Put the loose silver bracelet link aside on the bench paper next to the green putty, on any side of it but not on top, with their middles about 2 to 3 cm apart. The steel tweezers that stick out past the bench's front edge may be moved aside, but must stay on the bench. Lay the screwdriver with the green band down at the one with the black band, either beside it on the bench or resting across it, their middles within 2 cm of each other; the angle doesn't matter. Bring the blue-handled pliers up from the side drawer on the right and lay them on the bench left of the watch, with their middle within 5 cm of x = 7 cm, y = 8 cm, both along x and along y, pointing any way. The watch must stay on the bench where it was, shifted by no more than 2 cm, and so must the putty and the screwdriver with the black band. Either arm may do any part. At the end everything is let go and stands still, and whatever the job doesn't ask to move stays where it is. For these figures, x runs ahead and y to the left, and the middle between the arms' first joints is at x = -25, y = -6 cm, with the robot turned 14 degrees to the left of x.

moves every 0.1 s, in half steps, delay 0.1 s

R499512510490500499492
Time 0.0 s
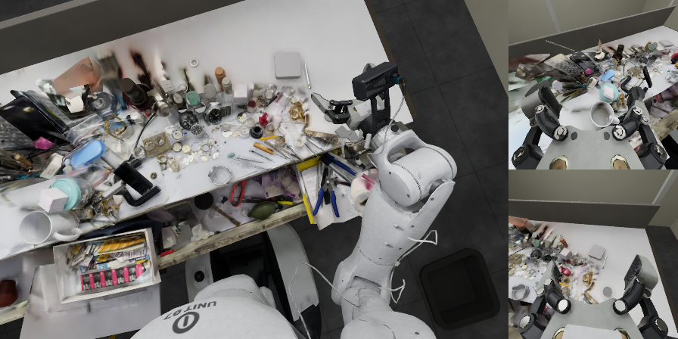C584 R543630315454527585588502547121e564657197 L357625237512528595599500487120e407648144

R498524520480502496492
R497534532473502494481
R495542538466502494485
R496542543464500494478
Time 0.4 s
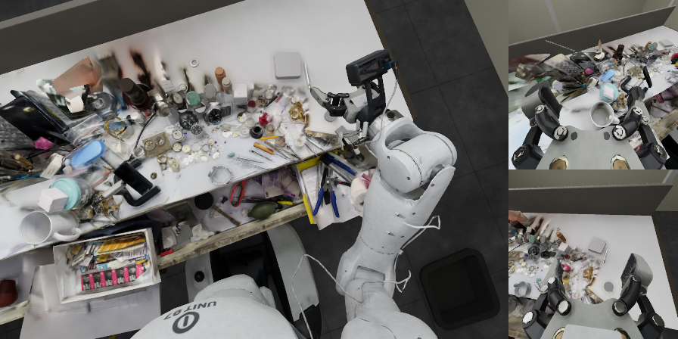C584 R543637319456542579589508545105e567655204 L357625237512528595599500487120e407648144

R495540544464500494485e552462576
R495542544464502494478e557454573
R498548541461502491484
R496546541461502492477
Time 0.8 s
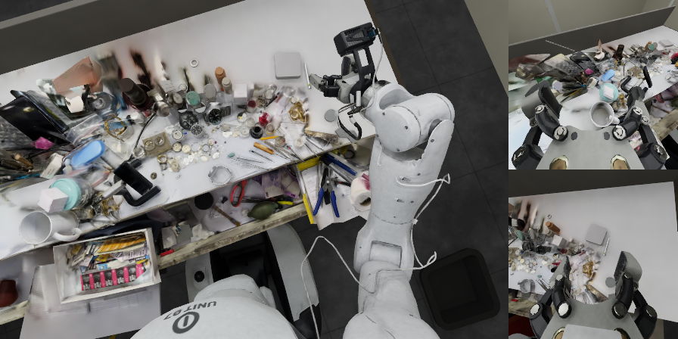C584 R542647327459564565590516540079e574648219 L357625237512528595599500487120e407648144

R497540545464502494484e522442580
R497542545464502494478e522436580
R504546543461502491485
R499544539461502492478
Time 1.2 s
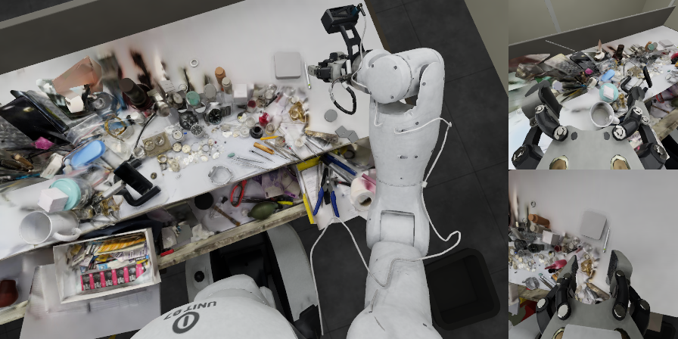C584 R541657335463581545591522534053e577638235 L357625237512528595599500487120e407648144

R497538539462502493484e496418578
R504546535469502493475
R509546534479504494482
R498544527482502497489
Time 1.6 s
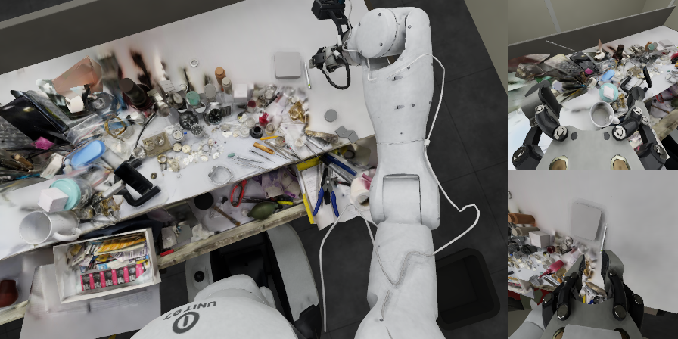C584 R541667341468591525593526527025e573625249 L357625237512528595599500487120e407648144

R494536519486502498500e470456537
R497526516490502499500e479460529
R505522512493500496500
R502518509494500498500
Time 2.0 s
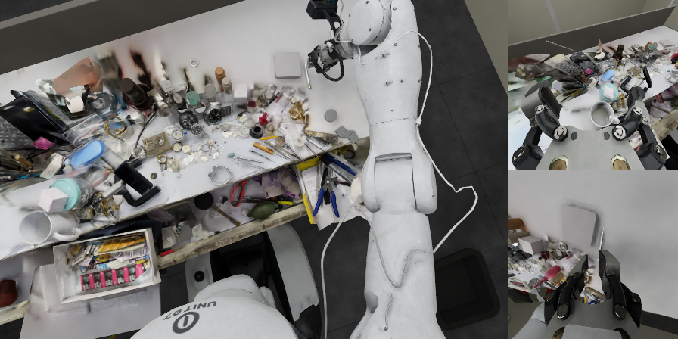C584 R541676345470594516594526524018e566617256 L357625237512528595599500487120e407648144

R496514507494500500500
R498512506
R498510506496502499500
R500512506
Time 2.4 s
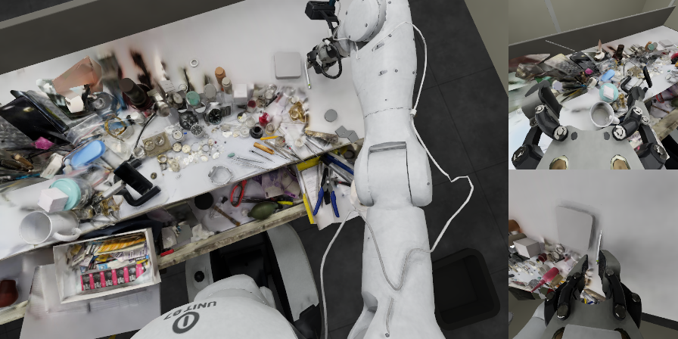C584 R541678346470594513594527522018e562613259 L357625237512528595599500487120e407648144

R498510506496500499500
R499506504e469458520
R497500503
Re490484505
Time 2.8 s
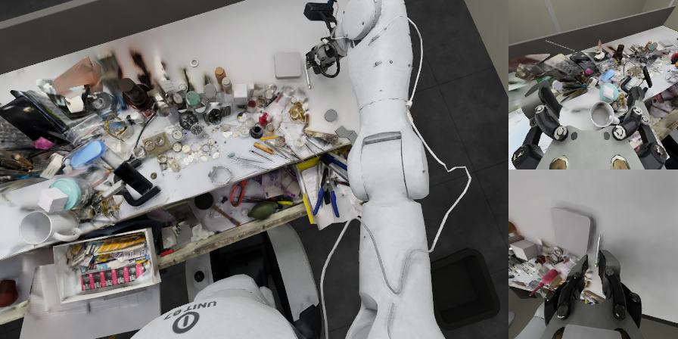C584 R541680347470595511594527521018e558608262 L357625237512528595599500487120e407648144

Re493488504
Re493490504
Re493490504
Re493490504
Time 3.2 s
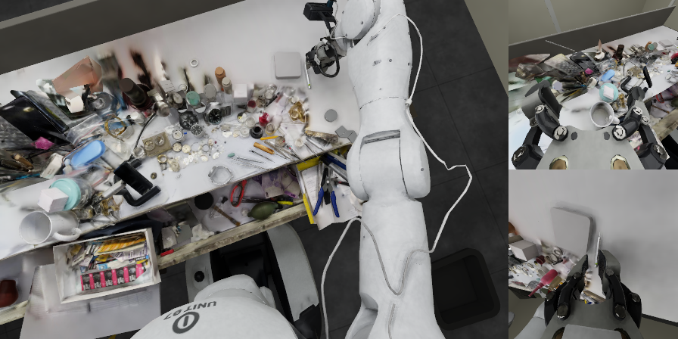C584 R541680347470595511594527522018e557608262 L357625237512528595599500487120e407648144

Re493492504
Re493492504
Re493492504
Re493492504
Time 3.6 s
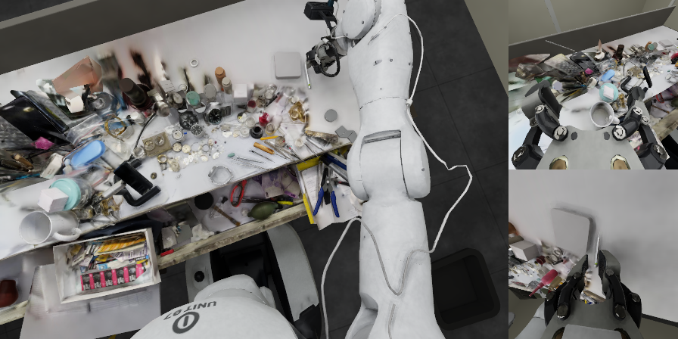C584 R541680347470595511594527521018e557608262 L357625237512528595599500487120e407648144

Re493492504
Re493492504
Re493492504
R508510494499504496500e515522490
R515522490500510492500e531540480
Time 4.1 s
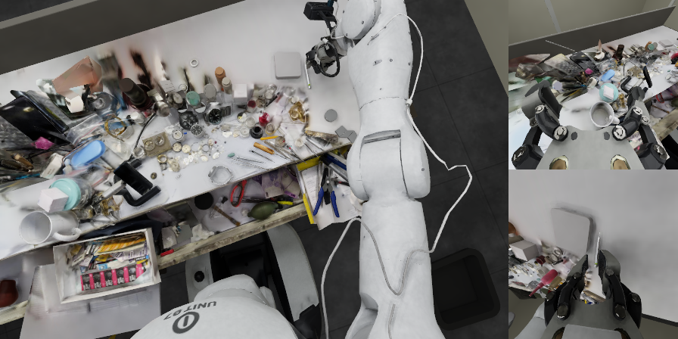C584 R541680347471595511594526521018e558608262 L357625237512528595599500487120e407648144

R514534489500506494500
R504540493
R495532496
R492522498
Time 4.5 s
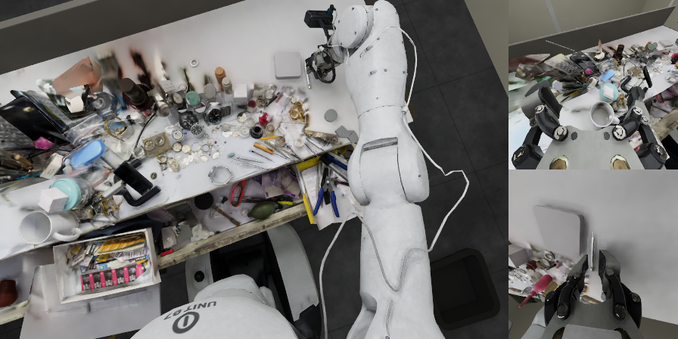C584 R542686345474596512595524518018e559612260 L357625237512528595599500487120e407648144

R498512499502500501494
R500508500500500500494
R502504501500502500484
R502500501500502500487
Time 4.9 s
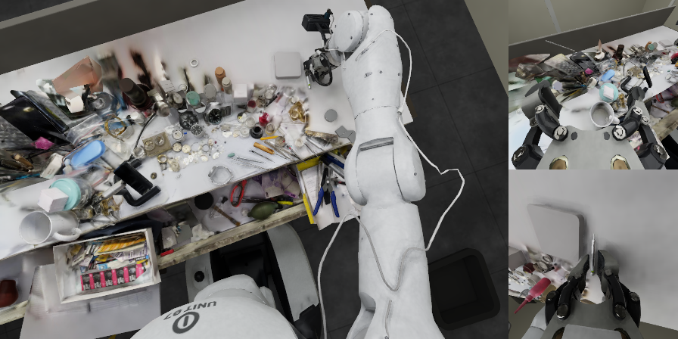C584 R541689345474596512595524518010e558613260 L357625237512528595599500487120e407648144

R500498500500500500495
R504502499
hold
hold
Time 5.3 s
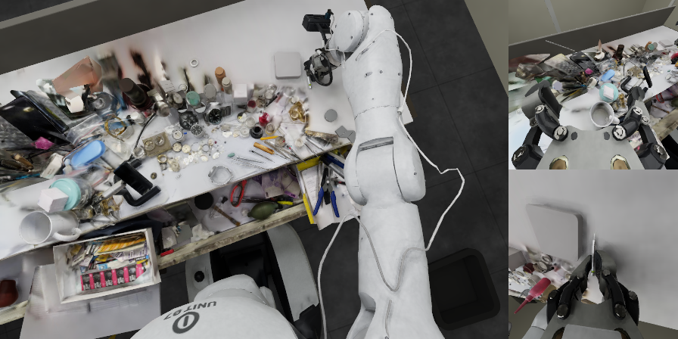C584 R542689345474596512596524518005e558613260 L357625237512528595599500487120e407648144

hold
R502488501
R504476501
R512458495501500496496
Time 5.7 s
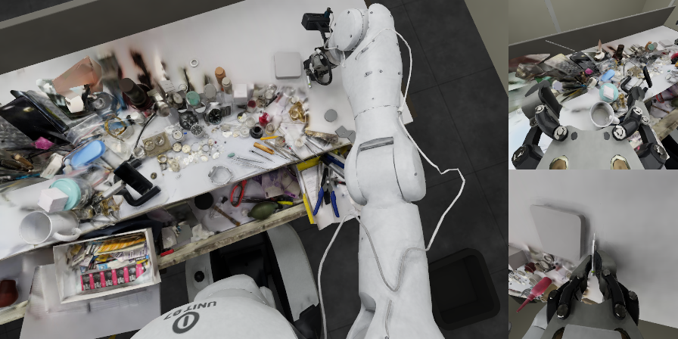C584 R541687345474596512595524518005e559613260 L357625237512528595599500487120e407648144

R515444486502498492496
R513442479503496488496
R510450474504496487496
R505474483502496492496e536494490
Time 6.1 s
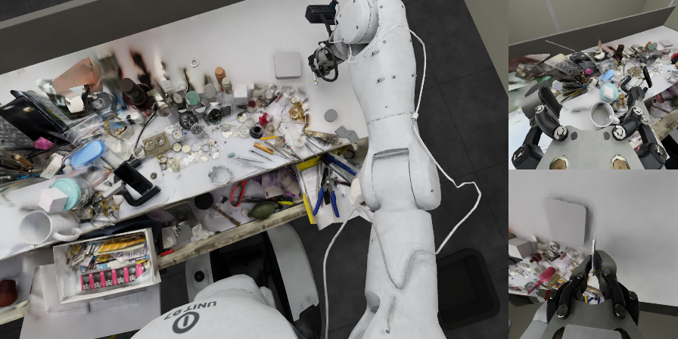C584 R543676342480597513597518519005e567616257 L357625237512528595599500487120e407648144

R504496493e520488497
R511502499
R506498502
R503498503
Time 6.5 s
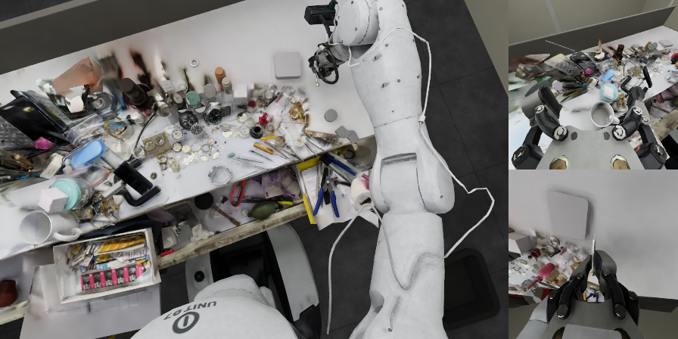C584 R543674341482597513597515521005e571615255 L357625237512528595599500487120e407648144

hold
hold
hold
hold
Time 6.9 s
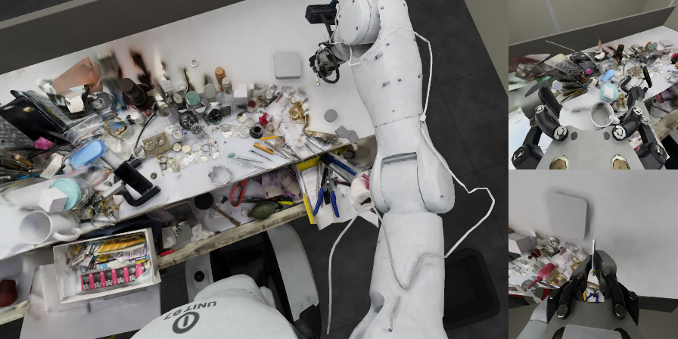C584 R544674341482597513597515521005e572615255 L357625237512528595599500487120e407648144

hold
R492500479501490498496
R485500458501480496496
R481504438501474496496
R479504429504470495496e561504464
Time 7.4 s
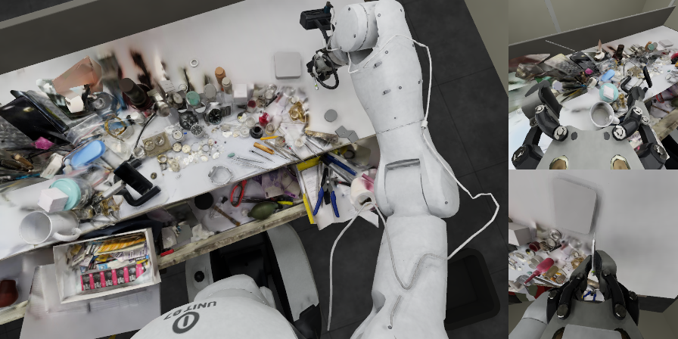C584 R541674336482598512595514530005e575617253 L357625237512528595599500487120e407648144

R484504443503474497496e554490472
R488506442502474494496
R484502435502472492496
R482502440502476494496
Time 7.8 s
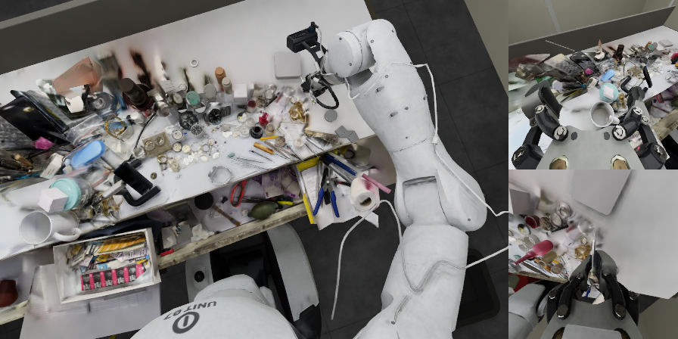C584 R537673324482598511587511548005e585616247 L357625237512528595599500487120e407648144

R480504442501474496496e537480482
R478504435504470495496e539472482
R486502448504474495496
R478502448503474497496
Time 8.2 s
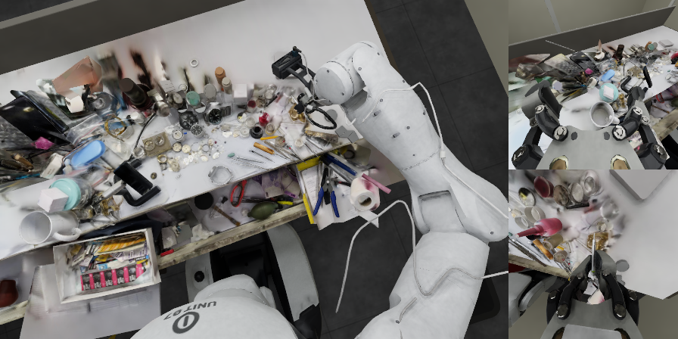C584 R532674312483598510577507564005e591614243 L357625237512528595599500487120e407648144

R471506441504470495496
R475508451502476494496e513482498
R472508454501482496496e508480502
R464506452503482497496
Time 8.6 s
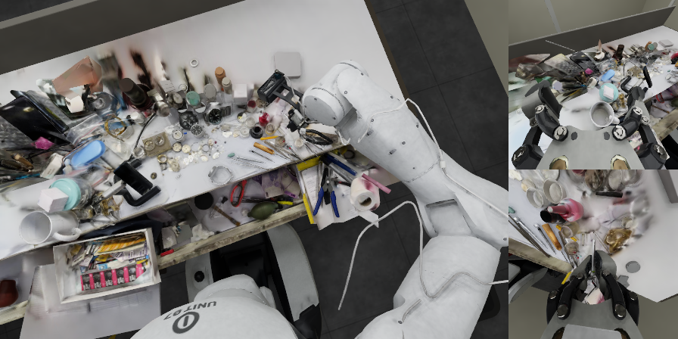C584 R527675302483598508565504576005e594612242 L357625237512528595599500487120e407648144

R453508442501480496496
R468508461501486498496
R463510462501486498496e493492510
R456512458501484496496e489490516
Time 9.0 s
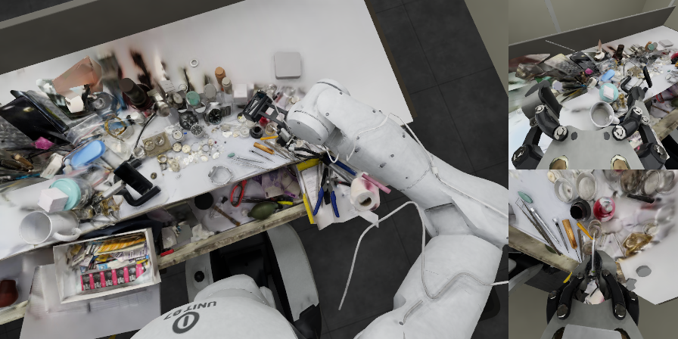C584 R519676293484598508556502583005e593612242 L357625237512528595599500487120e407648144

R449510456501482496496
R461508470502486499496
R472512475502490501496
R475516478500492500496e490492512
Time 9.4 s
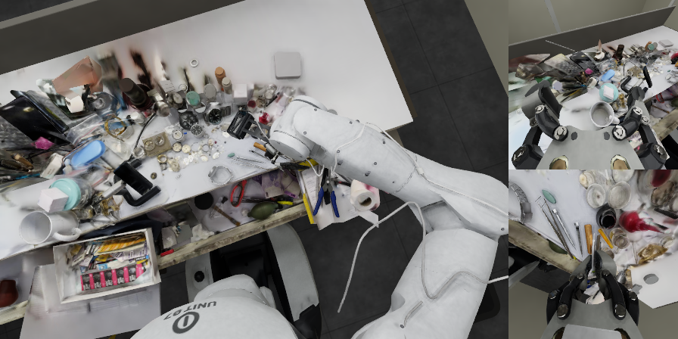C584 R511678286485599508547500588005e591611245 L357625237512528595599500487120e407648144

R478518477499492498496e489488516
R485510487501494498496
R491510495
R496514499
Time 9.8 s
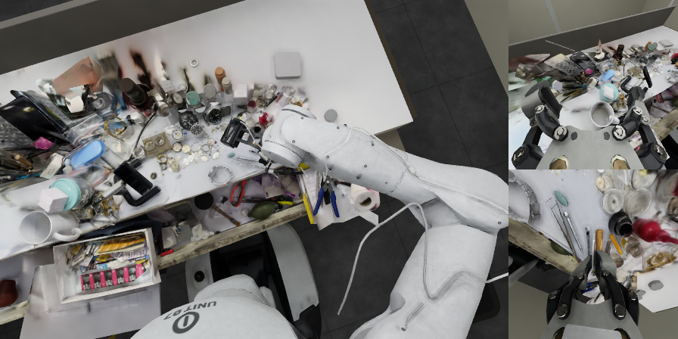C584 R508681283485599507543500590005e589610247 L357625237512528595599500487120e407648144

R499516498
R499518496e498488506
R499516498e498484508
R504512501
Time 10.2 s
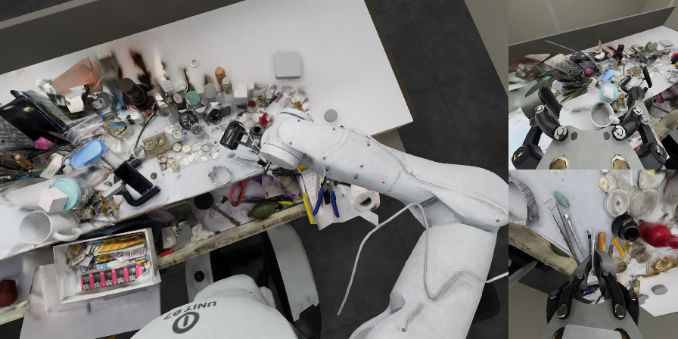C584 R507684282485599507543500590005e589610247 L357625237512528595599500487120e407648144

R501508502
R500506500500500500514
R500504500500500500509
R501504498500500500507
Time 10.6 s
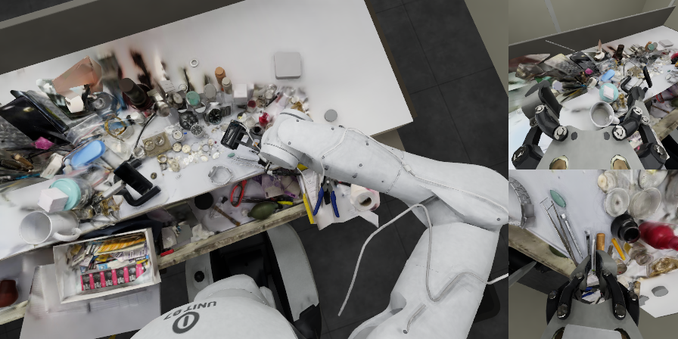C584 R507685283485599507543500590010e589609248 L357625237512528595599500487120e407648144

Re499490504
Re499490504
hold
hold
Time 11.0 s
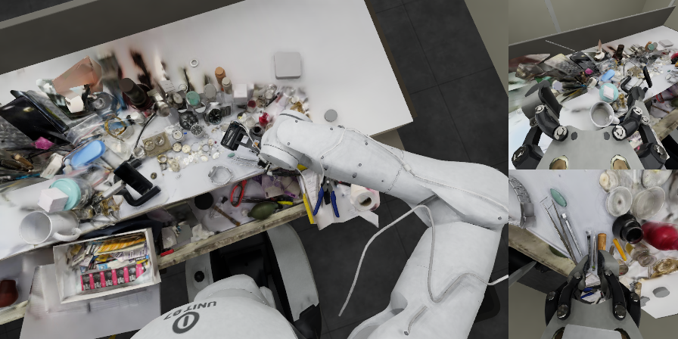C584 R507686282485599507543500591014e589608248 L357625237512528595599500487120e407648144

hold
hold
hold
hold
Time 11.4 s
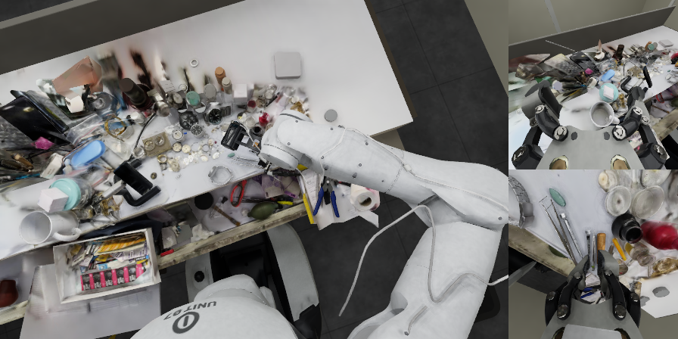C584 R507686282485599507543500590014e589608248 L357625237512528595599500487120e407648144

hold
R496470501
R494442500
R463448497504506501500
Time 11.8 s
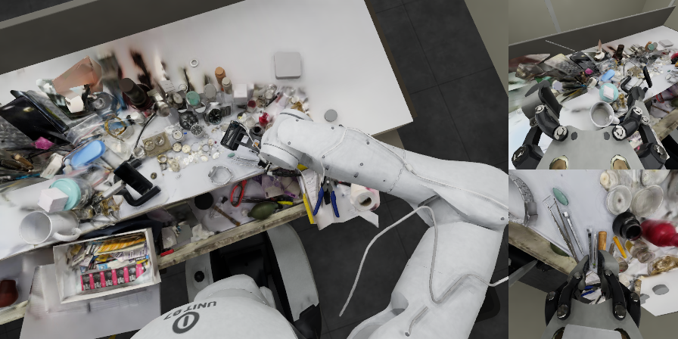C584 R507682282486599506543501590014e588607249 L357625237512528595599500487120e407648144

R438474492505514504500
R422486481503514505500
R451492490501508502500e468492522
R451496490501508502510e466490523
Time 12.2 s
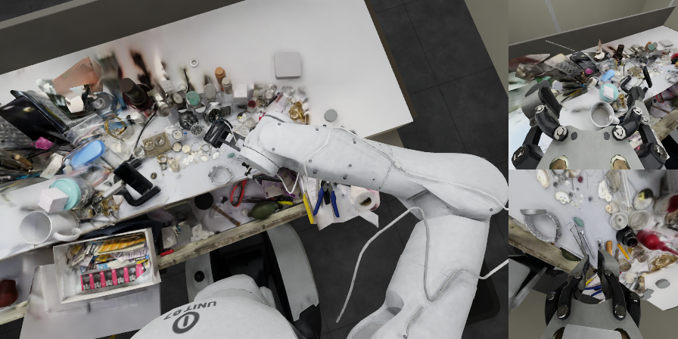C584 R495677280484598510551500586014e581607253 L357625237512528595599500487120e407648144

R440498491503514503510
R424498482503512503506
R448500487501508502500
R448502487501508502500
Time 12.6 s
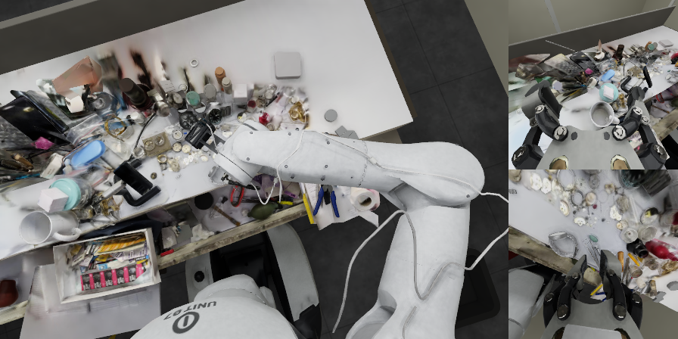C584 R485676278483598513559499581023e573607257 L357625237512528595599500487120e407648144

R437502488503514503500e444496521
R422500481503514505500e431496523
R451500490502508501500
R450500487501510502500
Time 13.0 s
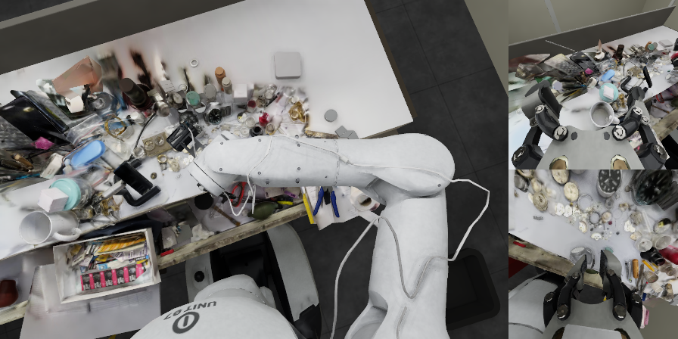C584 R474676276483597516567499575023e563607261 L357625237512528595599500487120e407648144

R438502486503516503500
R423504479503514505500
R448504485501508502500
R451508481499506502500
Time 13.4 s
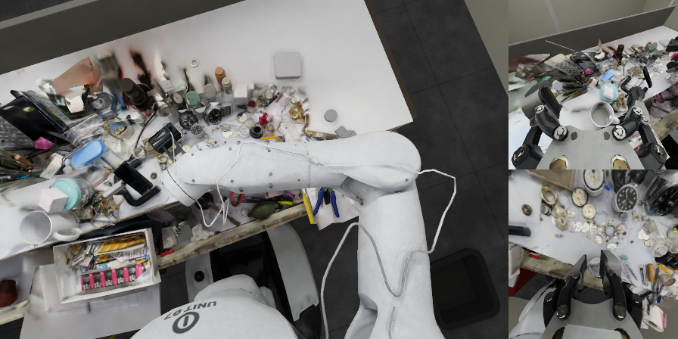C584 R462676273483596520574499567023e552609262 L357625237512528595599500487120e407648144

R446514478500506500500
R443514473500504500500
R454512478502504501500
R470510483
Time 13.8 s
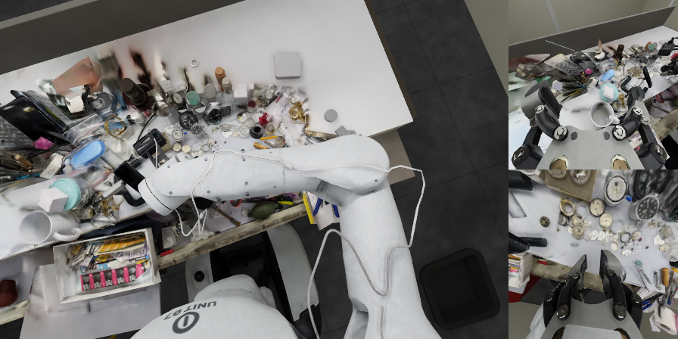C584 R452678271484596524577497564023e542614260 L357625237512528595599500487120e407648144

R475512478495502503500
R477508487
R477508485
R481506488500502500500
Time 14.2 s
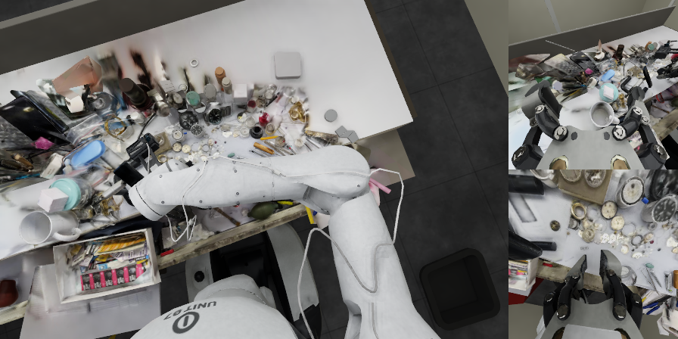C584 R448680268483596522577499563023e538620257 L357625237512528595599500487120e407648144

R484506489
R485508487
R486506492498502501500
R486504492
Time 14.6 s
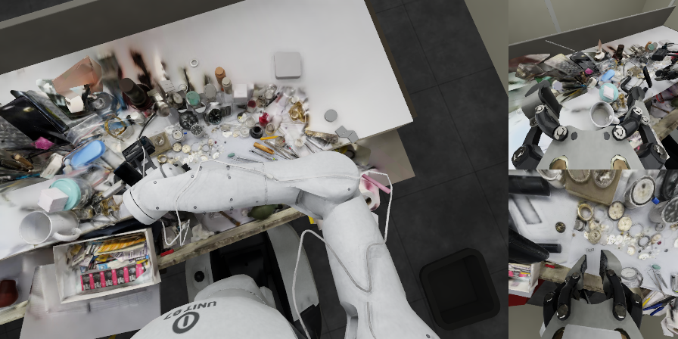C584 R445681267483596523578499562023e535623255 L357625237512528595599500487120e407648144

R488504490
R493504494
R497502497
hold
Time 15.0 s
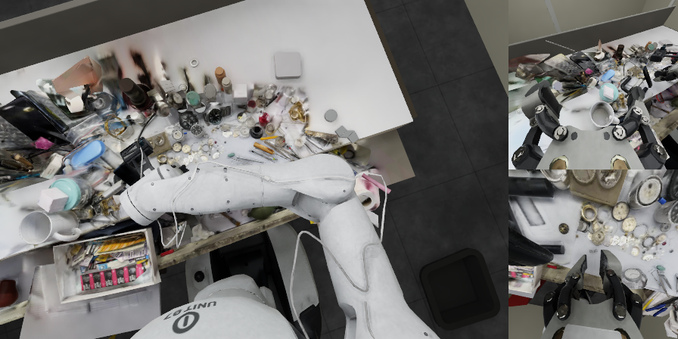C584 R444681266483596522579500562023e534624254 L357625237512528595599500487120e407648144

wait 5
R500516500
R502532501
R505534497
R505528497
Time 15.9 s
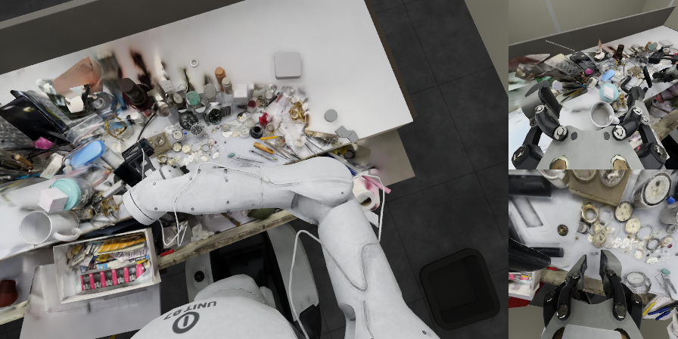C584 R444686265482596522579500562023e534627253 L357625237512528595599500487120e407648144

R504524499
R504522501
R502514501501500498493
R502508499500500500493e500492506
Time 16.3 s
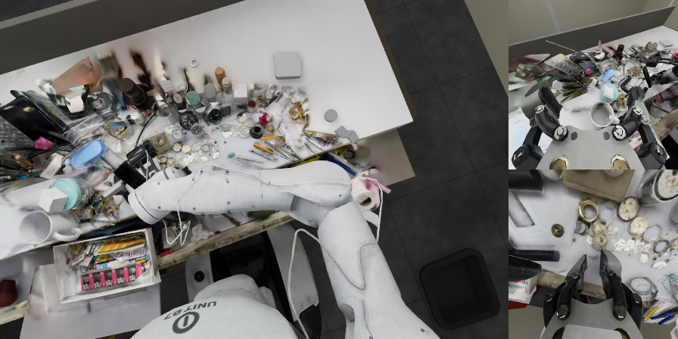C584 R444689265483596522579500562022e534628251 L357625237512528595599500487120e407648144

R502506499500500500480e502490507
R508504502501500498483
R506504502501500498486
R506504502501500498486
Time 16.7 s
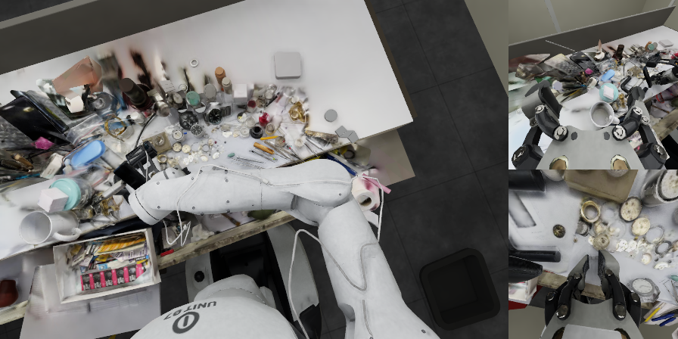C584 R443689265482596522579501562016e534627252 L357625237512528595599500487120e407648144

R506504502501500498486
R506504502
R506504502
R506490502
R506476502
R514458508
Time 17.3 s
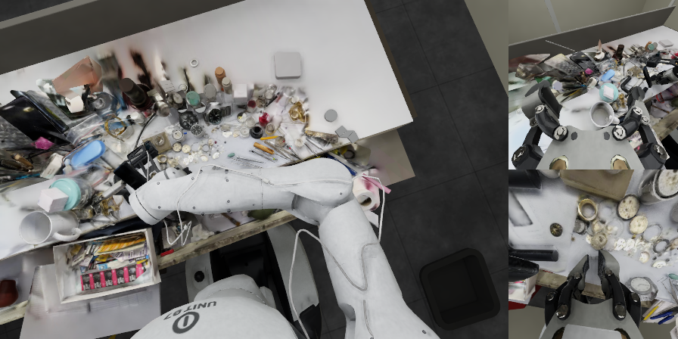C584 R445689265483596522579500562016e535627253 L357625237512528595599500487120e407648144

R520444516
R514462517
R497480510
R494492500
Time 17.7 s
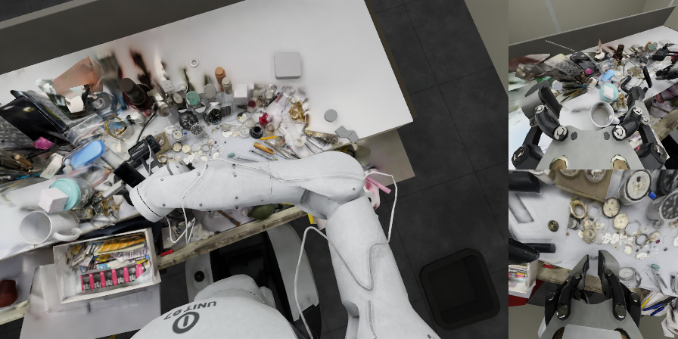C584 R448682267483596522579499562016e538623255 L357625237512528595599500487120e407648144

R494492500
R494492500
R494492500
R494494500
R496496499
hold
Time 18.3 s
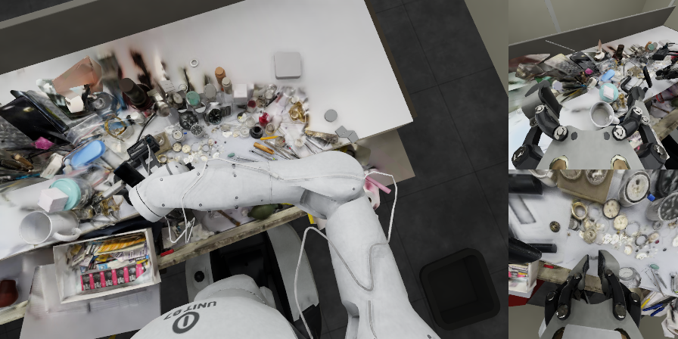C584 R448681267483596522579500562016e538623256 L357625237512528595599500487120e407648144

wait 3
R520498516
R539496530
R558498544
R560498543
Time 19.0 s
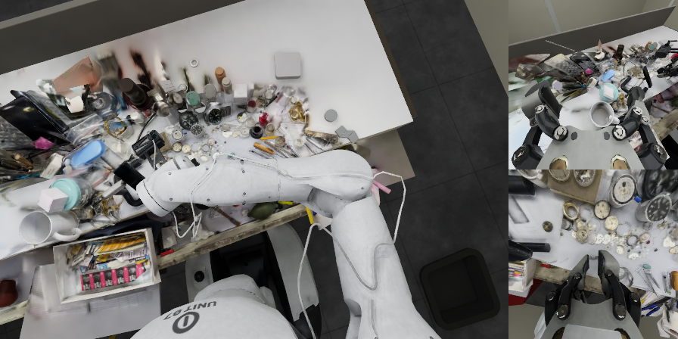C584 R454680272482596523578500563016e544622256 L357625237512528595599500487120e407648144

R559498540e555480510
R560502537498506499490e554478508
R567504541501510498490
R564506536501512498490
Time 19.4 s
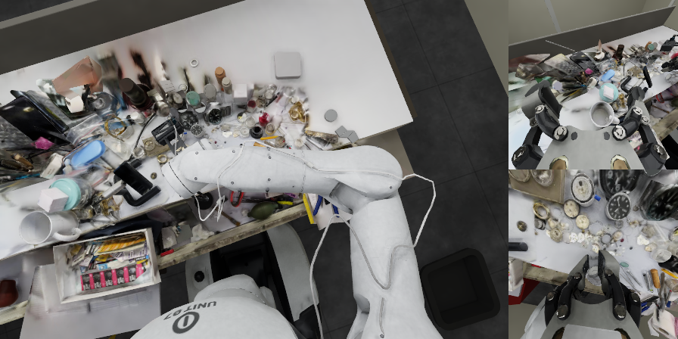C584 R464680279483596523580500560016e553620257 L357625237512528595599500487120e407648144

R564508530500516500490
R562512525498516499490
R556514521498516499490
R536510513500510500490
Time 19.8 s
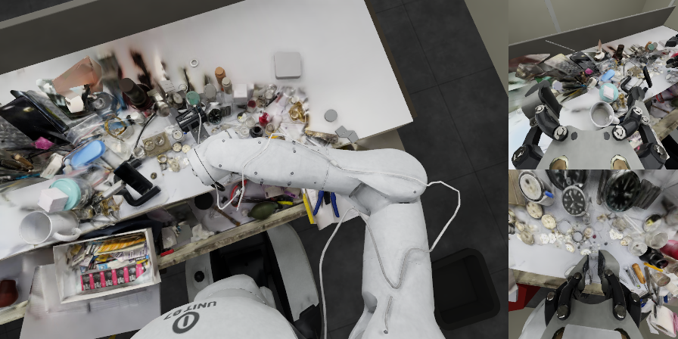C584 R476681285486596524585500552016e563620256 L357625237512528595599500487120e407648144

R529514509500508500490
R525518507498508499490e520496497
R525520505498508499490e518494497
R521512506
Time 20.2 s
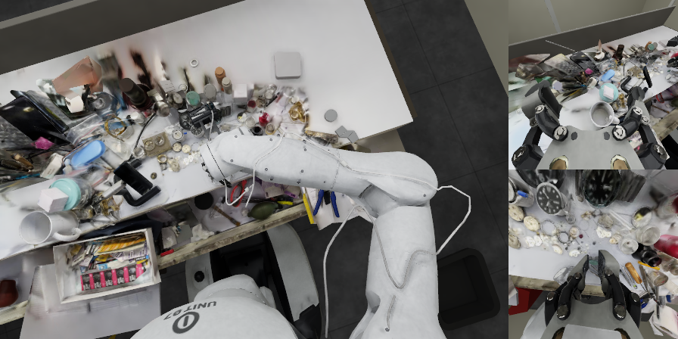C584 R481684288487596525588500547016e567620255 L357625237512528595599500487120e407648144

R512512503
R504516499
R505520497
R503520497
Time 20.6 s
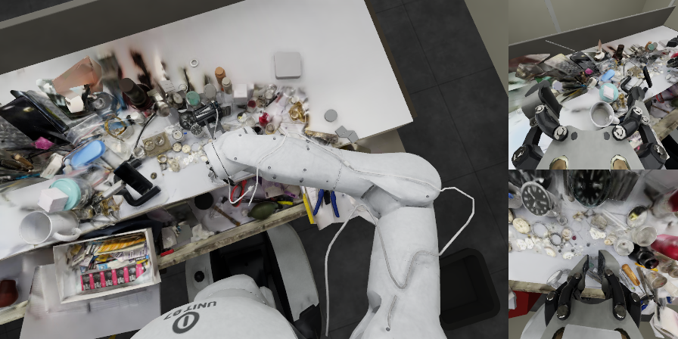C584 R483686289487596526589500546016e568620254 L357625237512528595599500487120e407648144

R503520497
R501516496
R501510496498500499514
R501508498498500499506
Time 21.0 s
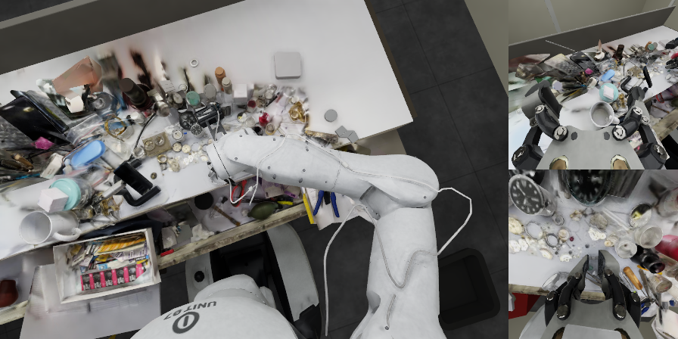C584 R483688289487596526589500546016e568621254 L357625237512528595599500487120e407648144

R501506498
R501504496
R501504496
R501504496
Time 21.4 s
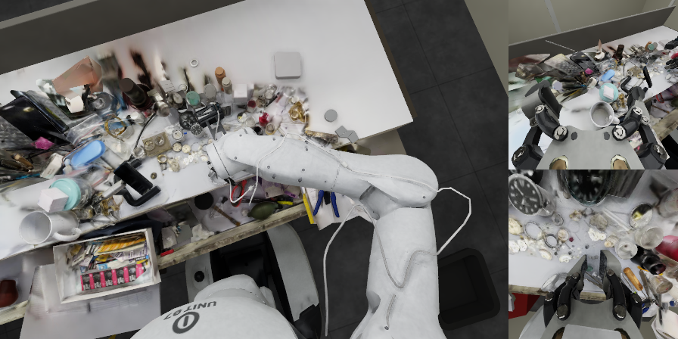C584 R483689289487596525589500546022e568621254 L357625237512528595599500487120e407648144

R501504498
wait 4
R501472498
R503444497
R526438491502504501500
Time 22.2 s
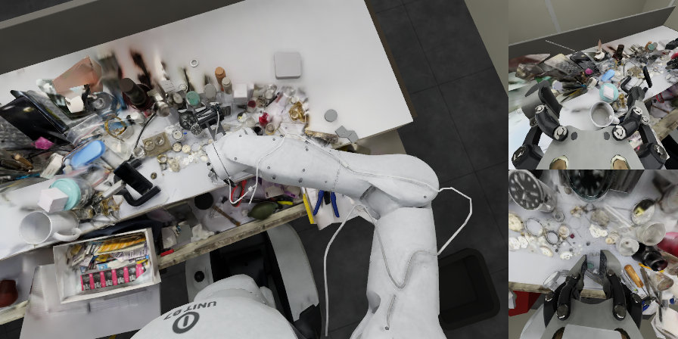C584 R483686287488596524589500546022e569620254 L357625237512528595599500487120e407648144

R547452483500506500500
R551466477496506499500
R555478477496508499513
R562488473498508499513
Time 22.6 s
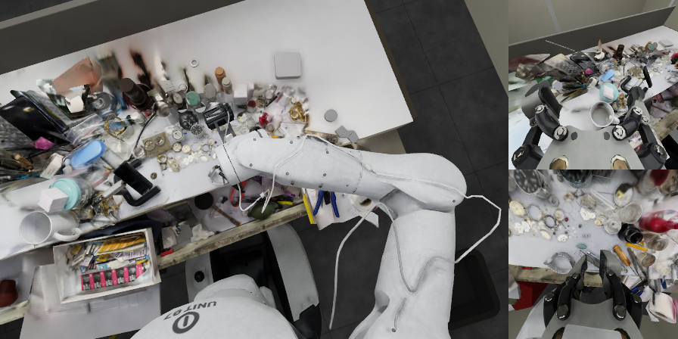C584 R493677283489597523590500543025e577617252 L357625237512528595599500487120e407648144

R567500464494510498509
R543502475496506499500
R542500477496506499508
R557498471496508499508
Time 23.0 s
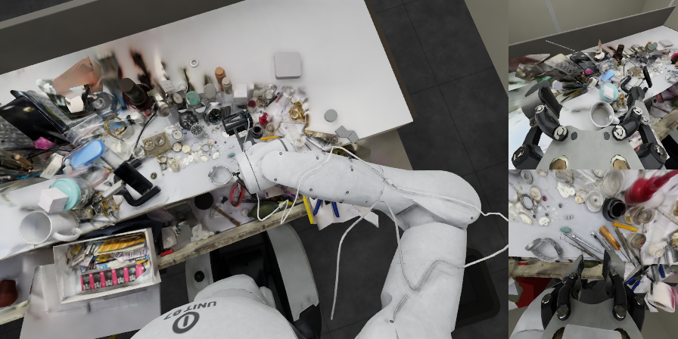C584 R502677278491597521592500539035e585620245 L357625237512528595599500487120e407648144

R568500466496510499506
R544500478496506499500
R544500478497506497508
R556498473496508499508
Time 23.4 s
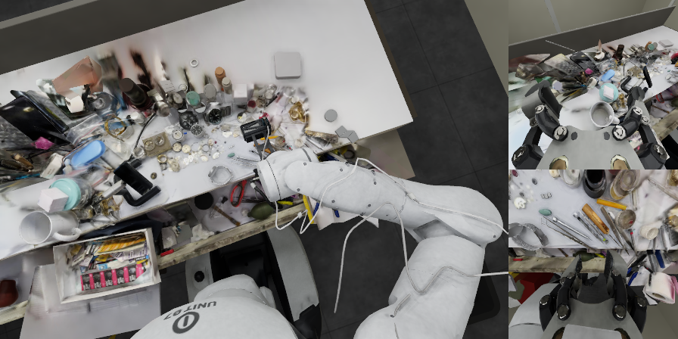C584 R512677272492598519594501535043e593619238 L357625237512528595599500487120e407648144

R569500464494510498505
R544500478497508497500
R544500480499506498509
R555498470496508499509
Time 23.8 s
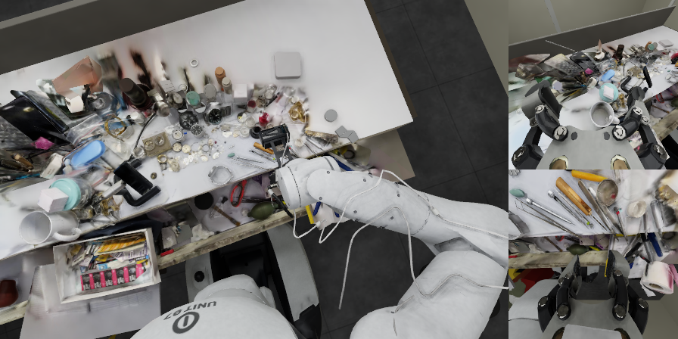C584 R522677267494598516595501530050e601616230 L357625237512528595599500487120e407648144

R571500465495510496506
R546500480497506497500
R546504478497506497513
R557506471496508499513
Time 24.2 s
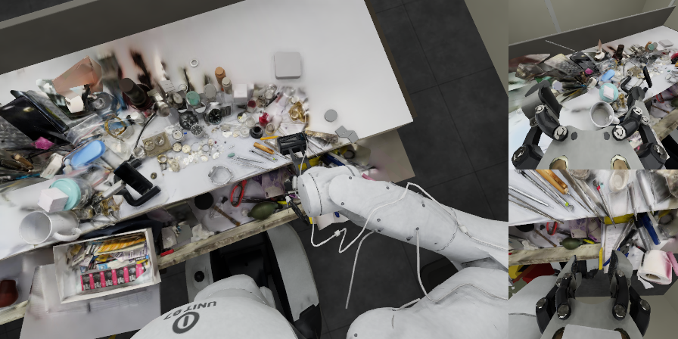C584 R532677262495599514597501525059e608609223 L357625237512528595599500487120e407648144

R571510465495508496509
R548508479497504495500
R546514480497504495500
R546520478
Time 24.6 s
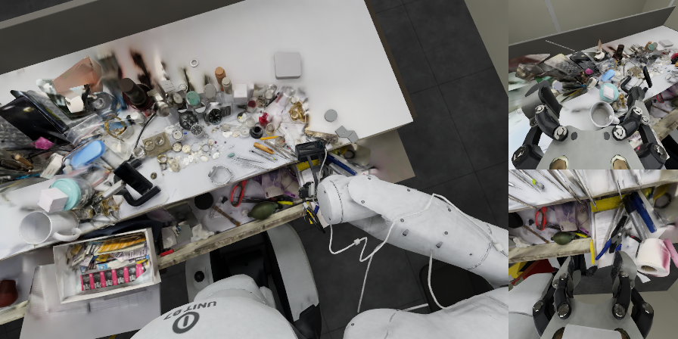C584 R543679256496599511598502520070e614595216 L357625237512528595599500487120e407648144

R555520477
R546518478497502495500
R530512484
R522510488
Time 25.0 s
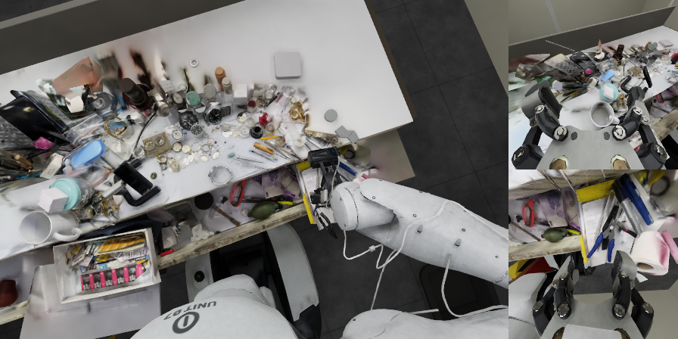C584 R550682253498599511598500519070e615584214 L357625237512528595599500487120e407648144

R520510489498502499500
R521510492
R518506497
R516504496
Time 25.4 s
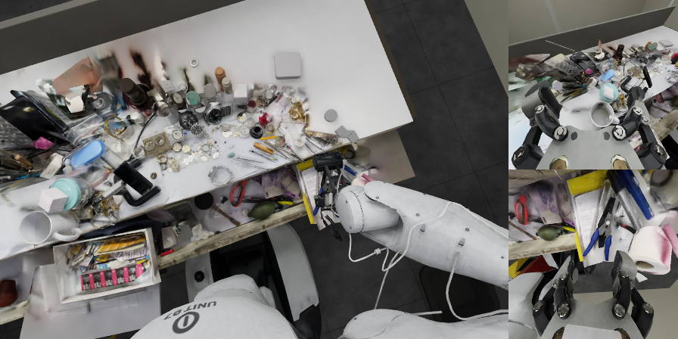C584 R554685251498600509598501518070e615579214 L357625237512528595599500487120e407648144

R514504496
R514506496501502498500
R514506496
R509504498
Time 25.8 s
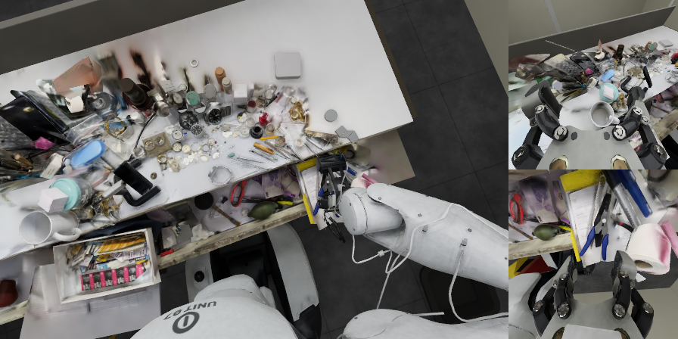C584 R556686250498600509599500517070e615578213 L357625237512528595599500487120e407648144

R506500500
hold
hold
hold
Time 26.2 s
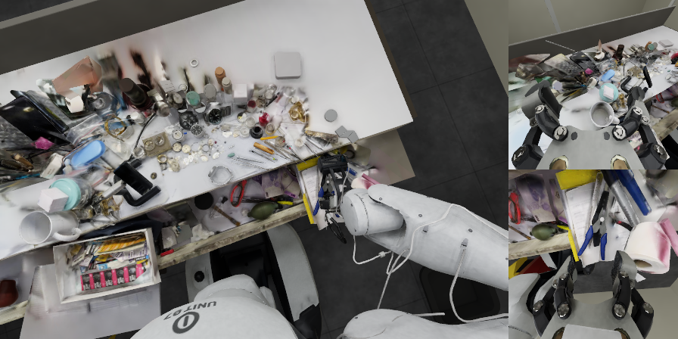C584 R557686250499600509599500517070e615578213 L357625237512528595599500487120e407648144

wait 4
R499520502500502500500
R501542502
R502562499498506501500
R504568495498508499500
R504556495
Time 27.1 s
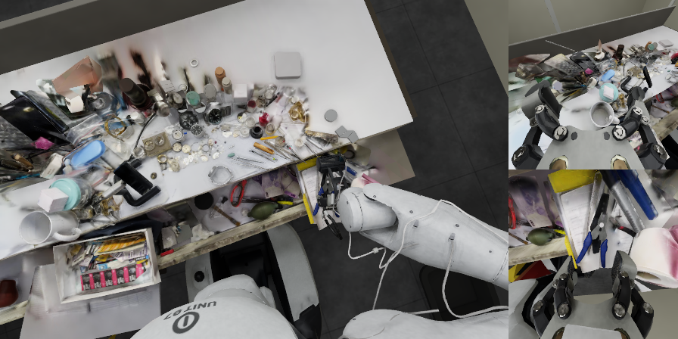C584 R557694251499599510599500514070e615584214 L357625237512528595599500487120e407648144

R500542494
R501530498
R501524498
R499514498498502501491
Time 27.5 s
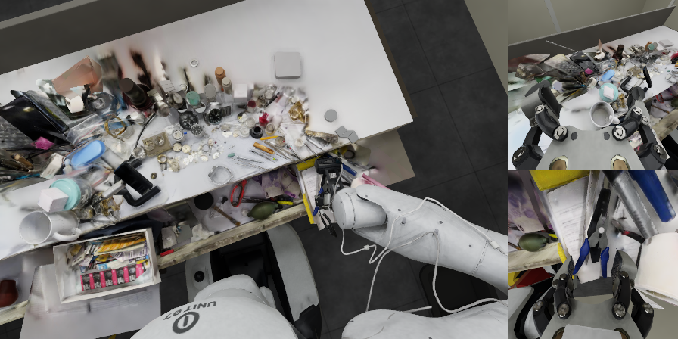C584 R558702251499599510599499513070e615591215 L357625237512528595599500487120e407648144

R499508498498502501491
R499504498500500500471
R501502498500500500476
R501502498500500500478
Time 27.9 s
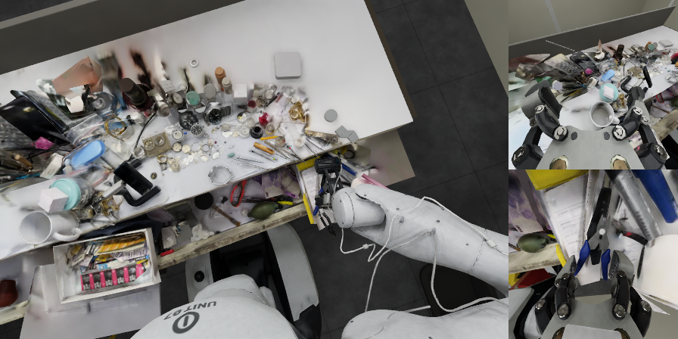C584 R558703251499600510599500512061e615592215 L357625237512528595599500487120e407648144

R501502498500500500478
R501502498500500500478
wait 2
R501486498
R501472498
R498436506
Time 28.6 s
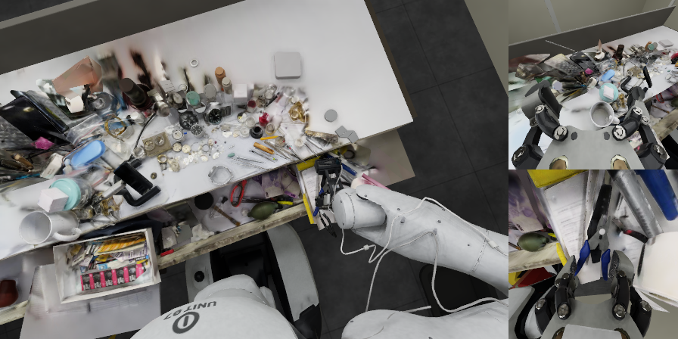C584 R558702250499600509599500512061e615591215 L357625237512528595599500487120e407648144

R495410509
R484414518502488499490
R474432524502478499490
R467454526504470501490e497498510
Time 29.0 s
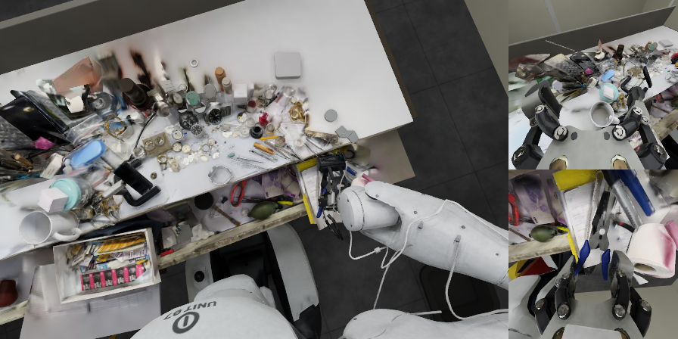C584 R555686251499600508598499520061e615582214 L357625237512528595599500487120e407648144

R465470525504464501490e498514512
R463484518500462500490
R458488521499462502490
R455488524501462502490
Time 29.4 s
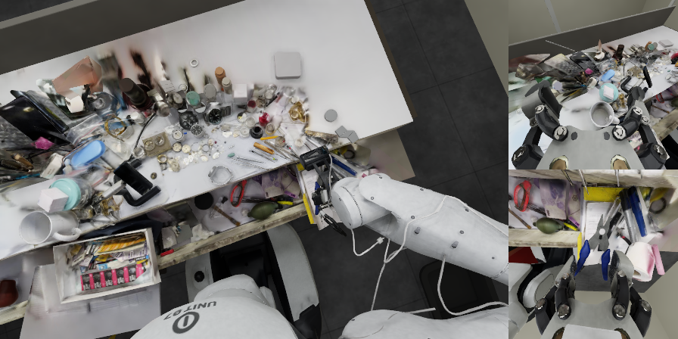C584 R548681255497600508589499546061e614589216 L357625237512528595599500487120e407648144

R455488526501462502490
R453486526501462502490
R457486527501466502490
R470490518501480502490
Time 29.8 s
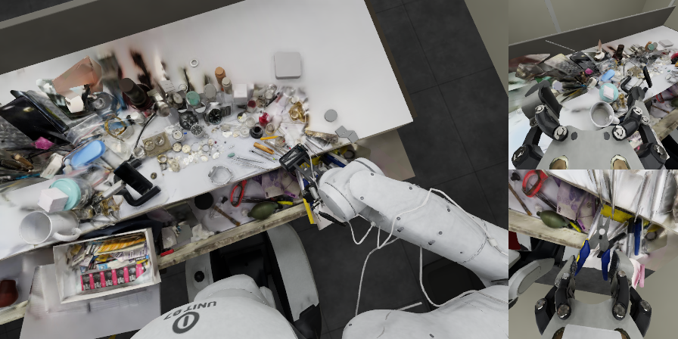C584 R541679259495600506575499567061e613603217 L357625237512528595599500487120e407648144

R474492517501484502490
R477492514502480501490e487514521
R477492514501482502490e489506524
R483492514502484501490
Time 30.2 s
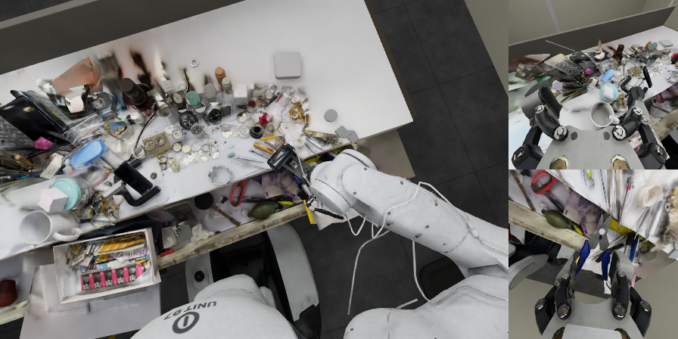C584 R536678261493600506564500576061e609610220 L357625237512528595599500487120e407648144

R488494511500490500490
R488496507500492500490
R488496507502490501490e495492515
R485496508501490502490e497486518
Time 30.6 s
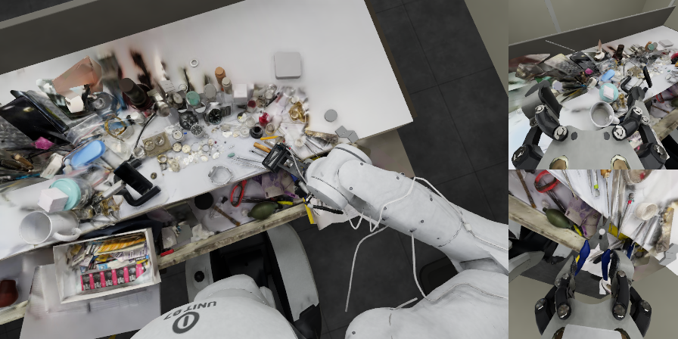C584 R533677263492600505557500582061e608612223 L357625237512528595599500487120e407648144

R490494512500490500490
R495496509500492500490
R494498505
hold
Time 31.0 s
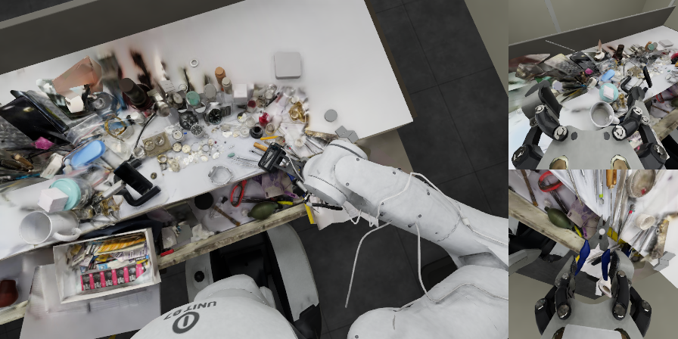C584 R532677264492600505553500585061e607611225 L357625237512528595599500487120e407648144

Re501492504
Re501490504
R501498502
hold
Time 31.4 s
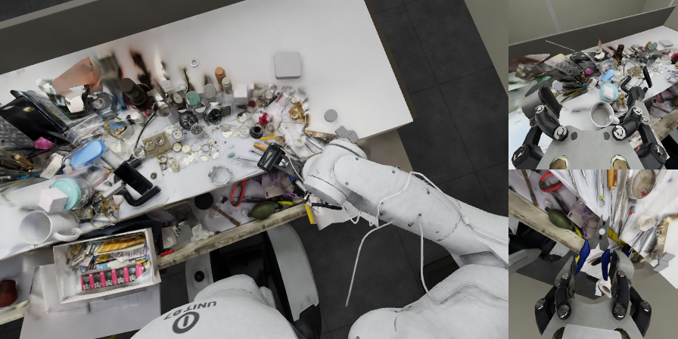C584 R531677264492600505552500585061e607610225 L357625237512528595599500487120e407648144

hold
hold
hold
hold
hold
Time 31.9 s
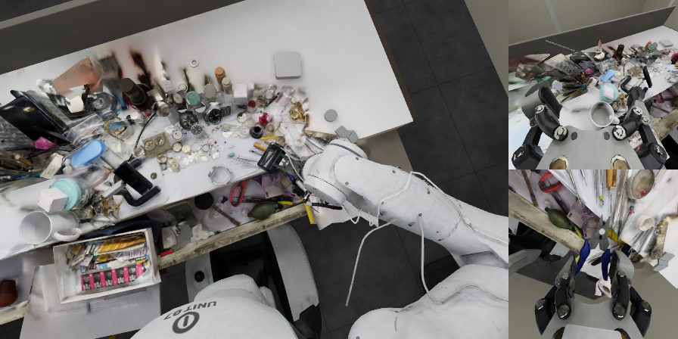C584 R532677264492600505553500585061e606611226 L357625237512528595599500487120e407648144

R480500498500492500490
R461500497500484500490
R437500496502474501490
R426500495502468501490e456504562
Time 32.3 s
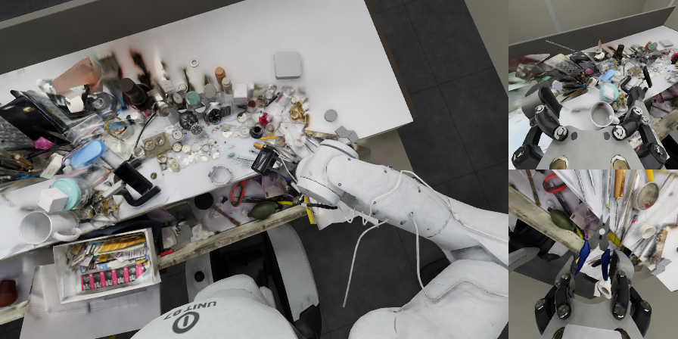C584 R527677264492600504546500589061e604613229 L357625237512528595599500487120e407648144

R442498497500476500490
R446496501500476500490
R434498497500470500490
R443498496502476501490
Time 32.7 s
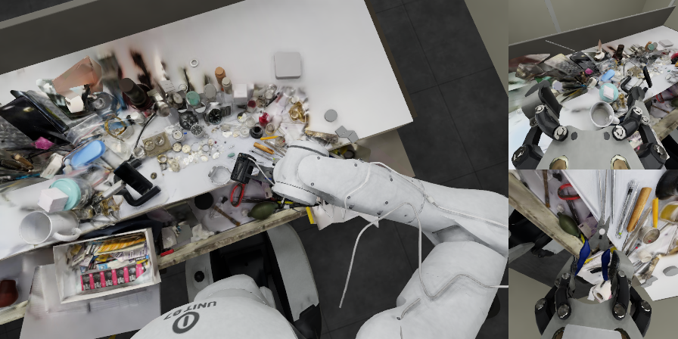C584 R513677262491600502526500597061e595614240 L357625237512528595599500487120e407648144

R442498497502476501490
R434500497500470500490e446494549
R442500497500476500490
R444498498502476501490
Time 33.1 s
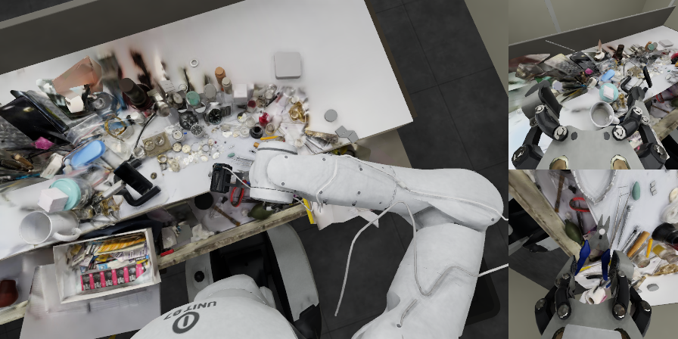C584 R502677261491600501511500599061e586614248 L357625237512528595599500487120e407648144

R435500495500470500490
R443500496500476500490e447480538
R442500497500478500490e445472538
R435498500502472499490
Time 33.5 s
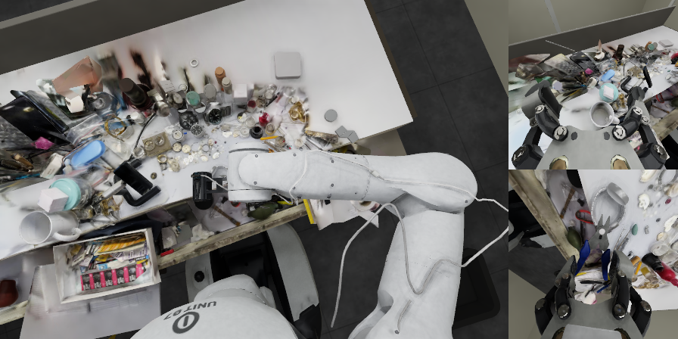C584 R491677260490600499493500600061e576613254 L357625237512528595599500487120e407648144

R444498498502476501490
R445500496500476500490
R435502495500470500490e431470529
R442500493500476500490e440460528
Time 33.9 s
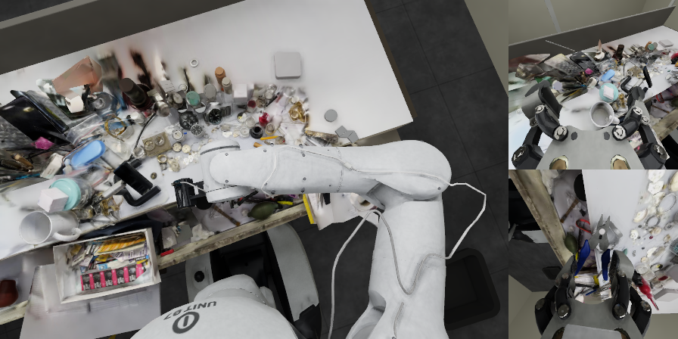C584 R479677259490599497475500597061e565611259 L357625237512528595599500487120e407648144

R448498501502476499490
R436500498502470499490
R443500494500478500490
R447500495500476500490e440462511
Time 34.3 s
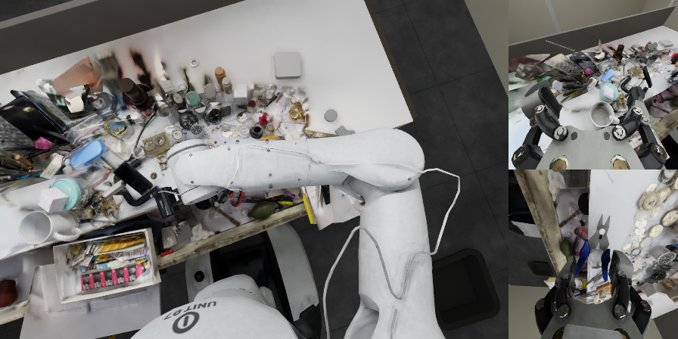C584 R466677258491600496456500590061e550605263 L357625237512528595599500487120e407648144

R440502497500466500490e430454511
R433504501504468499490
R437512500502480499490
R457512498501488498490
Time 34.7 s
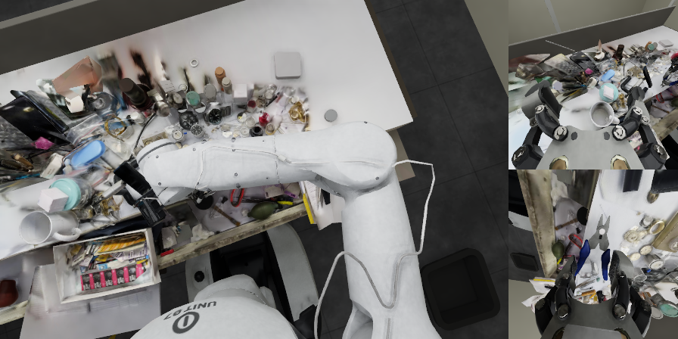C584 R456678258492600495441500581061e539601264 L357625237512528595599500487120e407648144

R478524496500492500490e470484497
R490532497e482486499
R499532504
R498518501
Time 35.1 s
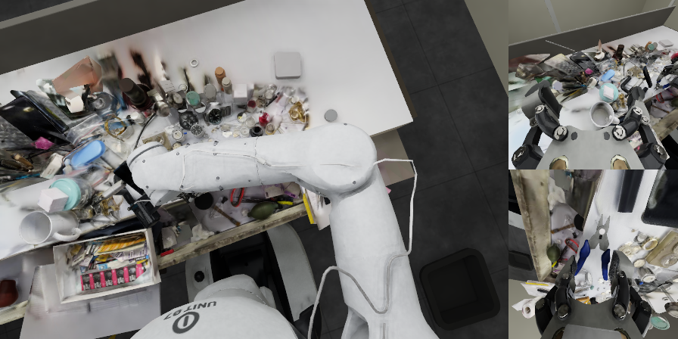C584 R451682257492600494437499578061e533600263 L357625237512528595599500487120e407648144

R499516496
R499516498
R499520496
R499518496e490498499
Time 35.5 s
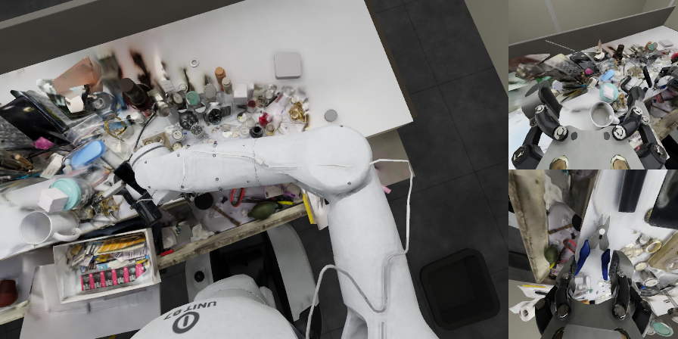C584 R451686258492600495437499578061e532601263 L357625237512528595599500487120e407648144

R499516496e490496499
R500512500
R498510501
R499508498500498500514
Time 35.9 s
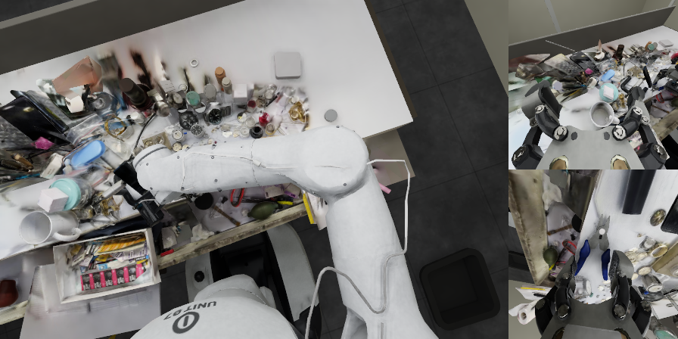C584 R451688257492600494437499578061e531601263 L357625237512528595599500487120e407648144

R499506498500498500511
R499504496500498500509
R499504496
R499502496
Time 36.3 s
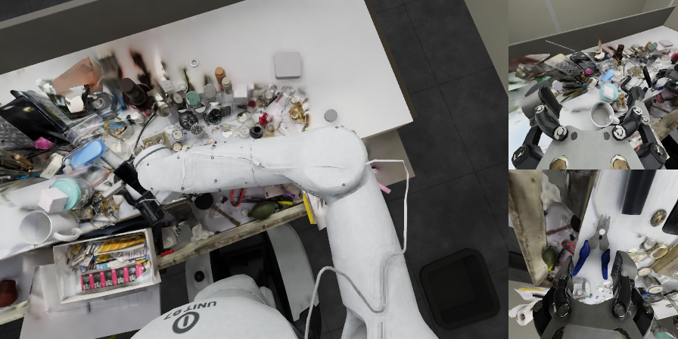C584 R451689258492600495437499578070e531601263 L357625237512528595599500487120e407648144

R499502496
hold
hold
hold
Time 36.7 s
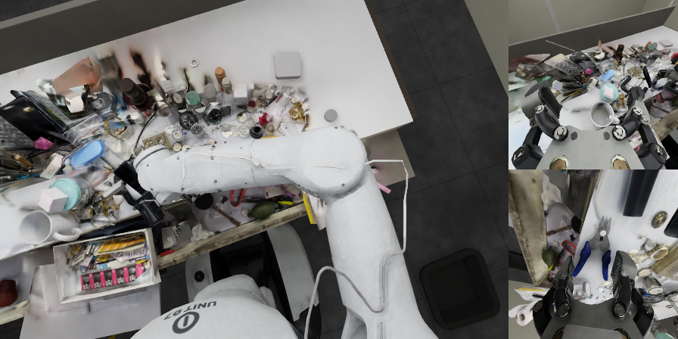C584 R451689257492600494436499577071e531600263 L357625237512528595599500487120e407648144

hold
R500474500
R500448500
R508416509500502500500
R521402515502504501500
R539422524502514507500
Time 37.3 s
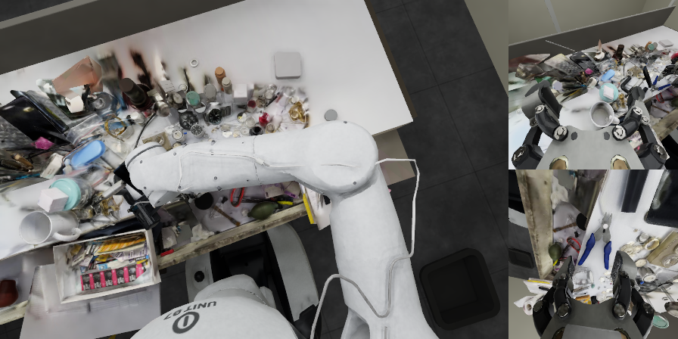C584 R453678256493600493437501577071e534596264 L357625237512528595599500487120e407648144

R553450526499522510500
R560468524498522508500
R560470524498520508500e579470501
R563472525498522508500e585470494
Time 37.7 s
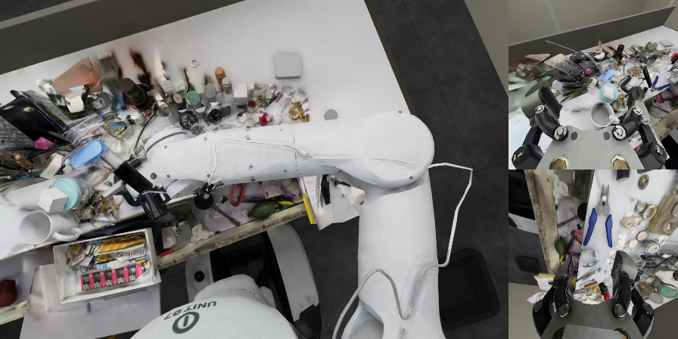C584 R463669260487599494447499585071e548590265 L357625237512528595599500487120e407648144

R569476529500524508500
R568476524500522508500
R570476525498522508500
R565474526498522508500
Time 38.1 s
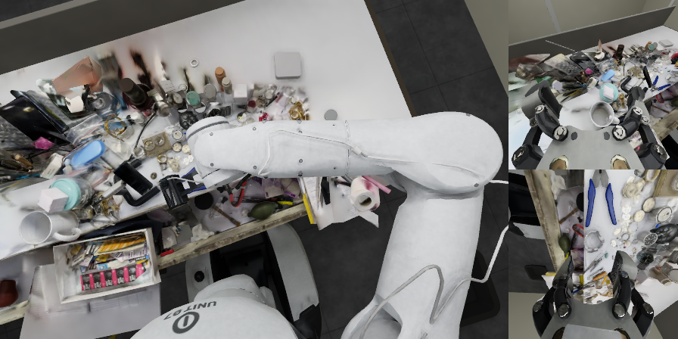C584 R476664265481598495460498592071e565587263 L357625237512528595599500487120e407648144

R565474526498522508500
R566474524499522510500
R565474526499524510500
R567474526500524508500
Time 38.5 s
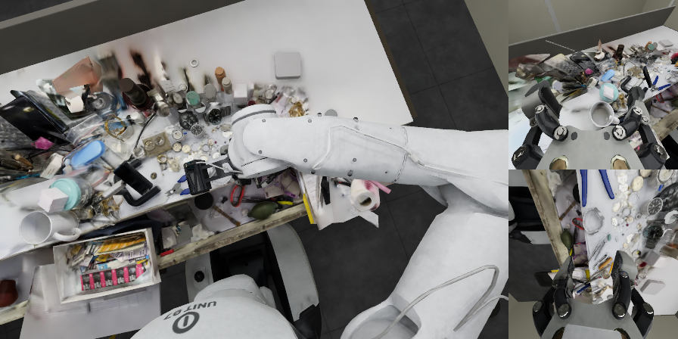C584 R489660269475597496475498597071e581586256 L357625237512528595599500487120e407648144

R567474526498524508500
R565476526498522508500
R563476525500522508500
R556476521500520508500
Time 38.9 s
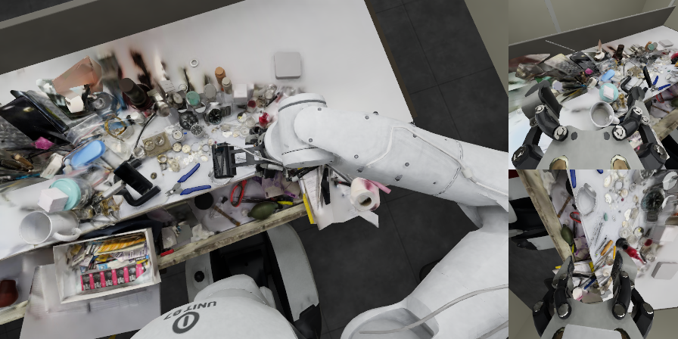C584 R503656274470595499490498599071e595586247 L357625237512528595599500487120e407648144

R549480519498516506500
R539484516498512506500
R526488512501510504500
R522488511501510502500
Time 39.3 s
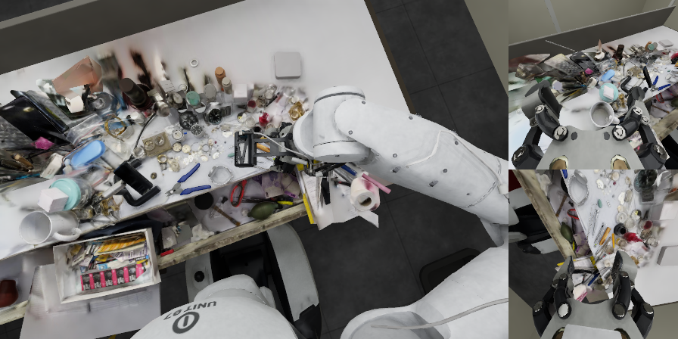C584 R512653277466594501501500600071e602587239 L357625237512528595599500487120e407648144

R518488510501508502500
R518490510501506502500
R515492506499506502500
R515492506499506504500
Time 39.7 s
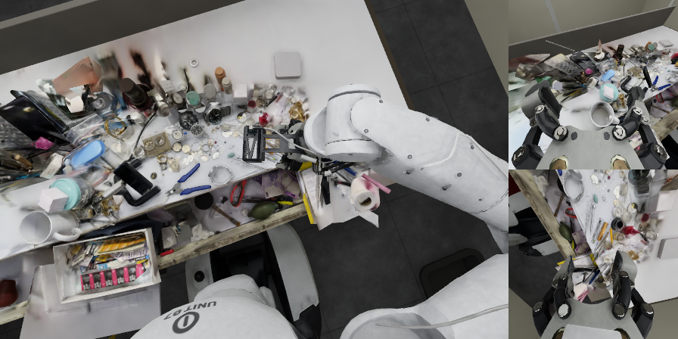C584 R515652278465594502504499600071e605587236 L357625237512528595599500487120e407648144

R514492508
R514492510501506502500
R512492508
R507494506
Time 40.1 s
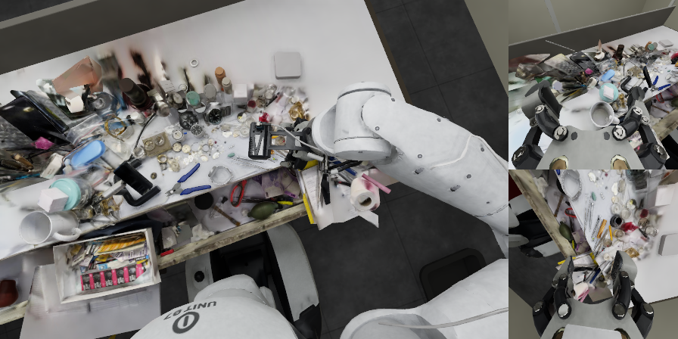C584 R518651279464593503507500600071e606587234 L357625237512528595599500487120e407648144

R503496503
R501496502
R501496502
R501496502
R501496502
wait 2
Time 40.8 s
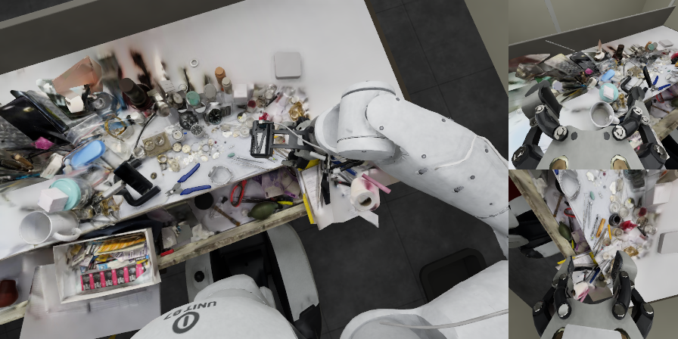C584 R518651279464593503508500600071e607587233 L357625237512528595599500487120e407648144

hold
hold
hold
hold
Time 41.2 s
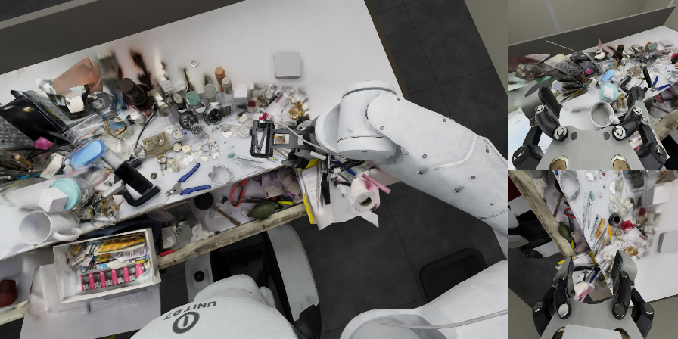C584 R518650279464593503508500600071e607587233 L357625237512528595599500487120e407648144

hold
hold
hold
hold
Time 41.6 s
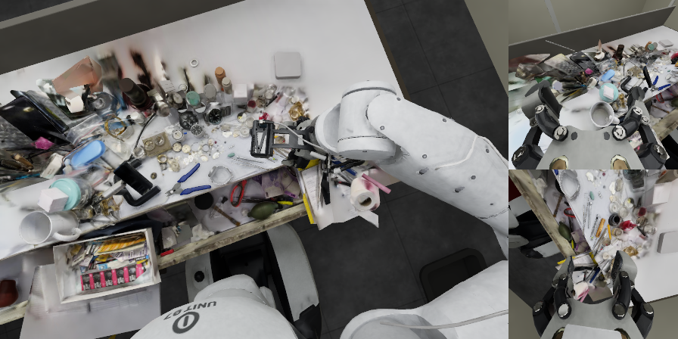C584 R518650279464593503508500600071e607587233 L357625237512528595599500487120e407648144

hold
hold
hold
hold
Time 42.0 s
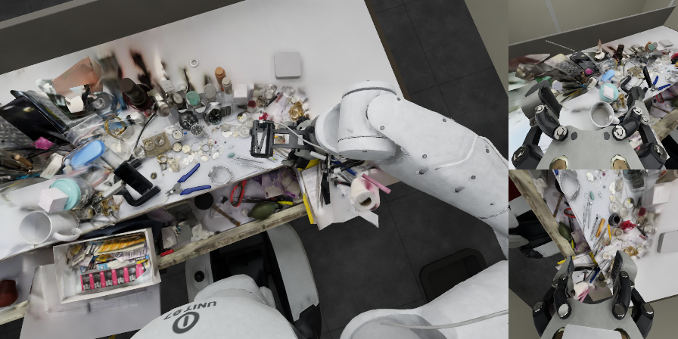C584 R518650279464593503508500600071e607587233 L357625237512528595599500487120e407648144

done
